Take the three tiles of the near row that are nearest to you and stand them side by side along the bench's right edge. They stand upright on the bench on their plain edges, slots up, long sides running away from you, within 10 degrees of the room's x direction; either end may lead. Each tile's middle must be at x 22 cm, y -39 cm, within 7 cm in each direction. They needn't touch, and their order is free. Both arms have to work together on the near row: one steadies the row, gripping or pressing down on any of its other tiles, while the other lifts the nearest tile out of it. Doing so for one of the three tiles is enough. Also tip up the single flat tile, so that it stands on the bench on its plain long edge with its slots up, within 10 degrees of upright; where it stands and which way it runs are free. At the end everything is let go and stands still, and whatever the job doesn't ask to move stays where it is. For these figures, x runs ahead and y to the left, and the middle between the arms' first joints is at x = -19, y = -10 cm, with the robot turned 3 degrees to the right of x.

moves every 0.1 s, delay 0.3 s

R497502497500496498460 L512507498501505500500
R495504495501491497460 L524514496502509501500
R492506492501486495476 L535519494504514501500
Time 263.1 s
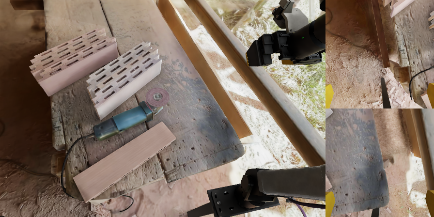C557 R576578335491589544599502516093 L401579304494590544598499517093

R490504490503484494500 L539514494508515502500
R489501489505482494500 L538510496510516502500
R493497491505487495500 L526504501509511502500
R493498492505487495500 L526506503508511501500
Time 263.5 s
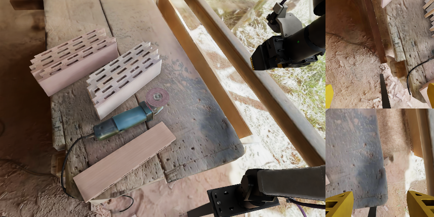C557 R574581334490591541597500523052 L408586302499591541600498508093

R492500492505485495500 L529509502508512501500
R490502490504483494500 L537515498508515501500
R493499492504487496500 L527507499508510501500
R492499492505486496500 L525505501509509500500
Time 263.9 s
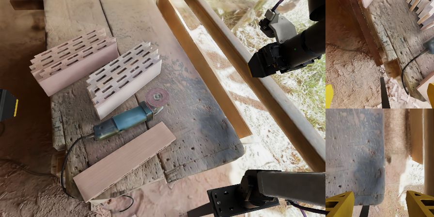C557 R572582331489590541593495535051 L418591300504589545600499494093

R492501491505485496500 L528508502509510499500
R489502489505483495500 L536515499508513499500
R491499492505486497500 L526508500508509499500
R491499493506486497500 L526506502509508499500
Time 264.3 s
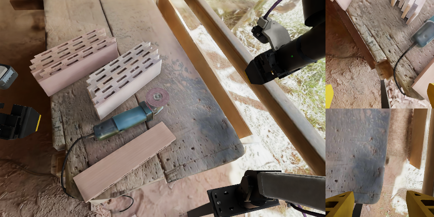C557 R570585329487590541587490548051 L430598298511587547597500477093

R491500492506485497500 L528507503509509498500
R488502490506483496500 L537513500509513498500
R490499492505486498500 L526507501508508498500
R490499493506486498500 L526505503509508497500
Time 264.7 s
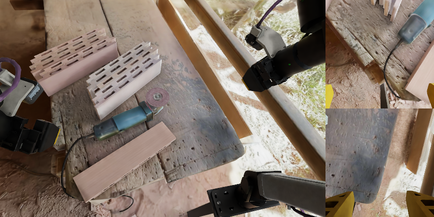C557 R568586327486590542579485559051 L440604296518586548593500464093

R490500493506485498500 L529506503509509497500
R487502490506482498500 L537512501509512497500
R488499492505485499500 L528507502508508497500
R488499492506485499500 L528505504508508496500
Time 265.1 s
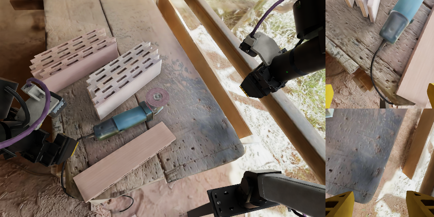C557 R566587325485589542572481567051 L448609294524585547588501453093

R487500492506484499500 L531506504509509495500
R486503489506482499500 L539512501508513495500
R488500492506486500500 L529508502507509496500
R488500492506485500500 L530508505507508495500
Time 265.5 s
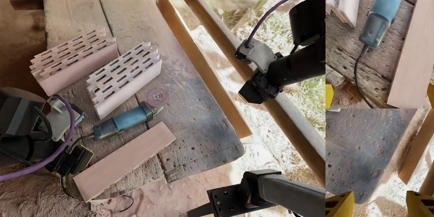C557 R564590323482589543560476576051 L458615292532582547581502441093

R487500492507484500500 L534509505507510495500
R486501490507482500500 L541516501506513495500
R487499492506485500500 L532510502505509495500
R487499492506484500500 L529512503504508496500
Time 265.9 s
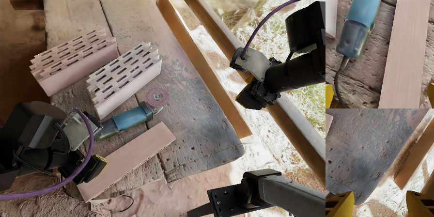C557 R562591321479588543551472581051 L466620290538581545574502432093

R486501491507482500500 L529515504503508498500
R486503489507482500500 L530523502501510499500
R483503487508478501500 L521525501498507502500
R481503487510475501500 L514521502498504502500
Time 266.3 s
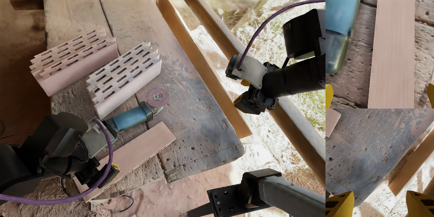C557 R559593319475586544537467587051 L476628289543580540566503424093

R479505486510473501500 L511509502499503500500
R478505485511472501500 L509501502501503499500
R478504485512471502500 L508496502502503498500
R478504485512471503500 L508495502502503498500
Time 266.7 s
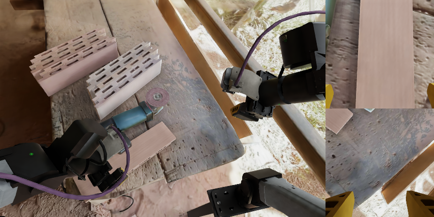C557 R556596315468584543519461590051 L479638288540585534562502422093

R478504485512470503500 L507495502502503498500
R477504484512470504500 L507495502502503498500
R477504484511470505500 L507496501502502498500
R478502484511472505500 L506496501
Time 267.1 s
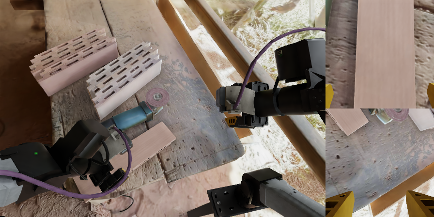C557 R551600311458581541496453588051 L479638289540585534562502422093

R481499487509477505500 L504497501
R483498488508480505500 L502498501
R485498488507482506500 L502498501
R485500488506483506500 L501498501
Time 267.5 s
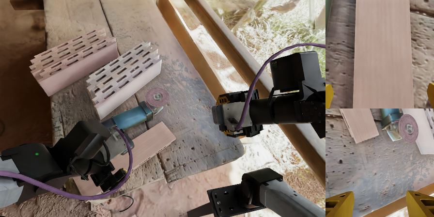C557 R547603308449578537478447582051 L480637289542584535561503421093

R486499488505484506500 L501498501
R489497490504488505500 L501498501
R489497490504488505500 L501498501
R489499490504488505500
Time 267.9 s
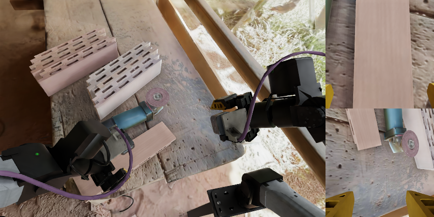C557 R544604306443575533467442575051 L480637289542584535561503421093

R490499490503489505500
R491497491502491505500
R493495492502493504500
R494496493501495504500
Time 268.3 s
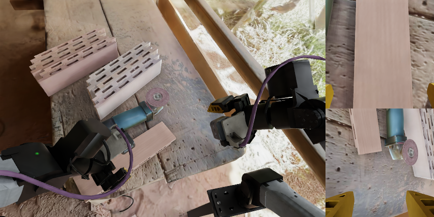C557 R543605304439573530461440570051 L481637289543583535561502421093

R495496494500496504500
R495496494500497504500
R496497494500497503500
R497498496
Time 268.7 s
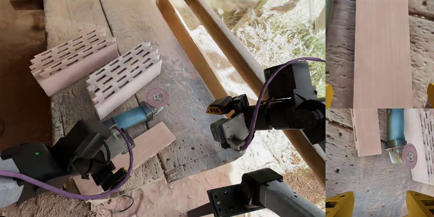C557 R542605304437572529459438567051 L481637289543583535561502421093

R498500497
R499501498
hold
hold
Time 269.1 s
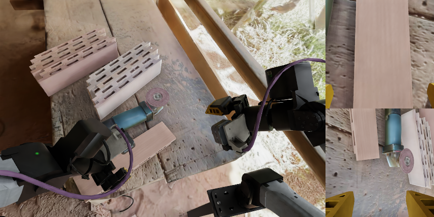C557 R541604303434570528459436565051 L481637289543583535561502421093

hold
L500507498497500502500
L501513497495500503500
L500519497494500505500
L499520497494500505500
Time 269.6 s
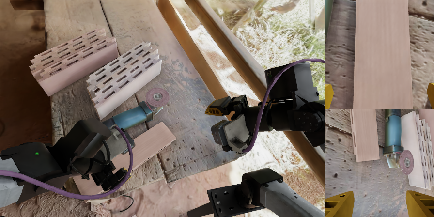C557 R541604302434570527459436565051 L481637289542584535561502421093

L500512498496500503500
L501510499497500503500
L501508499497500502500
L501510499497500503500
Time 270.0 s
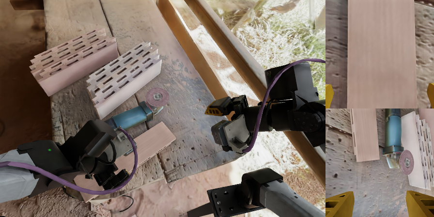C557 R541604302434570527459436565051 L481643289538588530560501420093

L500509498497500502500
L500508498497500502500
L500508498498500502500
L500509498497500503500
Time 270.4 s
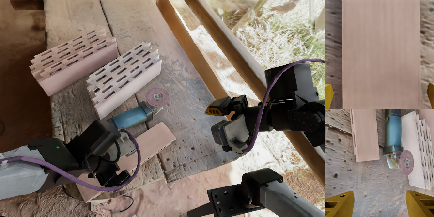C557 R541604302434570527459436565051 L481646289535590527560500420093

L500510498497500503500
L500507499
L499504498
L499502498
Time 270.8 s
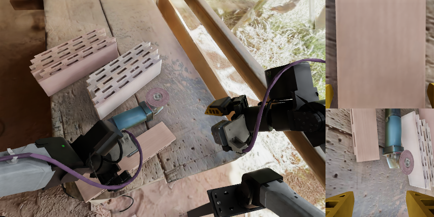C557 R541604302434570527459436565051 L481648289533591525560500420093

L499502498
L499502498
L499502498
L499502498
L499502498
L499502498
L499502498
L499502498
L499501498
L499501498
L499501499
R499500500 L499501499500500500470
R498499500501500500500 L498501499500500500470
R496499499503499500500 L498501499500500501484
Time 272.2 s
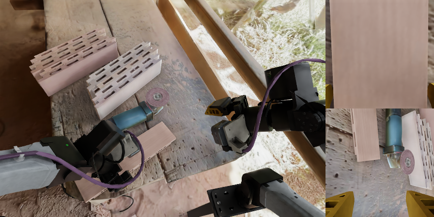C557 R541604302434570527459436565051 L481649288532592524560500420093

R496499500504499500500 L499501499500500500484
R495498502505499500500 L500496497501501499484
R494496505507500500500 L502489496503502497490
R492495506508500500500 L505479492506503494490
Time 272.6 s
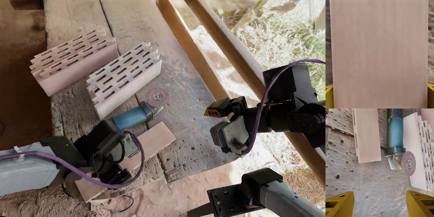C557 R540605301434571526457437565051 L481649288532592524560500420080

R491494506509500500500 L508468489509505490490
R491494508509501500500 L515455494508504486490
R491493509509501501500 L524445502506503482490
R493493510508502501500 L527449507504502483490
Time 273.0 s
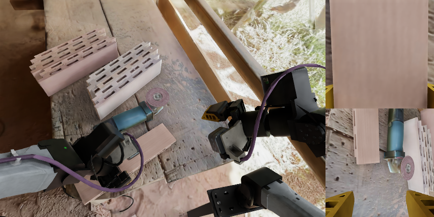C557 R538605299434570527455435560051 L480648284533591523558500418080

R492493510509501502500 L533455512497500483490
R490493509510501502500 L538458518491498483490
R487495509510500501500 L542462522486497481490
R485495510510500500500 L541468524482496481490
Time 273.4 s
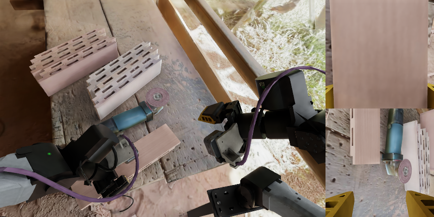C557 R536604299435570529453433557051 L483640283541589522556494417080

R487497513508502500500 L538472521481496481490
R489499515505503499500 L538472519480496480490
R491501516503503499500 L539470518480497479490
R492501515501503499500 L540469520480497477490
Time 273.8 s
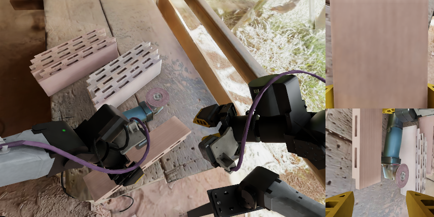C557 R533605297434569530450431552051 L492636287548587510558476422080

R493499514 L540468520480498476490
R493498512502501500500 L539467519481498476490
R493497511 L539466519481499475490
R493496511 L537465518483499475490
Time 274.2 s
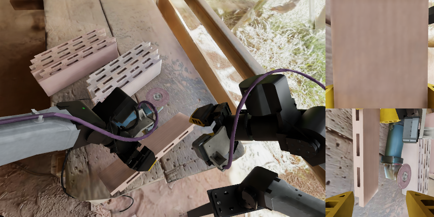C557 R531608299438572529448434554051 L501635292559581492559450437080

R494494510503501502500 L531465516488500478490
R494493510503501502500 L528465515491501478490
R494493510504501502500 L527464516493501479490
R494493509504501502500 L526465518495501479490
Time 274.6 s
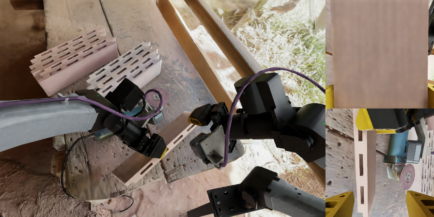C557 R531609300439574529447435555051 L509634295568570480556432453080

R494492509504501503500 L524466518496501480490
R495492508503500503500 L521466516498502481490
R496494506503500502500 L520466516499502481490
R497495504 L520466516499502481490
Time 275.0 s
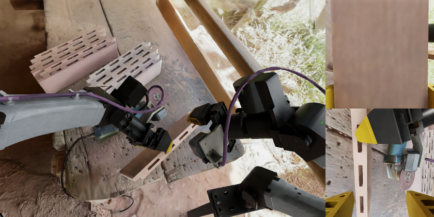C557 R531609300439574529447435554051 L513633296573564475553424461080

R498495502 L519467516499502481490
R500496502 L517467516501502482490
R500497501 L514468514503503484490
R500497500 L512467513504503485490
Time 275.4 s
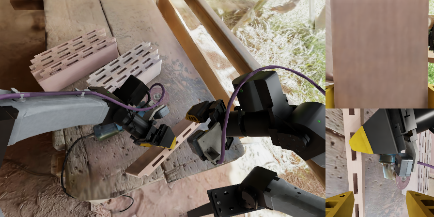C557 R529608302438572531448433553051 L516632298577557472549419468080

R500497500 L511468513505503486490
R500498500 L511469512505503486490
L510470512505503486490
L509473511505503487490
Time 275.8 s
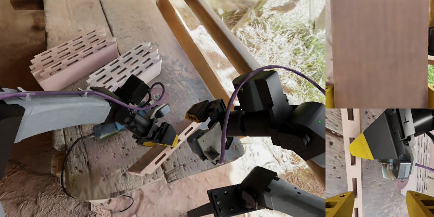C557 R529607302438572531448433553051 L517632298578555471548417470080

L507480506504503490490
L504488500502503494490
L502494497500502497490
L500497497
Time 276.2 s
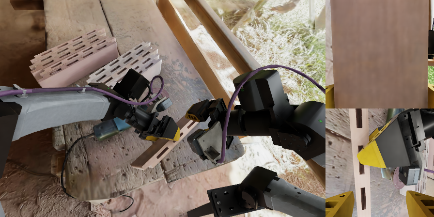C557 R529607302437572531448432552051 L519626302583548473539414467080

L500498498
hold
hold
R501506501497501498500
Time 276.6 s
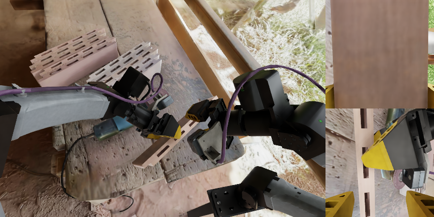C557 R529607302437572531448432552051 L520625302584546471536413467080

R502512502494503497500
R502518504492504495500
R503521505490504494500
R501522505490503493500
R499521505490502493500
R498514502493501495500
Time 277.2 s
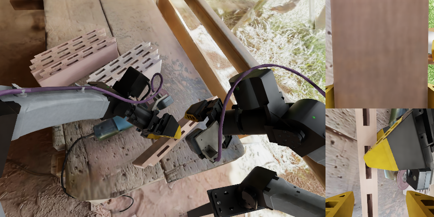C557 R529610303441575528446437556051 L520625302584546471536413467080

R498510502495500496500
R498510502495499496500
R497509502495499496500
R498508501496499497500
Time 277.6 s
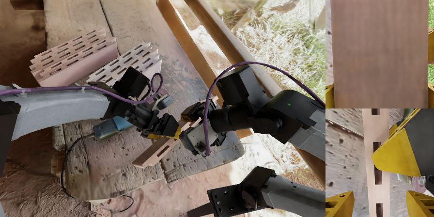C557 R529616304446581522443446561051 L520625302584546471536413467080

R498508500496499497500
R498507500497498497500
R497509501496498496500
R498510501496498496500
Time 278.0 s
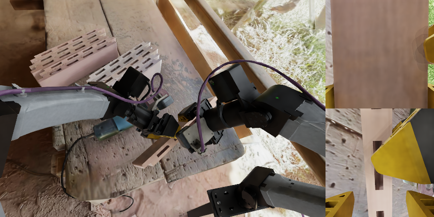C557 R528619305449584518441450563051 L520625302584546471536413467080

R499507500497499497500
R500504499
R500502499
R501502499
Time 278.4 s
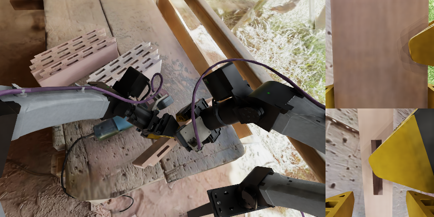C557 R527621306452586515438455564051 L520625302584546471536413467080

R501503499
R501503498
R501503498
R501502499 L499502500
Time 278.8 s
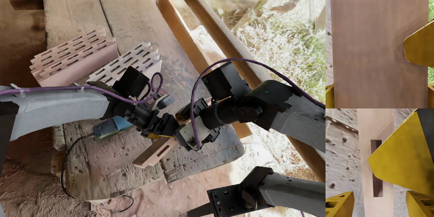C557 R527621307452586515438454564051 L520624302584546471536413466080

R501502499
R501502499
hold
hold
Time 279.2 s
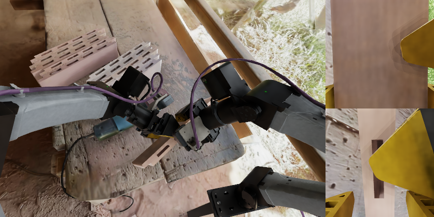C557 R527621307452587515438455564051 L520624302584546471536413466080

hold
R501501499499500500460
R501501499499500500460
R501501498499500500469
R501501498499500500478
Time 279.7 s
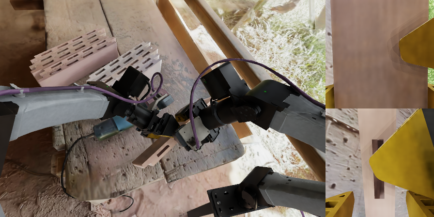C557 R527621307452587514438455564032 L520624302584546471536413466080

R501501498499500500478
R501501498499500500478
R500501498
R500501498
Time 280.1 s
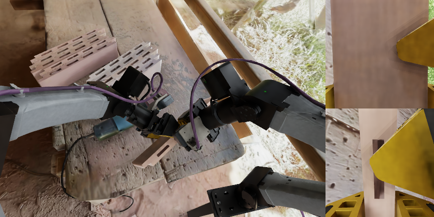C557 R527621307452587515437455564023 L520624302584546471536413466080

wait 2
L500501499500501501514
L500501499500501501514
L500501499500500501511
R497498503 L500502500
R496497504502500502490 L500503501498498502500
R496497504502500503490 L499504501498498502500
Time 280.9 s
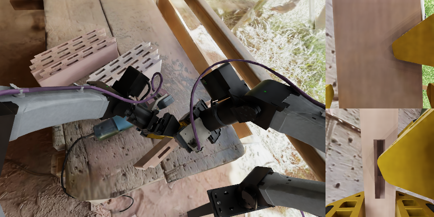C557 R528622305454588512436458565022 L520624302584545471534413464092

R496497504502500503490 L499504501498498502500
R496497504502500502490 L499504501498498502500
R495496503502500502490 L488497505499495502500
R496496503 L476491509500493501500
R497497503 L464487514504491503500
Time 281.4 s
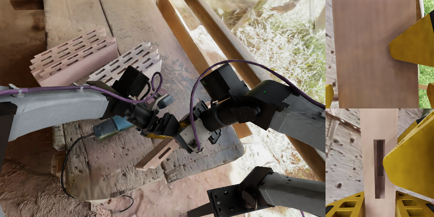C557 R528622305454588512437458565022 L520623302584545471534413464092

R499498502 L456487517507490505500
L459493515508492507500
L460503512510495513500
L461510512512497519500
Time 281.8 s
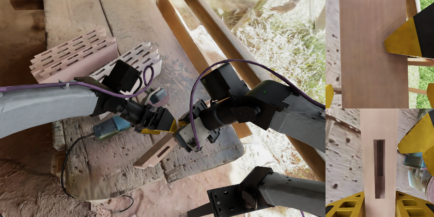C557 R527622306453587513437456564022 L514618305586545477536414465092

R501498498500502500490 L461512515514498522500
R501497495499504500490 L461506518518499523500
R504495489497509500490 L460503519519500524500
R506494484496512499490 L459503519519500524500
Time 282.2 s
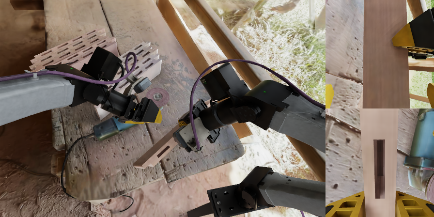C557 R527622306453587513438456565022 L503615310583555488546421459092

R511492477493517498490 L459504519519500525500
R516495472489522497490 L458506519518499525500
R517501472485524495490 L459505520518499526500
R517507475483524493490 L458503522519499526500
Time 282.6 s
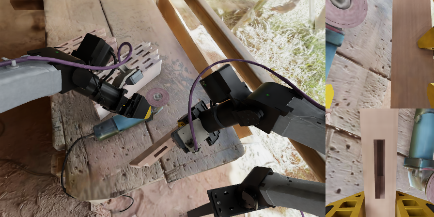C557 R526620303452586514443457570022 L494614316571570501560440447092

R511521486482519487490 L458502523519499526500
R506530496483513482490 L457502524519499526500
R503531503486508481490 L457509524519499525500
R501523505490504484490 L460514523517499523500
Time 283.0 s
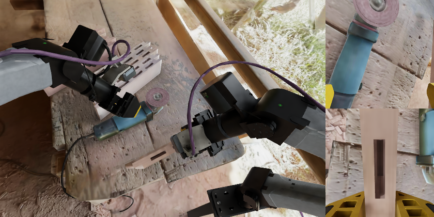C557 R528620295456589510458470586022 L483615322553583516571467438092

R501508504496502491490 L468515519514499519500
R498500505499500494490 L477521514510499514500
R499502504498500494490 L484522512507500509500
R501505503498499494490 L488522510506500507500
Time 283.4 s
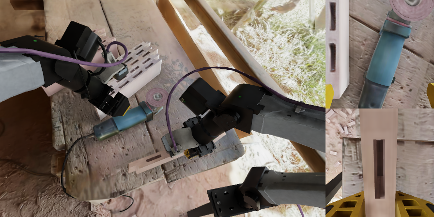C557 R528630295471596497460491591022 L475616326538588528575488435092

R502505502498500494490 L491519510505500505500
R503501501499499495490 L492515509504499504500
R502502502499499495490 L492512508504499504500
R501502502498499495490 L492510507503499504500
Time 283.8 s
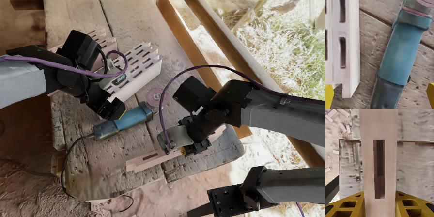C557 R526632296474596495460495592022 L472621327532589532575496434092

R502504502498499494490 L492510506502499504500
R502504501498499494490 L492508506502499504500
R502503500498499495490 L492509506502499504500
R502503500498499495490 L493508505501499503500
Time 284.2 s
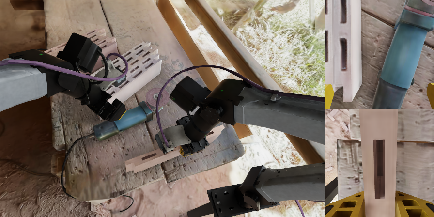C557 R525634297477597492460498592022 L472622328532589533575498434092

R503501500498499495490 L495507503
R504499499499499496490 L498505502
R505498498499499496490 L500505500
R506498498499499496490 L500506499
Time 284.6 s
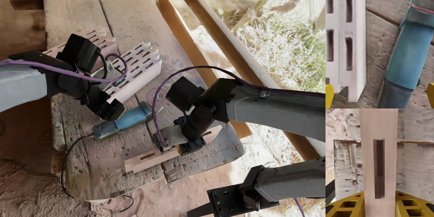C557 R524636298479597491460500592022 L470623329530589536576501435092

R506498497499499496490 L500506499
R506498497499499496490 L501505499
R506498498499499496490 L501504499
R507500497499499496490
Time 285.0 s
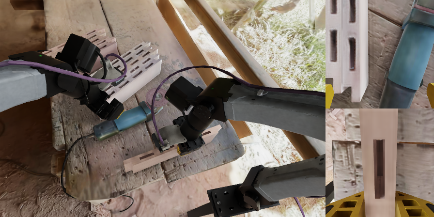C557 R524636298479597491460500592022 L470623330529588536576502435092

R507501496499499496490
R506502496499499497490
R504501497
R502501499
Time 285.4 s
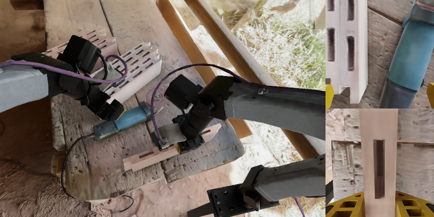C557 R524635298480598491460500592022 L470624330529589535576501435092

hold
hold
hold
R500497500501500501539 L501501501500500500490
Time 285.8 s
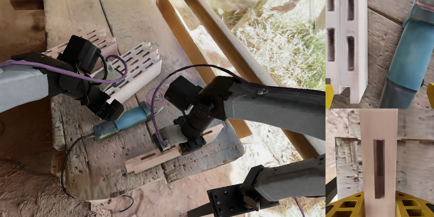C557 R525635298482598490460502592022 L470624330529589535576501435092

R500493500502500503539 L502502501499499500490
R500480500507500508530 L502502501499499500494
R500468500511500513500 L502500502
R500458500514501517500 L501497502
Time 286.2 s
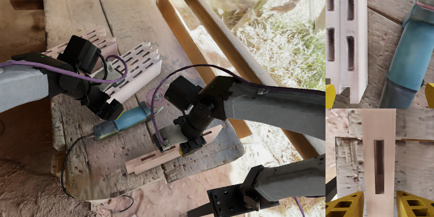C557 R525635298481598490460501592059 L470625330529589535576501435083

R502458499514501517500 L502496502
R503461498513501515500 L502496502
R502462498512500515500 L502496502
R501470499509500511500 L501496502
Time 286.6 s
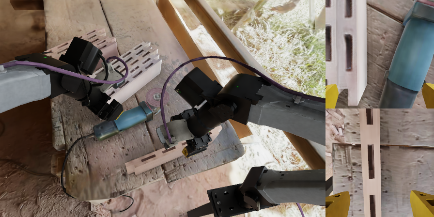C557 R524621299464593505461480590060 L470626329528590534576501435083

R500478500507501508500 L501496502
R493488515505498505500 L501496502
R488496529504495504500 L501496502
R482499540504492503500 L501496502
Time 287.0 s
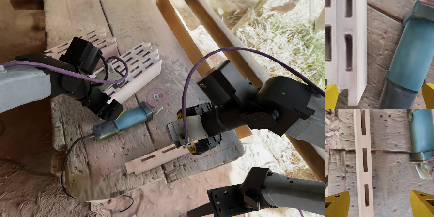C557 R525611298453587514464467587060 L470626330528590534576501435083

R482499533504492505500 L500496502
R478498532505490506500 L500498501
R477494534506489508500
R474493544506488508500
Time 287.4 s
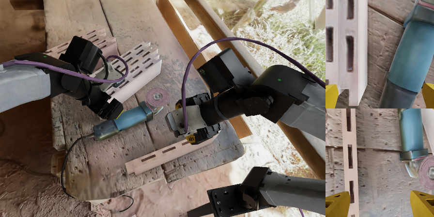C557 R523612307455589513460467586060 L470625330528589535577501436083

R479496535505490507500
R479497534505490507500
R479496535504489507500
R476497543504489507500
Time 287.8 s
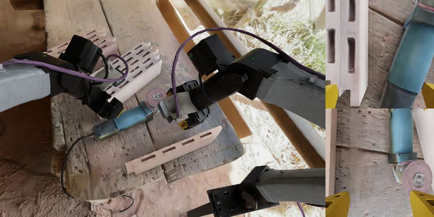C557 R518612317453587511453464581060 L470625330528589535577501436083

R481499533504491506500
R482500531504490506500 L499503499
R481499533504490506500 L500506499499501501500
R479500543503490506500 L500508499498501501500
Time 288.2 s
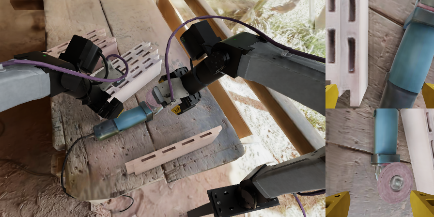C557 R514612327450586509448462576060 L470625330528589535577501436083

R485503531501492505500 L500508499
R486505528501491504500 L500509499
R485505528500490504500 L499508499498501501500
R482506536500489504500 L500509499
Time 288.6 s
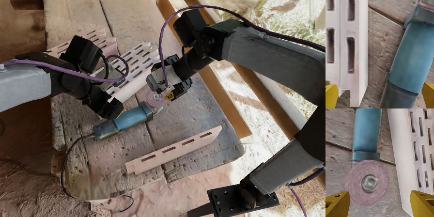C557 R507612340447584508442457569060 L470626330528590534577501436083

R488508526499492503500 L500509499
R491515520497493502500 L500508499498501501500
R491518515495493502500 L500507499
R489519519496494502500 L500508499
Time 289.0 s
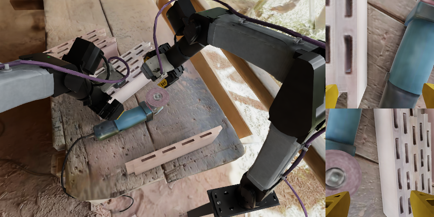C557 R503612351444583507438453562060 L470627330527590533577500436083

R492521517495495502500 L500507499
R495518511495496502500 L500506499499501501500
R496515507495497502500 L500506499
R497515503495498501500 L500507499
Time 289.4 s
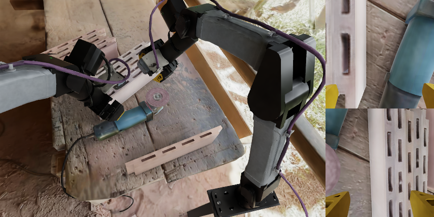C557 R499616358444583504434453558060 L470629330527591532577500436083

R498516501494499501500 L500506499499501501500
R498517500494499501500 L500506499
R498517500494499501500 L500506499
R498517501494499501500 L500506499
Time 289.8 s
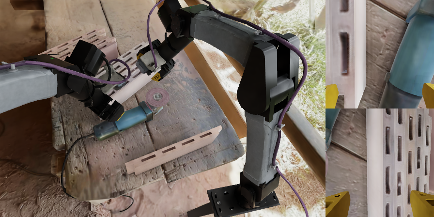C557 R497619361444583501432453556060 L470630330527591531577500436083

R498516501494500501500 L500505499499501500500
R498513499495500501500 L500505499
R500511498495500501500 L500505499
R500509498495500501500 L500504499
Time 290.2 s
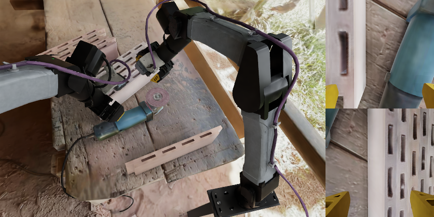C557 R497622361444583499431454556060 L470630330526591531577500436083

R500509498495500501500 L501504499
R500509498495500501500 L501504499
R500509497495500501500 L501504499
R500508498496500501500 L500504499
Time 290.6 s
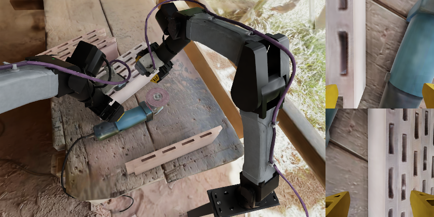C557 R496622362445583499431455556060 L470630330526591531577500436083

R501505499497501501500 L500504499
R501502500 L501504499
L501504499
R501502499 L501504499
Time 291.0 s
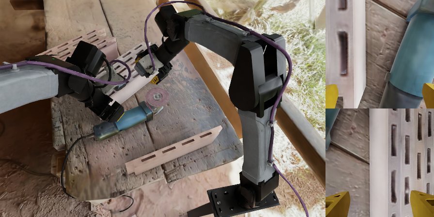C557 R496624361444583496431456558060 L470630330526591531576500435083

R501502499 L500504498
R501502499 L500504498
R501502499 L500504498
R501502499 L500504497
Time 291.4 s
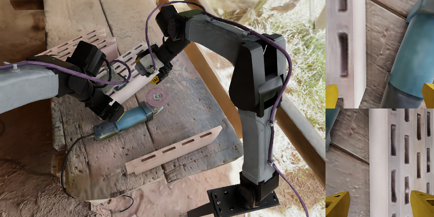C557 R496624361443582496431456558060 L470630330526591531576500435082

R500502499 L500503497
L500503497
L500504497
L500504497
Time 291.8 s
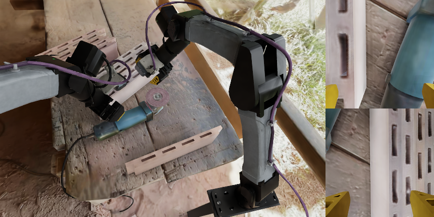C557 R496625361444582495431456558060 L470630331527591531576500435082

L500503497
R500499501501500500496 L500503497498500500460
L500503497498500500460
L500504495497501500460
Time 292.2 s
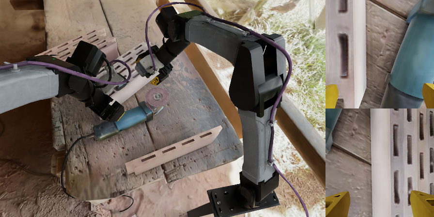C557 R497625361444583495432457559060 L470630331527591531576500435082

L501504493497501500467
L500504493497500500477
L499503494497500501492
L497502496498499502500
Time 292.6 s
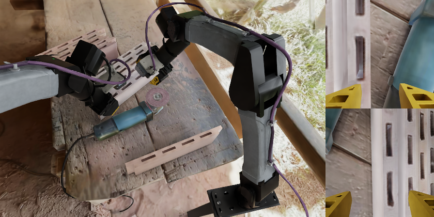C557 R497625361444583495432457559057 L470630332527591532576501435026

L496502497499499503500
L496501499500499503500
L495501499500499503500
L495500499
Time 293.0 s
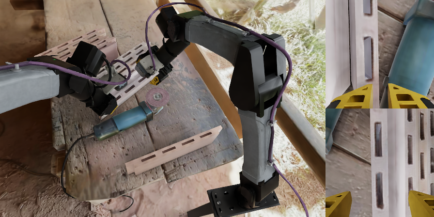C557 R497625361444583495432457559057 L471631331529591530575498434010

L495500499
L495500499
L495500500
L495500499
L495500499
L496500499
L496500499
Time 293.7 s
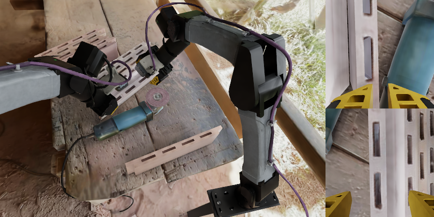C557 R497625361444583495432457559057 L471631330529591530575498434010

L496500499
L497500499
L497500499
L497500499
L497500499
L497500499
L497500499
L497500499
R500505499498500499500 L497500499
R499511498496501499500 L497500499
R498516499496500498500 L497500499
R496522501495500498500 L497500499
R496521500495500498500 L497500499
R496524502495500498500 L497500499
R495522503496500498500 L497500499
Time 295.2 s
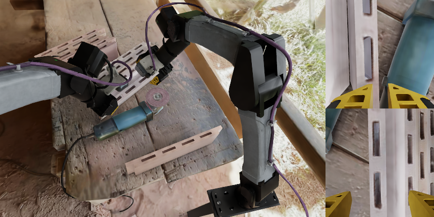C557 R497625361444583495432457559057 L471631330529591530575499434010

R494520504497500498500 L497500499
R495519504497500498500 L497500499
R495519504497500498500 L497500499
R495518504497500499500 L497500499
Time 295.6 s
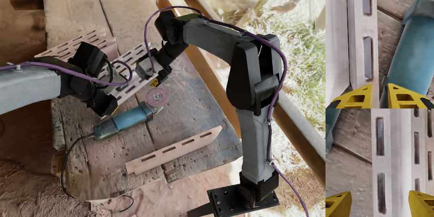C557 R496629362445583494431459560056 L471631330529591530575499434010

R495518504497499499500 L497500499
R494518504497499499500 L497500499
R495515503497499499500 L497500499
R495512502 L497500499
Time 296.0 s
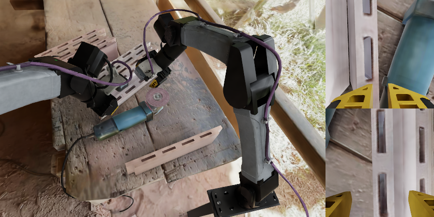C557 R496632362446584493431460560056 L471631330529591530575499434010

R496509501 L497500499
R496508501 L497500499
R496509501 L497500499
R496509501 L497500499
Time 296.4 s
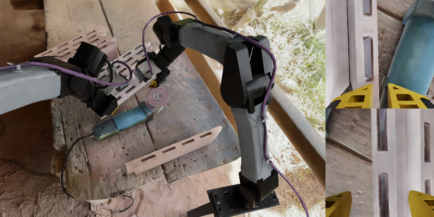C557 R496634363446584493431461561056 L471631330529591530575499434010

R498509498497499499500 L497500499
R499506496497499499500 L497500499
R499502496 L497500499
R499499497 L497500499
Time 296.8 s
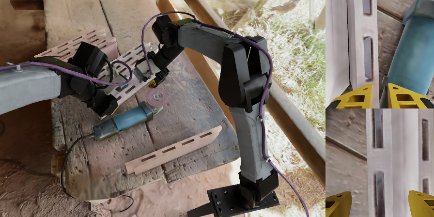C557 R495635364446584492431461561056 L471631330529591530575499434010

R499499497 L497500499
R499500498 L497500499
L497500499
L497500499
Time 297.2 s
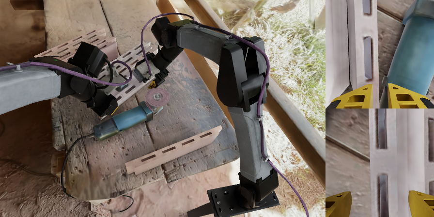C557 R495636364447584491430463561056 L471631330529591530575499434010

L497500499
R499500500500500501460 L497500499
R499500500500500501460 L497500499
R499500500500500501463 L497500499
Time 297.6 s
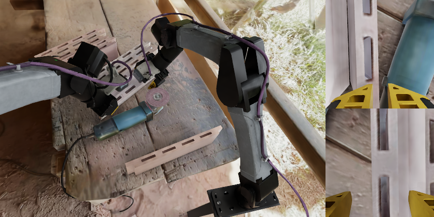C557 R495636363447584490430463561056 L471631330529591530575499434010

R501501498499500500479 L496500500
R501501498499501500479 L496500500
R501501498499500500479 L497500500
R501501498 L497500500
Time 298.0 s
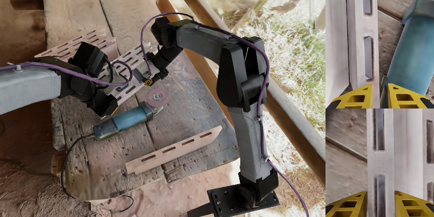C557 R495636364446584491430462560022 L472631330528591530575499434010

L497500500
L497494500501499500500
R501501498 L497488500503499500500
L497475500506499498500
R501501498 L497462501510499497500
L500454502512500495500
L506447508515501491500
L505450527515501490500
L499457541512501491500
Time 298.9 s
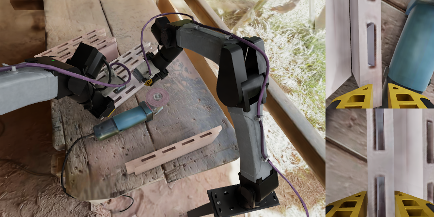C557 R495636364446584491430462560022 L467630327522593529576502435010

L495462553510502492500
L502467548510504492500
L504476543508505493500
L506479539506506493500
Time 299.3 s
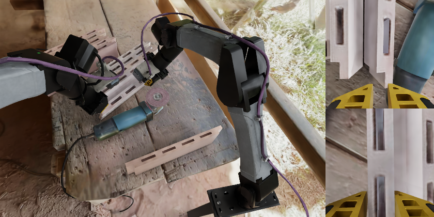C557 R495636364446584491430462560022 L463624330521592533578505438010

L505477544507506492500
L505476542508505491500
L508476535508506491500
L514475528508506490500
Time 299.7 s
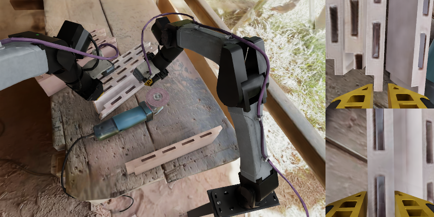C557 R495636364446583491430461560022 L458625342517594531579506439010

L516479524508506490500
L517482522507506490500
L517484523507505490500
L517484525508505490500
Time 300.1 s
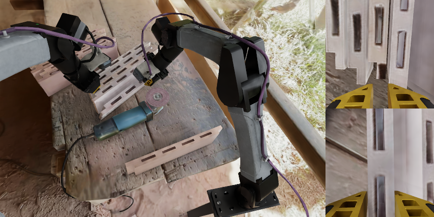C557 R495636364446583491430461560022 L455625346516594529579506439010

L516483524508505489500
L516483524508504489500
L516482525509504489500
L518480524509504489500
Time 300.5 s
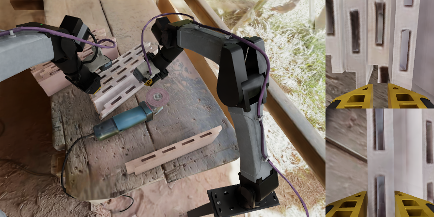C557 R495636364446583491430461560022 L454628347515596526578505438010

L519478523510505489500
L519475523511504489500
L519475523511504489500
L519475523511504489500
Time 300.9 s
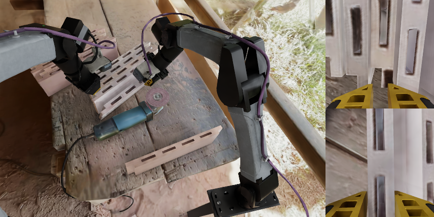C557 R495636364446583491430461560022 L454630347514596524578504438010

L519475523511504489500
L517478519510504490500
L514485515508503491500
L510490510505503493500
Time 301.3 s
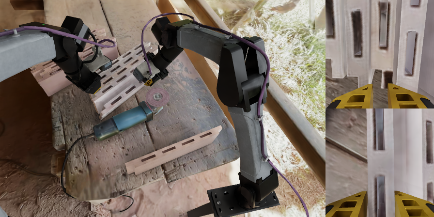C557 R495636364446583491430461560022 L455628349516595526578503438010

L506492508504502496500
L503494505503501498500
L501497502
hold
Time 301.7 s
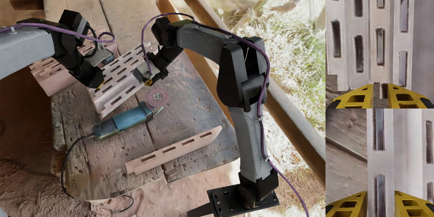C557 R495636364446583491430461560022 L458625352524592530576501435010

hold
hold
hold
hold
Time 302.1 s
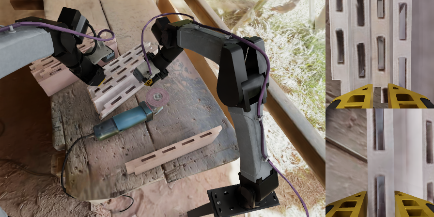C557 R495636364446583491430461560022 L459624353525592531576501435010

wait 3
L500501499499499500490
L500502500499499500490
L500506500498499500500
L500510500497499501500
L501514500496499501500
L500517500496499501500
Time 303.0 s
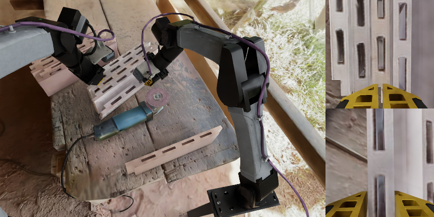C557 R495636364446583491430461560022 L459624353525592531576501435000

L500517500496499501500
L500519500495499501500
L500521500495500501500
L500520500495500501500
L500520500495500501500
L500519500495500501500
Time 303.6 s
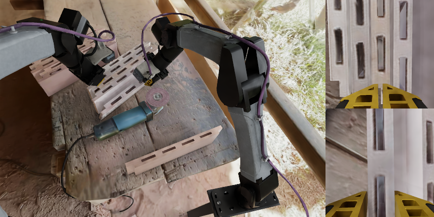C557 R495636364446583491430461560022 L459625353525592530576501435000

L500518500496500501500
L501516500496500501500
L500513500497500501500
L500513500497500501500
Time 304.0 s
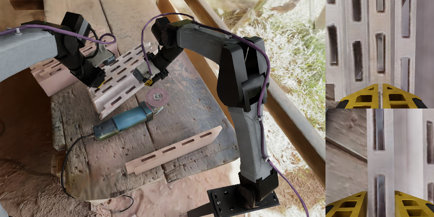C557 R495636363446584491430462560022 L459628353524593528576500435000

L500513500497500501500
L500513500497500501500
L500511500
L501506501
L501505501
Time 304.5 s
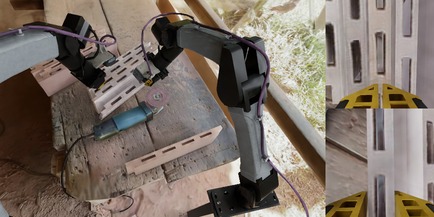C557 R495636363446584491430462560022 L459630353524593527576499435000

L500506500
L500505499
L500505498
L500505499
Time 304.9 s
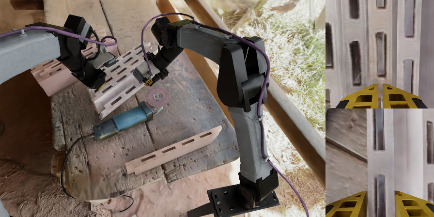C557 R495636363446584490430462560022 L459630353524593527576499435000

L500505499
L500505499
L500505498
L500505498
R501494499501501500490 L500505498
R503487498502501501490 L499505498
R505474495504501502490 L499505498
R505461496507501504490 L499505498
R504448499511501507490 L500505498
R501435502515499511490 L499505498
R500423502518497514490 L499505498
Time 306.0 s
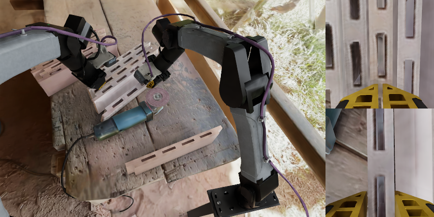C557 R498635359450586488430468563022 L459630353524593527576499435000

R495429506518495515490 L499505498
R491439508516494516490 L500505498
R500444514515497516490 L500505498
R512444518515499516490 L499505498
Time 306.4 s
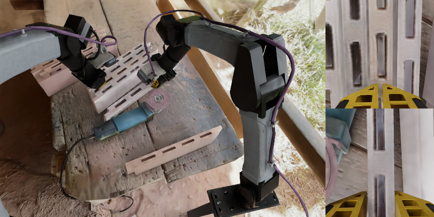C557 R502627356452588494432467565022 L459630353524593527576499435000

R519439520516500516490 L499505498
R525440528515502516490 L499505498
R527445535514504515490 L500505498
R526450542514506516490 L499505498
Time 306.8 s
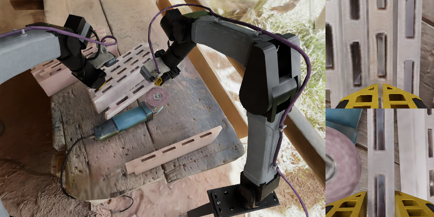C557 R506623356451587496434466567023 L459630353524593527576499435000

R518452539515505514490 L500505498
R519453537513511512490 L499505498
R520455535512515511490 L500505498
R520455532511520510490 L499505498
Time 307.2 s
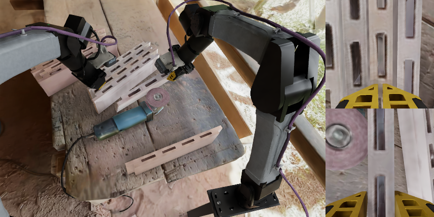C557 R518620360449586498440467573023 L459630353524593527576499435000

R522454531511524509490 L499505498
R520453529512526509490 L499499499500500500500
R517452529513527509490 L500493499502500500500
R514453531514528510490 L500480499505500499500
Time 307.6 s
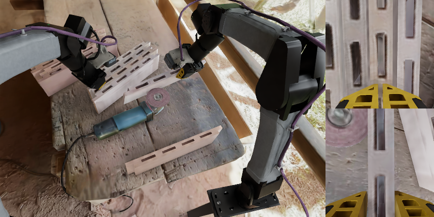C557 R524620361451587499451473583023 L459630353524593527576499435000

R512453535516529510490 L500467499508500499500
R510453538517529511490 L500457499510500498500
R507452542519529512490 L500446499513500498500
R505451546521529514490 L502449494513500497500
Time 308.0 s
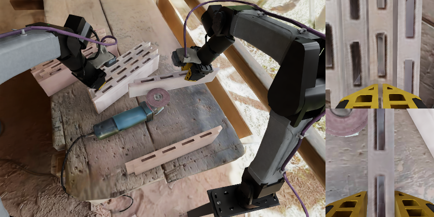C557 R534620357457590503476486596023 L459630353524593527576499435000

R504450549524530514490 L504454489512500497500
R504449551525530515490 L508465482509500497500
R499447552527522514490 L509471487508500498500
R495445554529514514490 L508471493508500498500
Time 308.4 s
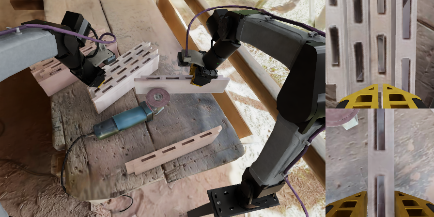C557 R539622355464593506503495600023 L458626352525592530576501435000

R491445554530507514490 L505467499509499497500
R489446552530504514490 L503466501509498497500
R489446551530502514490 L502466500509498497500
R489446551531501513490 L502466499509498497500
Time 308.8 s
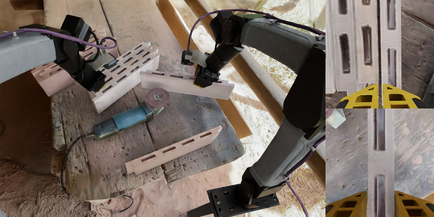C557 R542622355467594510520496598023 L460627349525592529575501434000

R493449549529509513490 L506471492508499497500
R496456546525516513490 L511481483506500497500
R499467541520521512490 L516494475503501498500
R504481536515524511490 L516503475
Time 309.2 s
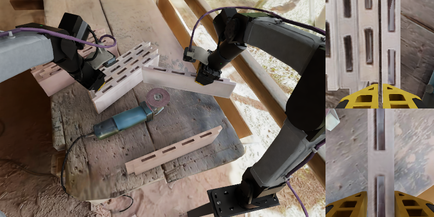C557 R543618358465592518525491596023 L460623348526591533576502435000

R507490533512526509490 L514503480
R510490534512528508490 L510498487503499498500
R512486537514529508490 L507494491504499497500
R513483539516530508490 L504491497504499498500
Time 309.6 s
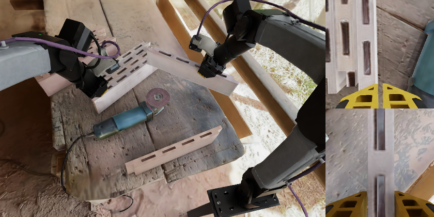C557 R545614359464589528546491588023 L465625339527591532575501434000

R514482540518530507490 L503491500504499498500
R514482540518530507490 L503491502503499499500
R515483540519530507490 L502492501503500499500
R516483541520530507490 L501492500
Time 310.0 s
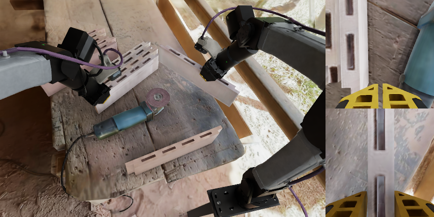C557 R549616358470590532566496575023 L466626336528590532575501434000

R516484542521530507490 L501492500
R514496544519527505490 L501493500
R511508547517523504490 L501495500
R508505547517517502490
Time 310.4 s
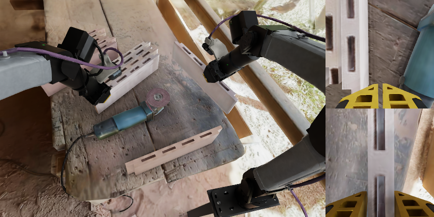C557 R554618358477590538585499553023 L466625337528590534576501435000

R505511547514511500490
R502516547512506499490
R501515545511504499490
R501514543511503498490
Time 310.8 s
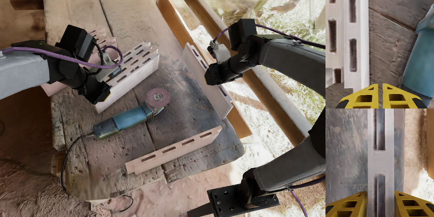C557 R557622358482590540593502536023 L467623337529589535575502434000

R501510543512502498490
R500507543513502498490
R500506543513502498490
R500504542513501498490
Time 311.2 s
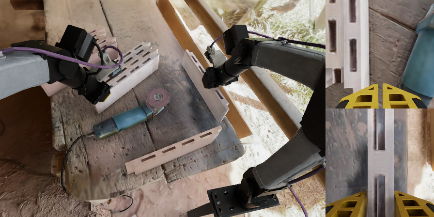C557 R557631359484593534594505533023 L467623337529589535575502434000

R500504540512501498490
R500506538511501498490
R500508535510501498490
R501511534509501498490
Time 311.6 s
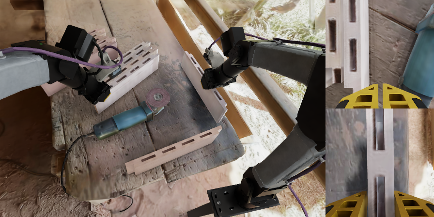C557 R557632361484593534594504532022 L467623337529589535575502434000

R501513533508501498490
R501512531508501497490
R502511530508501497490
R502510528508501497490
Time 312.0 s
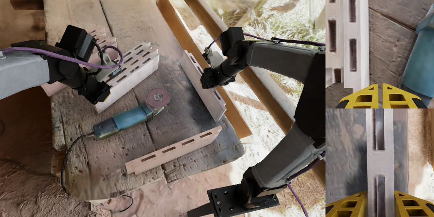C557 R557633362484593534594504532022 L467623337529589535575502434000

R502510528508501497490
R502510528508501497490
R502510528508501497490
R502508525507501498490
R502504520507501498490
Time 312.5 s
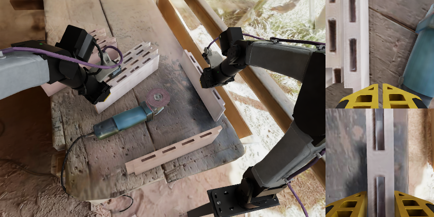C557 R557634363484593534594504533022 L467623337529589535575502434000

R502504518507501498490
R502504516506501498490
R502503516506500498490
R502504516506500498490
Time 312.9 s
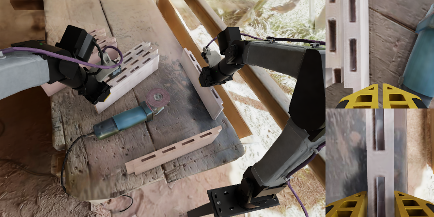C557 R556635365484592535595504532022 L467623337529589535575502434000

R502504515506500498490
R502504513506500499490
R502504513506500499490
R502503513506500499490
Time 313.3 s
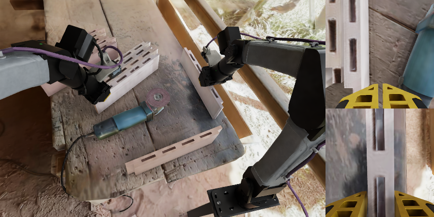C557 R556635366485592535595504532022 L467623337529589535575502434000

R502504513506500499490
R502504513506500499490
R502504513506500499490
R502504513506500499490
R502504513506500499490
R502504513506500499490
R502504513506500499490
R502497513506500499490
R502491513507500499490
R502491513507501499490
R502491513507500499490
R502491513507500499490
R502491513507500499490
R502494513507500499490
R502497513507500499490
R502497513506500499490
R502499512506500499490
R502502513506500499490
R502502513506500499490
R502502513506500499490
R502502512506500499490
R502502512506500499490
R502502513506500499490
R502502513506500499490
R502502512506500499490
R502502513506500499490
R502502513507500499490
R502502512506500499490
R502502512506500499490
R502502512506500499490
R502502512506500499490
R501497506504500499534 L501503499499499500540
R500493500502500500534 L502505498498499500540
R499480500505500501527 L502505498498499500540
R497467498508499503500 L502505498498499500540
R497452498512499504500 L501505499498499500535
R497438498516499505500 L500505499498499500516
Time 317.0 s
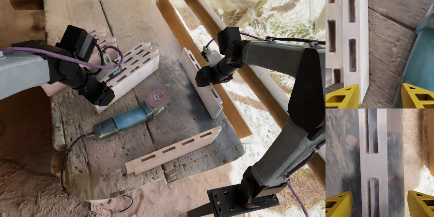C557 R557635367486592537595501531055 L467623337529589535575502434046

R497441497515499505500 L500505499
R497444496515499504500 L500505499
R497446496514499504500 L500505499
R483458494507505506500 L500505499
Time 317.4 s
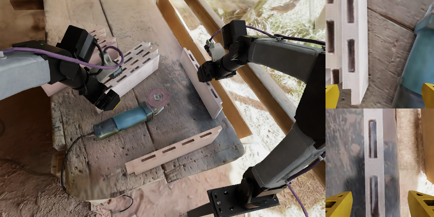C557 R557624368485587547595499531055 L467623337529589535575502434081

R470469493501511507500 L500505499
R459481492495516509500 L500505499
R454490489491519511500 L500505499
R458500488487522511500 L500504499
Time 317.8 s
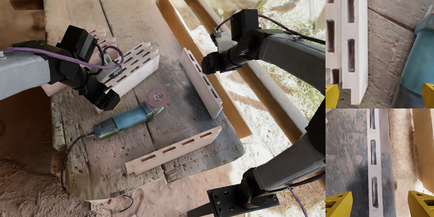C557 R555614369486583554596499527055 L467623337529589535576501435081

R461504487485524512500 L500502499
R460502486486524512500
R459501486487524513500
R458500485488524514500
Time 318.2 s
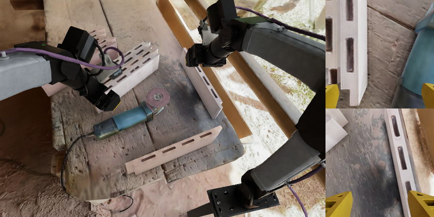C557 R540613368486586549599509511055 L467624337528590534576501435081

R458500485488524515500
R457500485489524515500
R456500486489524516500
R470499487492517512500
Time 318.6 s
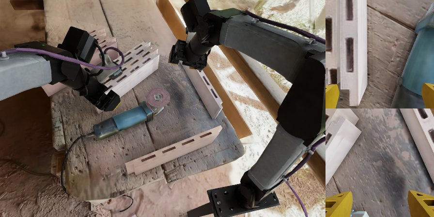C557 R525614366485589543597521489055 L467625337528590534576501435081

R470499488492517512500 L500504499499500500500
R466498487492517514500 L500508499498500501500
R470497490494514512500 L500508499
R464499487494513513500 L500509500498500501500
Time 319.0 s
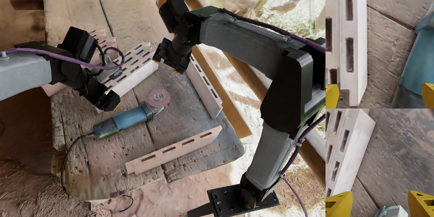C557 R515615365483590540591530471055 L467625337528590534576501435081

R460498488495515515500 L500509500498500501500
R465497491496512513500 L499507500
R465501493497511512500 L500507500498500501500
R469504496497510511500 L500505501
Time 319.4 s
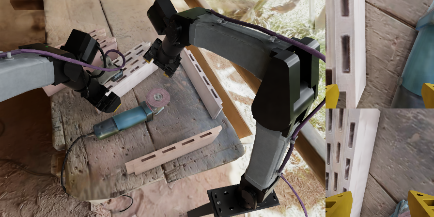C557 R505617363480590539581537455055 L467627336528591532576500435081

R470505498498509511500 L500505501
R472504498499507510500 L500503501
R477500498500505508500 L500501501
R482499499500503506500 L500502501500501500500
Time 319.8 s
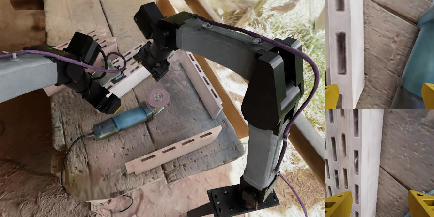C557 R497620362477590538573541446055 L467630336527592530576499435081

R486500500499502504500 L500503501
R488501500499501504500 L500503502
R489501499 L500503502499501500500
R489502498499499502500 L500503502
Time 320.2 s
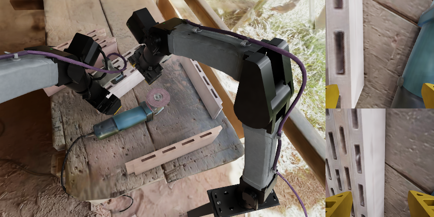C557 R493623362476589538569543442055 L467630336527592530576499435081

R489502498 L500504501
R489502498 L500504501
R491498496 L500504502
R491495496 L500504502
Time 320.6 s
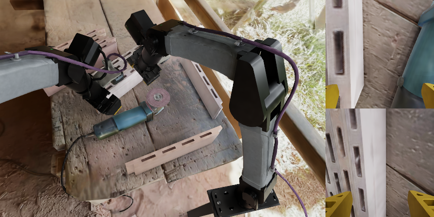C557 R492626364477590538568543441055 L467630336527592529576499435081

R491494496500499503500 L500504501
R491494496500499503500 L500504501
R491494496500499503500 L500504501
R492494496 L500504501
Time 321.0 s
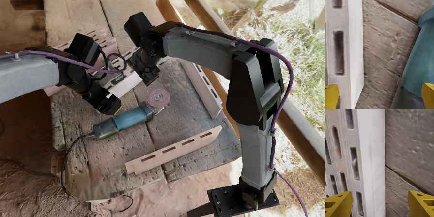C557 R492627364477590537568542440055 L467630336527592529576499435081

R493495496 L500504501
R495495497 L500504500
R497496498 L499504500
R497496499 L499503500
R498496499 L500503500
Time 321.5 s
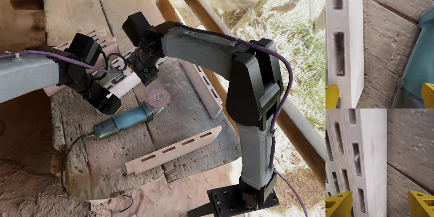C557 R490626363476590537568543441055 L467630336527592529576499435081

R498497499 L500504500
R499498499 L500504500
L499504500
L500504500
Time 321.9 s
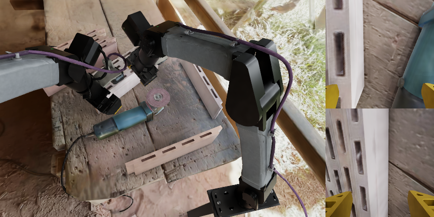C557 R490626363475589537568543441055 L467630336527592529576499435081

R500498500 L500503500
L500504500
L500504500
L500504499
L499504499
R501498500 L499503500
L499504499
L500503499
L501504499499500500460
L500504499499500500460
L501504497498500500460
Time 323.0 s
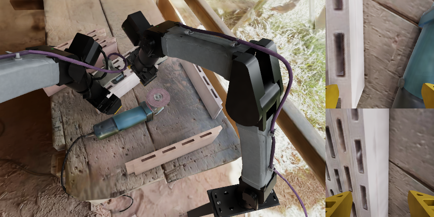C557 R489626363475589537568544441055 L467630336527592529576499435081

L501504496497501500467
L501503496498500500477
L500502496498500500493
L498501496
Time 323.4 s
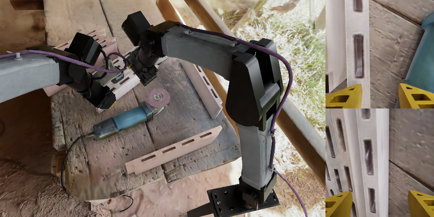C557 R489626363475589537568544441055 L467630337526592530576500435017

L498501497
L498501497
L498501498
L498500498
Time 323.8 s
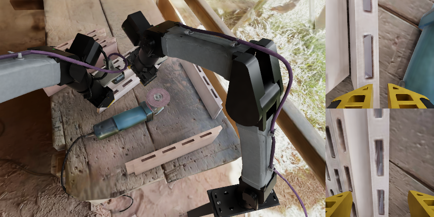C557 R489626363474589537568544441055 L468631337528591529575498434010

L498500499
L498500499
L498500499
L498500499
L498500499
L498500499
hold
L498500499
hold
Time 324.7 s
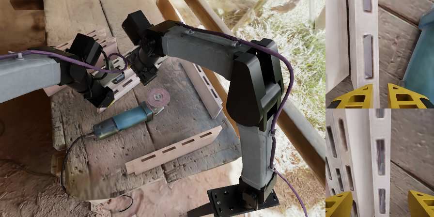C557 R489625363474589537568544441055 L468631337528591529575498434010

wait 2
R498507499499500499500
R497512499498499498500
R495517500498499497500
R494522502497499497500
R494522502497499497500
R493526502497500497500
R494530502496500496500
R493531502496500496500
R493528502497499496500
R494526502497499497500
R493525503497500497500
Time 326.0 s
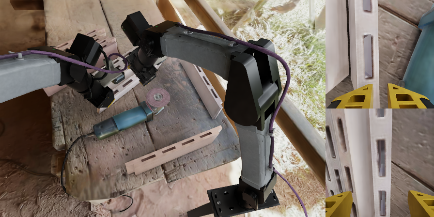C557 R489627363475590536568543441055 L468631337528592529575498434010

R493527503497500497500
R493528503497500497500
R495527502497500496500
R495524502497500497500
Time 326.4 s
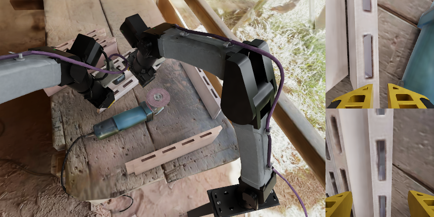C557 R488629364475590536568542440055 L468631337528592529575498434010

R495521501497500497500
R496521500497500497500
R496521500497500497500
R497522499497500497500
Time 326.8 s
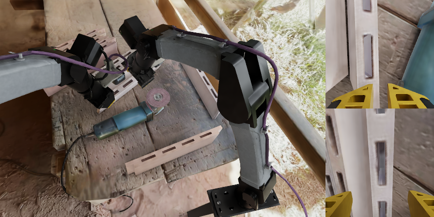C557 R488631364476591535569541440055 L468631337528592529575498434010

R498520499497500497500
R499513499
R500504500
hold
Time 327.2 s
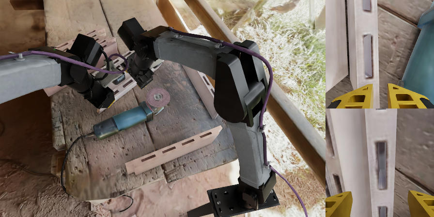C557 R487634364477591534569540440055 L468631337528592529575498434010

R500497501
R500498501
hold
hold
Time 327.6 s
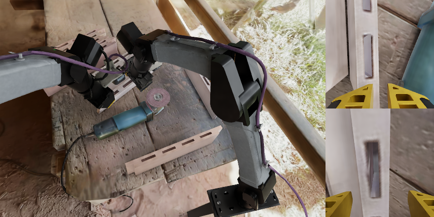C557 R486636364478592532570538439055 L468631337528592529575498434010

hold
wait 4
R501500499500500500460
R501500499500500500460
R501500499500500500464
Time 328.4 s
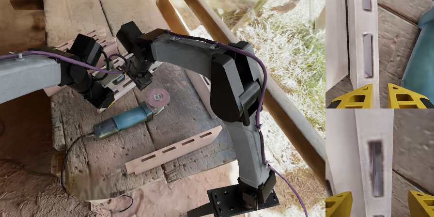C557 R486636364478592533569539439055 L468631336527592529575499434010

R502501499500500499479
R502501499500500499479
R502501499500500499479
R502501499
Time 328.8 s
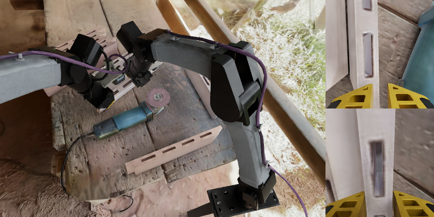C557 R486636365477592533569539439023 L468631336527592529575499434010

R502501499
R502501499 L501494501502500499500
L501488501503500499500
L501475501507500497500
L503462503510501495500
L506454507513501493500
L511447514517502491500
L501456525516498491500
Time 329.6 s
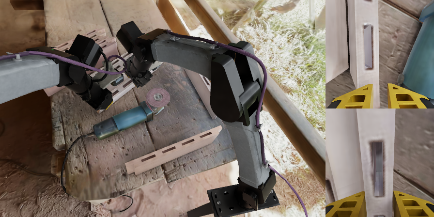C557 R486636365477592533569539439023 L466631334524593527576500435010

L490466535513495492500
L486474539511494493500
R503496498 L485474544512494493500
R505491496501500501490 L487478548512494493500
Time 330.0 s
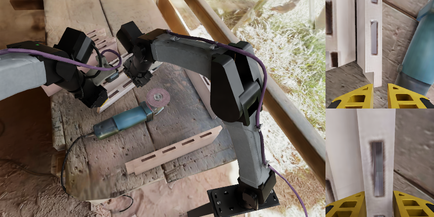C557 R486636364478592533570539440022 L461624334523592533578502438010

R505488496 L489482545511495494500
R510476492502500502490 L498483538510498494500
R512464490503500503490 L508481530511501494500
R515452487504500505490 L515480526511503494500
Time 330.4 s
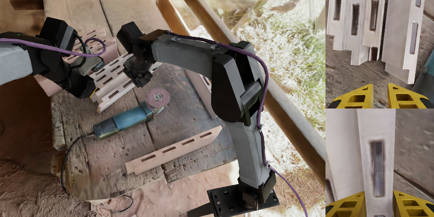C557 R487636364477591534569540440022 L451622341520591537585503447010

R514440489507500508490 L515480525511503494500
R510429493510500511490 L515480525511503494500
R502432501512500512490 L515480525511503494500
R505433504511498511490 L514482522510503494500
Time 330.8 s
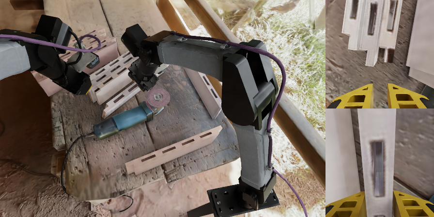C557 R493634358481593531571535438022 L450622343519591537585504448010

R510436506510495509490 L513487518508503494500
R515436505509493507490 L510492513506502495500
R521436513507487504490 L507495509504502497500
R524436520505481501490 L504497505503501498500
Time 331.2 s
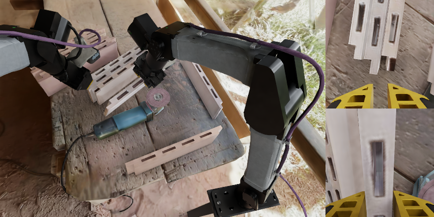C557 R497622354478591534570539440022 L451619346521589542585504448010

R522438525504476499490 L502498502
R520446526503472497490
R520465521501470493490
R522481515498469490490 L499501498
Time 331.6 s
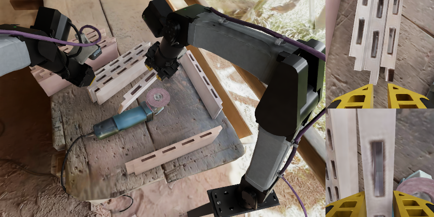C557 R508609357480592532578535448022 L453617349525586545585503447010

R525486511498469490490 L499501498
R526483511500469491490 L499501498
R527484511503469493490 L500501498
R527488511505469493490 L500501498
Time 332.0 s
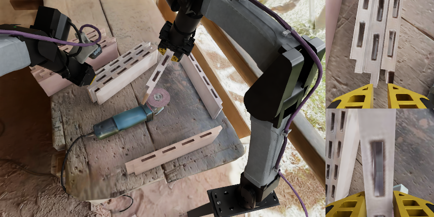C557 R518603364486596525592522468022 L453617349525585546585504447010

R528499511507470493490 L504503497499501501500
R528506511508470493490 L508505496498502501500
R529510511511471494490 L513507495497504501500
R527501516518472498490 L517510495496505502500
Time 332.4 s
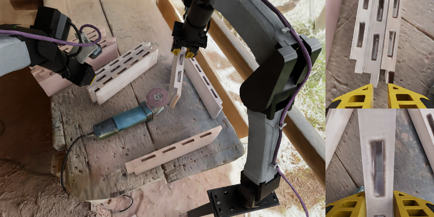C557 R528604366491598519599510494022 L453617349525585546585504447010

R518486521522477502490 L515511496496504502500
R509488526520482504490 L515511496496505502500
R502496530517486504490 L514508496496505502500
R501509528512488503490 L515507496496505502500
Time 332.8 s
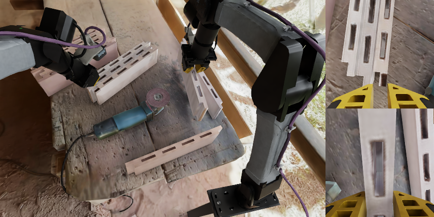C557 R541619361498599511598500518022 L458619348527586543582503443010

R500514524507492503490 L516508495496506502500
R497513525505495503490 L516510494495506502500
R494509525505497503490 L511509494496505502500
R493512522503498503490 L510507495496504502500
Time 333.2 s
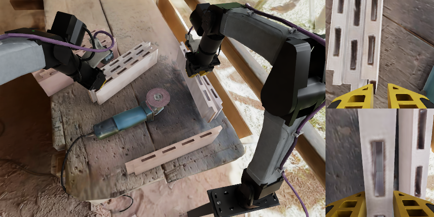C557 R543625363498599514596498529022 L462621348528587541580503440010

R494510520502498503490 L508505495496504502500
R494507519502499503490 L508505495496503502500
R494505519502499503490 L505505495496503502500
R494501519503499504490 L503505494497502501500
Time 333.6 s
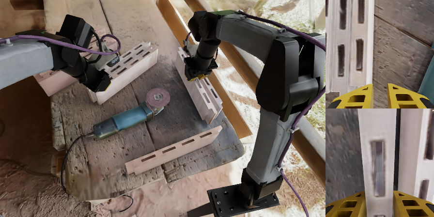C557 R543630365499599511595498531022 L465622348528588539578502438010

R493497519504499504490 L501504495497502501500
R494499518503499504490 L501504495497501501500
R494502517502500504490 L501504495497501501500
R494501516502500504490 L501504496497501501500
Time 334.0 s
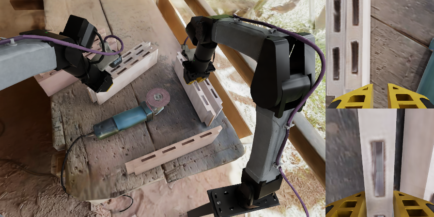C557 R543635365500600508595498531022 L466623347529588538577502436010

R495503514501500503490 L501504496497501501500
R495506513500500503490 L501503497
R496505512500500503490 L501501498
R496505512501500503490
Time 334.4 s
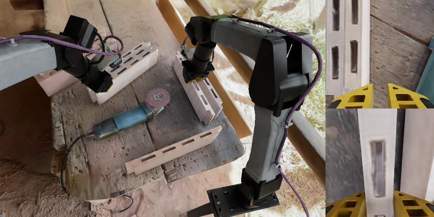C557 R543635366500600508595498532022 L466623347528589537577502436010

R496505511501500503490
R496505511501500503490
R496505511501500503490
R496505511501500503490
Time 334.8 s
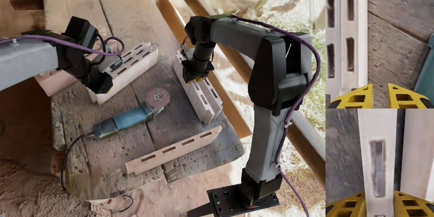C557 R543635366500600508595498532022 L466624346528589535577501436010

R496505510500500503490
R497505509500500503490
R497505507
R497505505
R497505504
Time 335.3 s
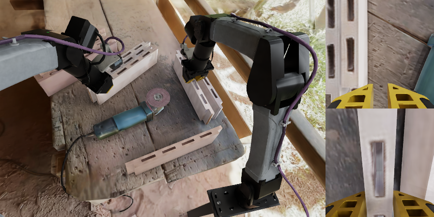C557 R543635368499600508595499531022 L466624346528589535577501436010

R497505504
R497505504
R497505504
R497505504
R497505504
R497505504
R497505504
R497505504
R498501502501500501516 L500502500500500500540
R500498500500500500517 L500504501499500500540
R499493500502500501515 L500504500499500500540
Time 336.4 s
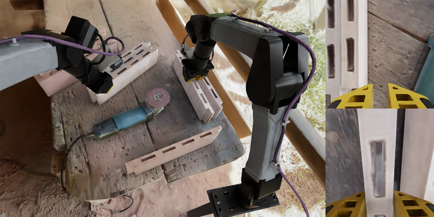C557 R543635368498600507595499531022 L466624346528589535577501436010

R501484498503500501500 L500503500499500500533
R501471498506500502500 L500501500500500500524
R501459498509500503500 L500500500500500500508
R501445498512500504500
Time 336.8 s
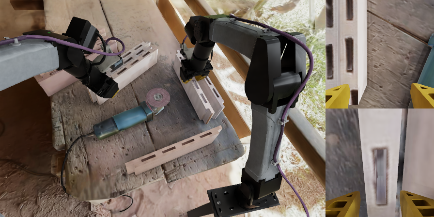C557 R542637369498600508595500531038 L467625346528590534577501436074

R501431498516500505500
R501436497515500505500
R501436496515500505500
R501437495515500505500
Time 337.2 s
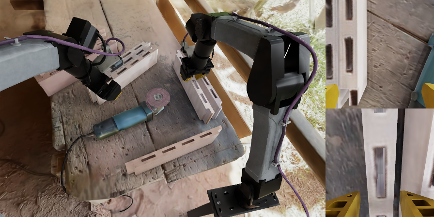C557 R542630369496599513595500531038 L467625346528590534577501436081

R489450495509507506500
R477460494504514508500
R467471493499520510500
R460484489494523511500
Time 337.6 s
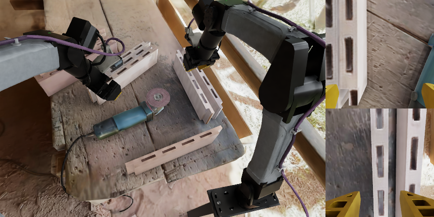C557 R542619370493597524595500531038 L467625346528590534576501436082

R459496486490525512500
R461499485488526512500
R461496485489527514500
R459492486491527515500
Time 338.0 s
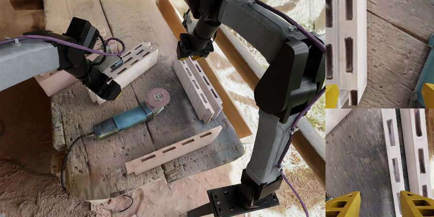C557 R532613373489595528599507515038 L467625346528590534576501436082

R458491486492527516500
R456491488493527516500
R455492490494527517500 L500504500
R453491493496527517500 L500508500498500501500
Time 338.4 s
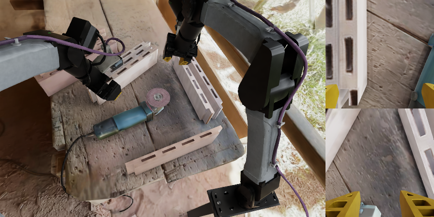C557 R521616372484596523598518491038 L467625346528590534576501436082

R452491496498526518500 L500512500
R450490498499526519500 L500515500497500501500
R454494500500524517500 L500512500
R460499501500520514500 L500509500498500501500
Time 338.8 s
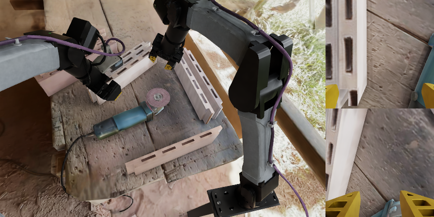C557 R507618370477595522588530464038 L467626346528590533576500436082

R468503500500516511500 L500506500
R474504500499513509500 L500505500
R483500498500510507500 L500503500
R488501498499507504500 L500503500
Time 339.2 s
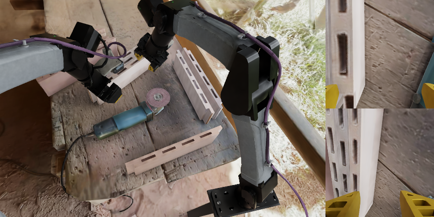C557 R494620371470591528575541448038 L467629346527591531576499436082

R492502498499504502500 L500504500500501501500
R493503498499503501500 L500505500
R492501498 L500505500
R491496499 L500505500
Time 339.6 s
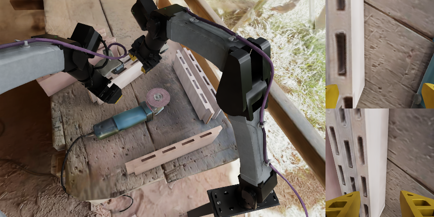C557 R491623371468590529570543442038 L467630346527591530576499436082

R491494499 L500505500499500501500
R491494499 L499505500
R492493498 L499505500
R494493497 L499505500
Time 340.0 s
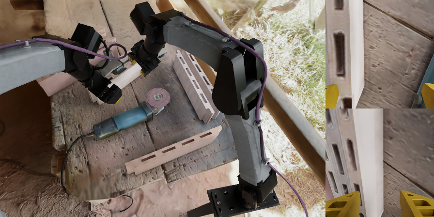C557 R490627372469591527569541441038 L467630346527592530576499435082

R495491496 L499505500
R495491496 L499505500
R495491496 L499505499
R496491495 L499505499
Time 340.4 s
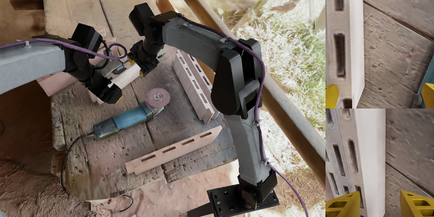C557 R489627372469591528569542441038 L467630346527592530576499435082

R496491496 L499505499
R499492498 L499505499
R501492500 L499505499
R502492501 L499505499
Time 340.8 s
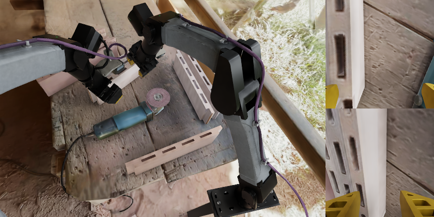C557 R488627371468591528569542441038 L467630346527592530576499435082

R502492501 L499504499
R502492500 L499504499
R502492500 L499504499
R501492500 L499504498
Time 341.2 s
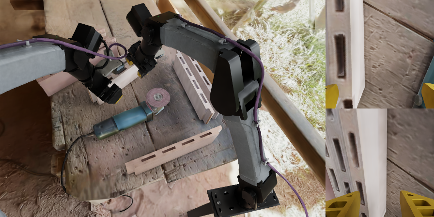C557 R488627371468591528569542441038 L467630346527592530576499435082

R501493500 L499504498
R501495500 L499504498
R501498500 L499504498
L499504498
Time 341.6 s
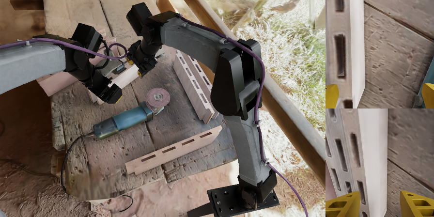C557 R488626371468590529568543441038 L467630347527592530576499435082

R501502500 L499504498
R501502499 L499504498
R500502499 L499504498
L499504498
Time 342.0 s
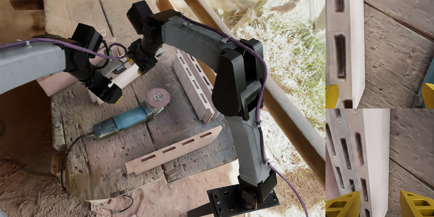C557 R488625371468590529568544441038 L467630347526592530576499435082

L499504498
L499504498
R500499501499500500518 L499504498499500500460
R500499501499500500518 L499504498499500500460
R499499500499500500509 L501504496498500499460
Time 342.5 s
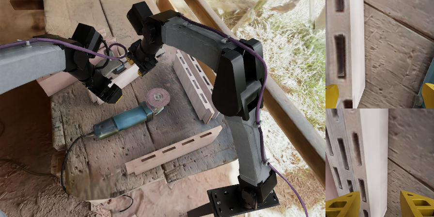C557 R488626371468590529568543441038 L467630347526592530576499435082

L502504495497500499467
L502504494497500498476
L502504494497500498492
R501504499 L500503495
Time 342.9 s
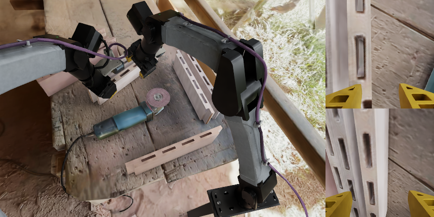C557 R488625371468590529568544441055 L466630348525591532576502435017

R501506499 L499502495
R500506499 L498502496
R499506499 L497502497
R499505499 L497502497
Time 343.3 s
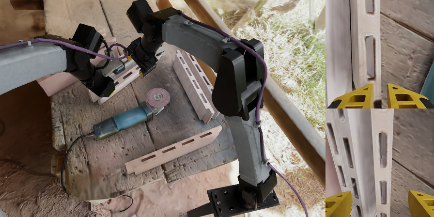C557 R488624371468590529568544441055 L467631347527591530575499434009

R499505500 L496502497
R499505500 L496502498
R499505500 L496501498
R499505500 L495501499
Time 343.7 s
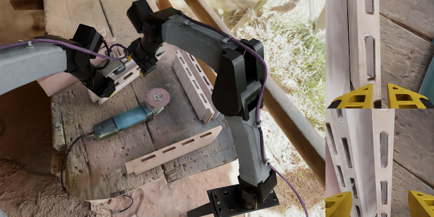C557 R488624371468590529568543441055 L468631347528591530575498434009

R499504500 L495501499
R499503500 L495500500
L495500500
L495500500
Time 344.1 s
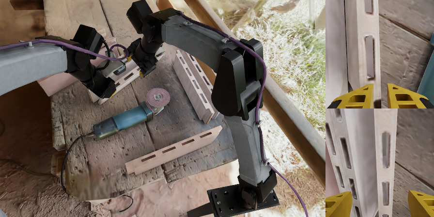C557 R488625371468590529568543441055 L468631346529591529575497434009

L495500501
L495500501
L495500501
R503506499499500499500 L495499501
R505512498498500497500 L496500501
R503517499497500497500 L496500501
R501522500497499497500 L496499501
R501519500497499497500 L496499501
R499514501 L496499501
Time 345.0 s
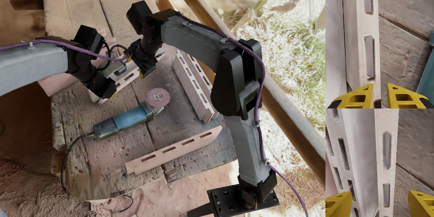C557 R488626371469591528568542440055 L469631346529591529575497434009

R497508502 L496499501
R496507503 L496499501
R497505503 L496499501
R497506503 L496499501
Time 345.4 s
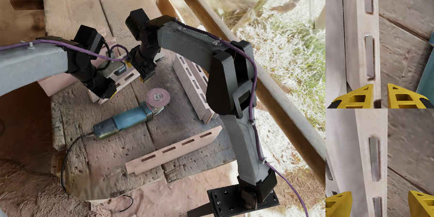C557 R488632371471592525570538439055 L469631346529591529575497434009

R497506504500499500500 L496499501
R496507505 L496499501
R495508504 L496499501
R497507501 L496499501
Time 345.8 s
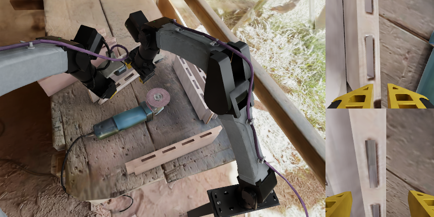C557 R487634372472593524570537439055 L469631346529591529575497434009

R498503502 L496499501
R498500502 L496499501
R498499503 L496499501
R498499502 L496499501
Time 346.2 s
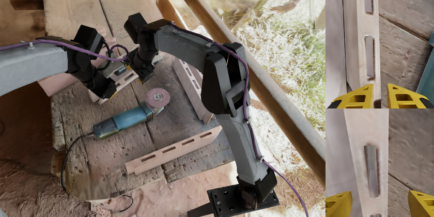C557 R487637372472593524570536439055 L469631346529591529575497434009

R499499502 L496499501
L496499501
L496499501
L496499501
L496499501
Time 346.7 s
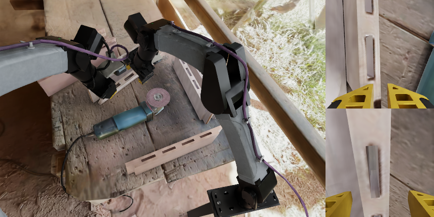C557 R487636373472593524570537439055 L469631346529591529575497434009

L496499501
L496499501
L496499501
L496499501
L496499501
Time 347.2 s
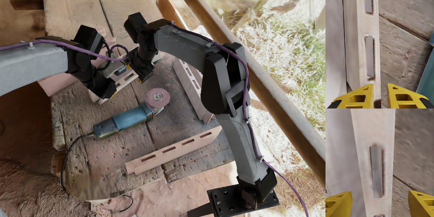C557 R486636373471593525570538439055 L469631346529591529575497434009

R501501499499500499460 L496499501
R501501499499500499460 L496499501
R501501499499500499464 L496499501
R501502499499500499478 L496499501
R501501499499500499478 L496499501
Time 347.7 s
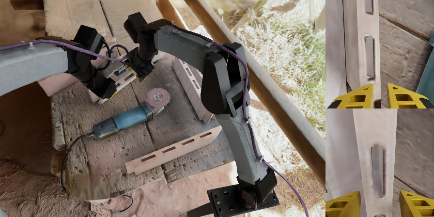C557 R486636373471592525570538440024 L469631346529591529575497434009

R501501499499500499478 L496499501
R501501499 L496499501
R501502499 L496499501
R501502499 L496493501502500501500
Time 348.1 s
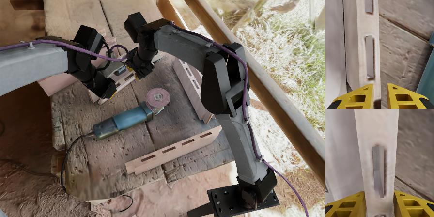C557 R486636373471593525570538440024 L469631346529591529575497434009

L496487501504500501500
L496474502507500500500
L496462502510499499500
L497453502512500498500
L500446504513500496500
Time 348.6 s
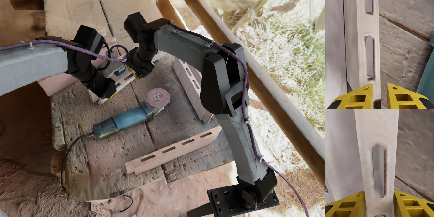C557 R486636373471593525570538440024 L468631346529591529575498434009

L493448516513498494500
L484454527513495494500
L480459531512494494500
R502496498 L479459538512494494500
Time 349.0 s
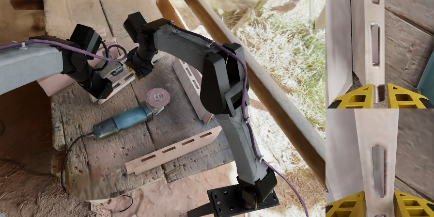C557 R486636373471593525570538440024 L465629344524592531576502436009

R503491497501501501490 L480463541512494494500
R503488496 L484469538511496494500
R507477493502501502490 L493476527509498494500
R511465489503501503490 L503475519508501494500
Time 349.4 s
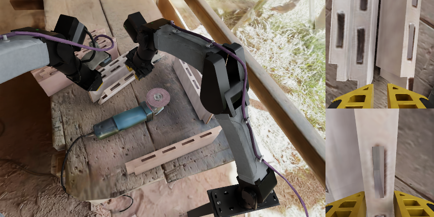C557 R486636373471593525570538440024 L455624352521590539583505444009

R514451486505501504490 L510472516509503494500
R515437485507501505490 L511471516509503494500
R514425487509501508490 L511471516509503494500
R508428494511501509490 L511471516509503494500
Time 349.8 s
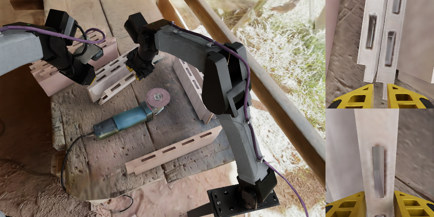C557 R488636371472593524571537439024 L450625355519590539585505448009

R502435500512501510490 L511475513508503495500
R507433504512498509490 L509483508506503495500
R514430503512496509490 L507490504504502497500
R521420503513494508490 L505491504503502498500
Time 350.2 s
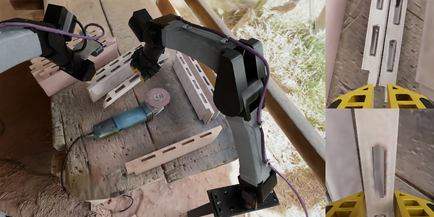C557 R492628366472593523571536439023 L451620358521588543585506447009

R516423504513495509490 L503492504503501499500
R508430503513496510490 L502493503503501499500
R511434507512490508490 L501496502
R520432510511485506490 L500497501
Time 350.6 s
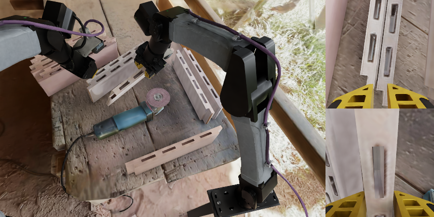C557 R498622366473593523573536442023 L453619358524587544584504446009

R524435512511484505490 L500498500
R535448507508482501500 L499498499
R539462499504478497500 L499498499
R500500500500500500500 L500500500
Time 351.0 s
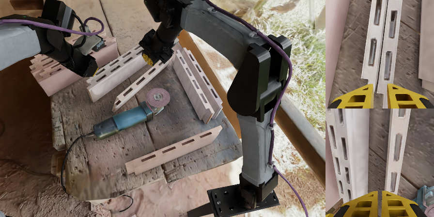C557 R502609371466590527576543452000 L453618359525586545584504446009

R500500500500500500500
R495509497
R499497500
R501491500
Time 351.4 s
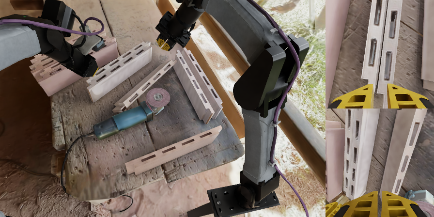C557 R509603373465590526581543459000 L453618359525586545584504446009

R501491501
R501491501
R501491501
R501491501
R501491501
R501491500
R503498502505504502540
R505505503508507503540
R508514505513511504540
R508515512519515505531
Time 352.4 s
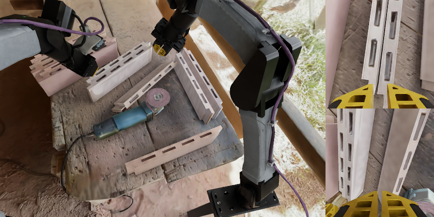C557 R507606372466591523581541459008 L453618359525586545584504446009

R506514519523517506523
R504510525525518506509
R501502526523515506500
R498498524521513506500
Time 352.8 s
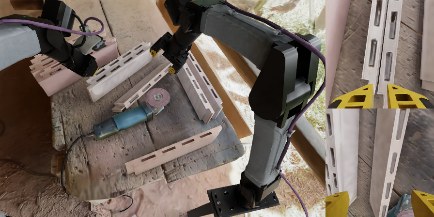C557 R512616368469590529577542453066 L453618359525586545584504446009

R498494521519512505500
R499494516517511505500
R500494513515510504500
R500493512513508503500
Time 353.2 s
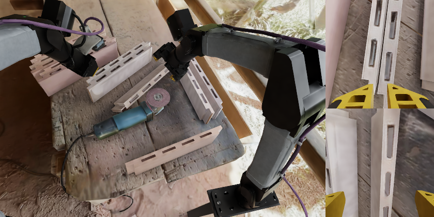C557 R515624372472584547569552450070 L453618359525586545584504446009

R500492511512508503500
R501493510511507503500
R502495508511507502500
R501494507510506502500
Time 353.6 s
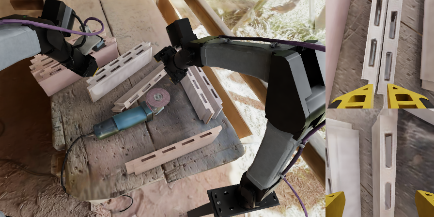C557 R515627373474579556565557449070 L453618359525586545584504446009

R500491506509505502500
R499487506508504502500
R499487505507503502500
R499488504506502501500
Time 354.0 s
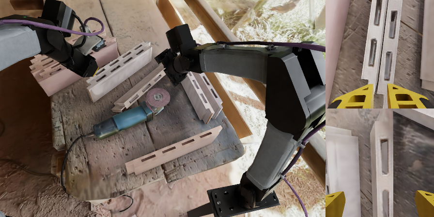C557 R516629374476577559563559449070 L453618359525586545584504446009

R499489503505502501500
R499491502504502501500
R500494501503501500500
hold
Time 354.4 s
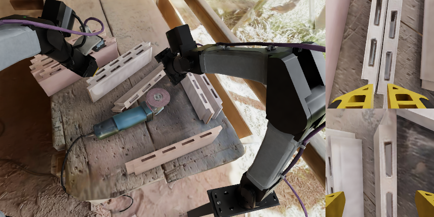C557 R516628375476575562561561450070 L453618359525586545584504446009

hold
hold
hold
hold
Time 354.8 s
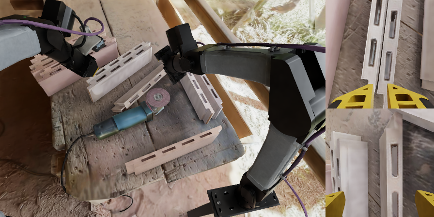C557 R516625375477572565560563451070 L453618359525586545584504446009

R496506501499499499500
R492511502498498499500
R489516504497498498500
R488521507497498498500
R490520508497499498500
R491519509497499498500
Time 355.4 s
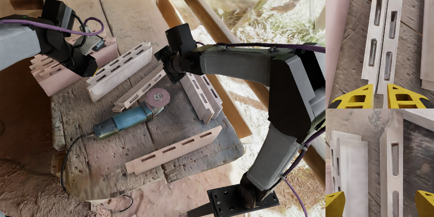C557 R515625375477572565561563452070 L453618359525586545584504446009

R491515510
R490514511
R492514509
R492514509498500499500
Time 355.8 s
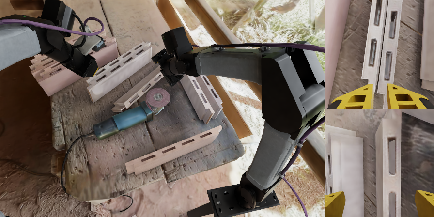C557 R514629375477574563562561451070 L453618359525586545584504446009

R491514510
R491514511
R491516509497500499500
R493514508
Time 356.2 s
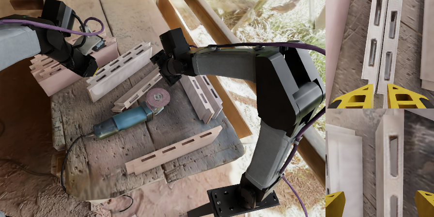C557 R512631376477575563563561451070 L453618359525586545584504446009

R494512507
R496512505
R496512504
R496512504
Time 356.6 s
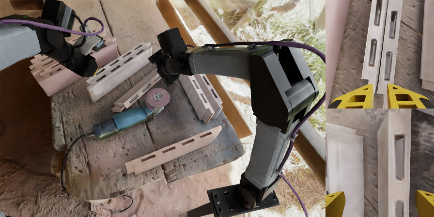C557 R511632378477575563562561451070 L453618359525586545584504446009

R496512504
R498511502
R500508500
R500504499
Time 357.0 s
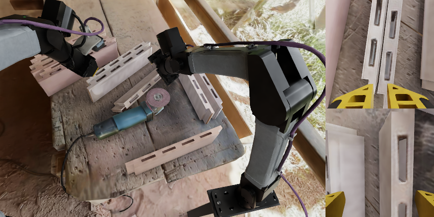C557 R510633379477575562562560451070 L453618359525586545584504446009

hold
hold
R501502498
R500502499
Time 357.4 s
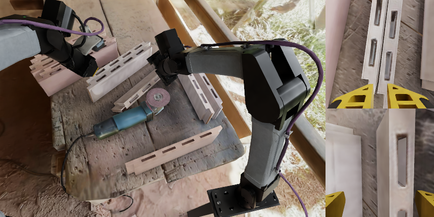C557 R510635379478576561563559450070 L453618359525586545584504446009

hold
hold
hold
hold
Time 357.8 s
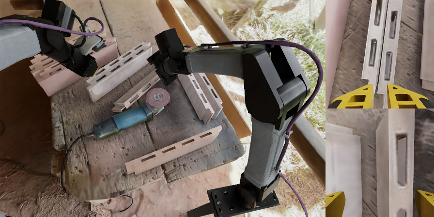C557 R510635379478576561563559449070 L453618359525586545584504446009

hold
R499502499
R499505499
R499507499499500500500
R499507499
R499505499
R499502499
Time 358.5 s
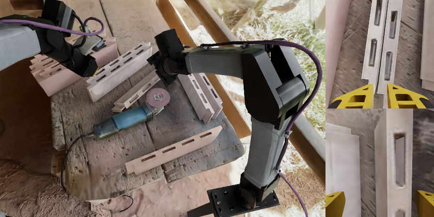C557 R510636379478577560563558449070 L453618359525586545584504446009

hold
hold
R499500500500500500460
R499500500500500500460
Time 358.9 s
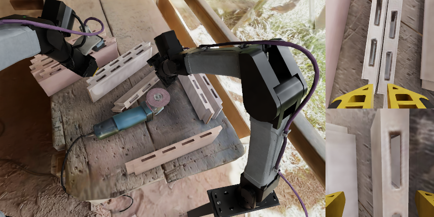C557 R510637379479577560563558448070 L453618359525586545584504446009

R500500500500500500460
R499499501501500501469
R499499500501500501478
R501500500500500500479
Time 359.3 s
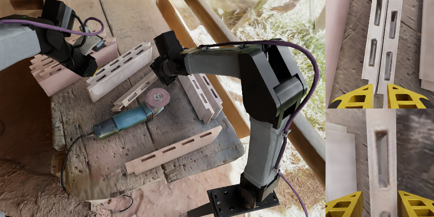C557 R510637379479577560563557448023 L453618359525586545584504446009

R501500500500500500479
hold
hold
hold
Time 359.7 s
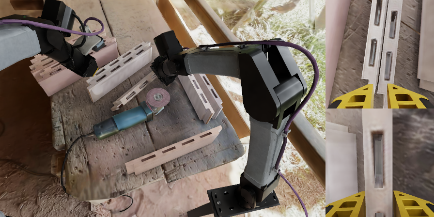C557 R510637379478577560563558449023 L453618359525586545584504446009

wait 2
R498494501501500501490
R496487503503500502490
R496474503505499504490
R496461503508499505490
R495437503512499508490
R494414502516499511490
R494417503516499511490
R492428505515499510490
R497430506511494505490
R502426506508488501490
R501427506508489502490
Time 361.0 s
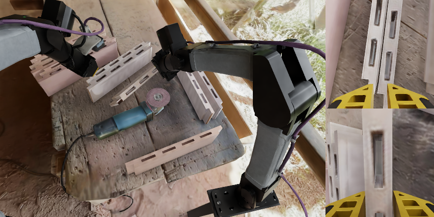C557 R510627378476573564561563452022 L453618359525586545584504446009

R497429508511492505490
R502431507509489501490
R507433506506484496490
R511429507506480492490
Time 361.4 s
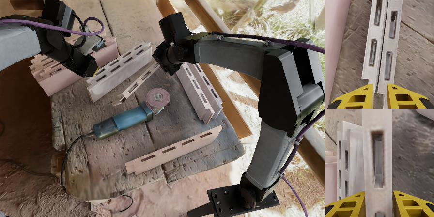C557 R511620378474574562567560456022 L453618359525586545584504446009

R514433507505478490490
R515447501503476486490
R514460497501475484490
R514473495500475482490
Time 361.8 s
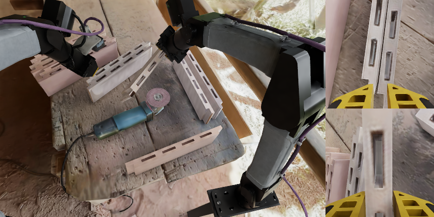C557 R513608380472576559576555465022 L453618359525586545584504446009

R515480494500475481490
R516482494502475482490
R516483494504475482490
R515487494506475483490
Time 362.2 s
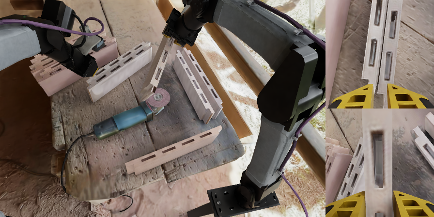C557 R519599381475581553591538484022 L453618359525586545584504446009

R514491495508475483490
R513498496511476483490
R514506495513477483490
R513509499512481487490
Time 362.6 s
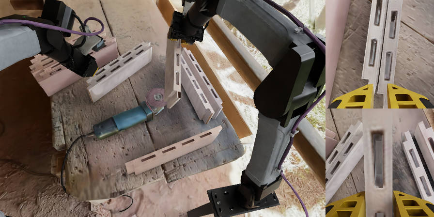C557 R523599380478585548597521506022 L453618359525586545584504446009

R509501507512486492490
R505496515513489496490
R503500517510493497490
R502511515505496496490
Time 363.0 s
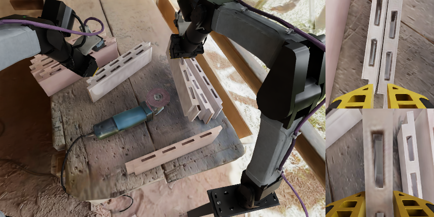C557 R526615375484591539596506526022 L453618359525586545584504446009

R501520515500498496490
R502517513500499497490
R502518511499499496490
R502510512500499497490
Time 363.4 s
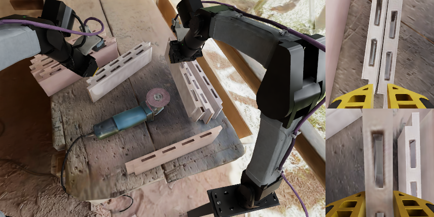C557 R526620377484590541595503531022 L453618359525586545584504446009

R501503512
R501503512501499498490
R501499511502499499490
R501497512502499499490
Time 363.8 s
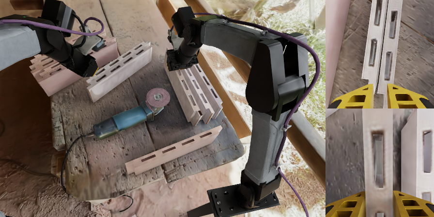C557 R526631378487593534595502531022 L453618359525586545584504446009

R501496511
R501498510501499499490
R502497510
R502499510
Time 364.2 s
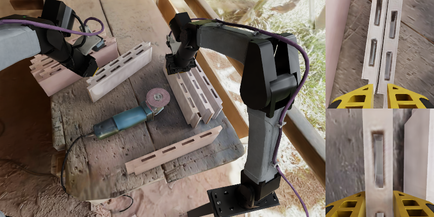C557 R526635378488594531595502531022 L453618359525586545584504446009

R502502508501499499490
R502502508
R502505508500499498490
R502508508
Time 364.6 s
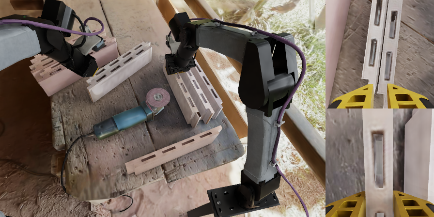C557 R526636378489595530595501531022 L453618359525586545584504446009

R503508507
R503508506
R503508506
R503507506
R503507506
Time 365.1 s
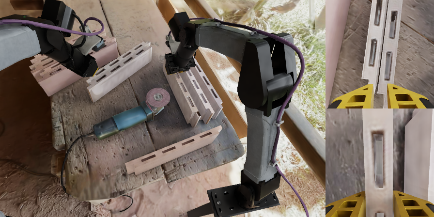C557 R525636378489595530595501531022 L453618359525586545584504446009

R503508506
R503507506
R503507504
R504507504
R504507504
R504507503
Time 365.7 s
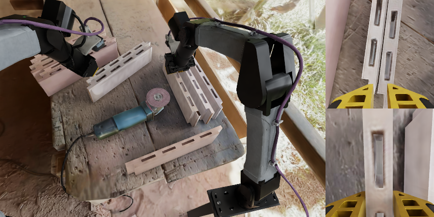C557 R525636379489595530595501532022 L453618359525586545584504446009

R504507503
R504507503
R504507503
R504507503
R504507503
R504507503
R504501503
R505495503
R505495503
R505496502
R505496500
R505496500
R505499500
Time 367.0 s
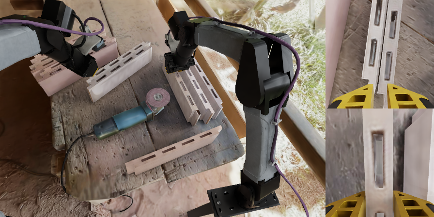C557 R525636380489595530595501532022 L453618359525586545584504446009

R505502500
R505504500
R505506500
R505506500
R505506500
R505506500
R505506500
R505506500
R505506500
R505506500
R505506500
R505506500
R505506500
R505506499
R505506500
R505506500
R502502499500500500517
R500499499500500500517
R500494499501500501514
R499485496501501501500
R497471495504500502500
R497460495506500503500
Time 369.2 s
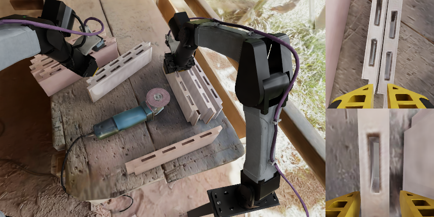C557 R526637381489594531595501532038 L453618359525586545584504446009

R497444495509500505500
R497427495513500507500
R497416495515501508500
R497430494512501507500
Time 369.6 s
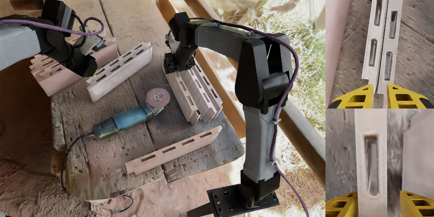C557 R526636382489594532595500533038 L453618359525586545584504446009

R497435493511501506500
R497453493508500505500
R497459493506500504500
R497461493506500504500
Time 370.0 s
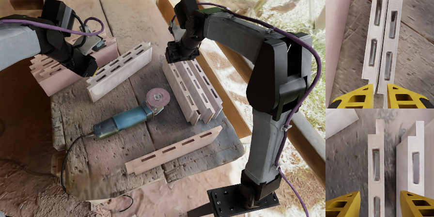C557 R526621382484589542595501533038 L453618359525586545584504446009

R497463493505500504500
R497463493505500504500
R497463493505500504500
R497465493505500504500
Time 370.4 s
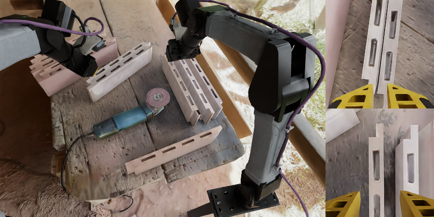C557 R526620382484589543595501533038 L453618359525586545584504446009

R497473494503500503500
R497484496
R498497497
R499505497
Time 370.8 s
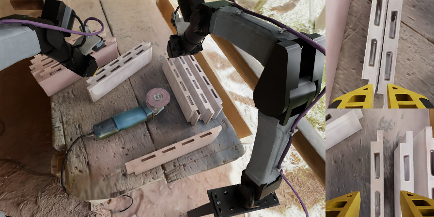C557 R526612382482586548594502533038 L453618359525586545584504446009

R499506497
R499505499
R498504499
R498504499
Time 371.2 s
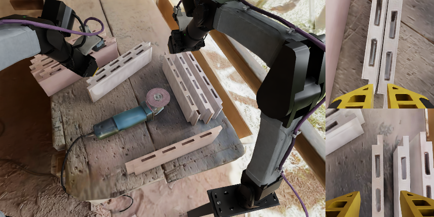C557 R526610381482586548595502532038 L453618359525586545584504446009

R499504500
R499504500
R499504500
R499503500
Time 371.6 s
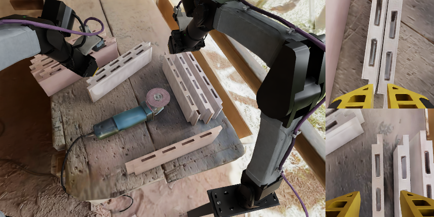C557 R526610381482586548595502532038 L453618359525586545584504446009

R499503500
R499503500
R500503500
R500503500
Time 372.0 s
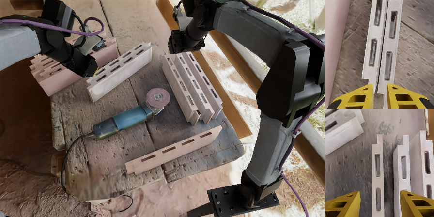C557 R526610381482586548595502532038 L453618359525586545584504446009

R499503500
R500503500
R500503500
R500503500
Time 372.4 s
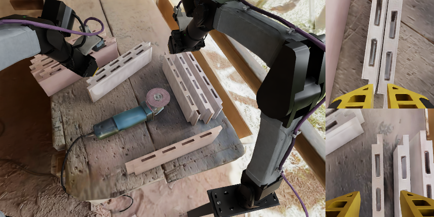C557 R526610381482586548595502532038 L453618359525586545584504446009

R499503500
R499503500
R500503500
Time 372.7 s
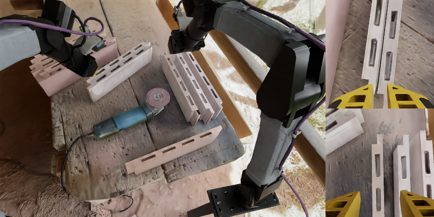C557 R526610381482586548595502532038 L453618359525586545584504446009

R500503500
R500503500
R500503500
R500503500
done
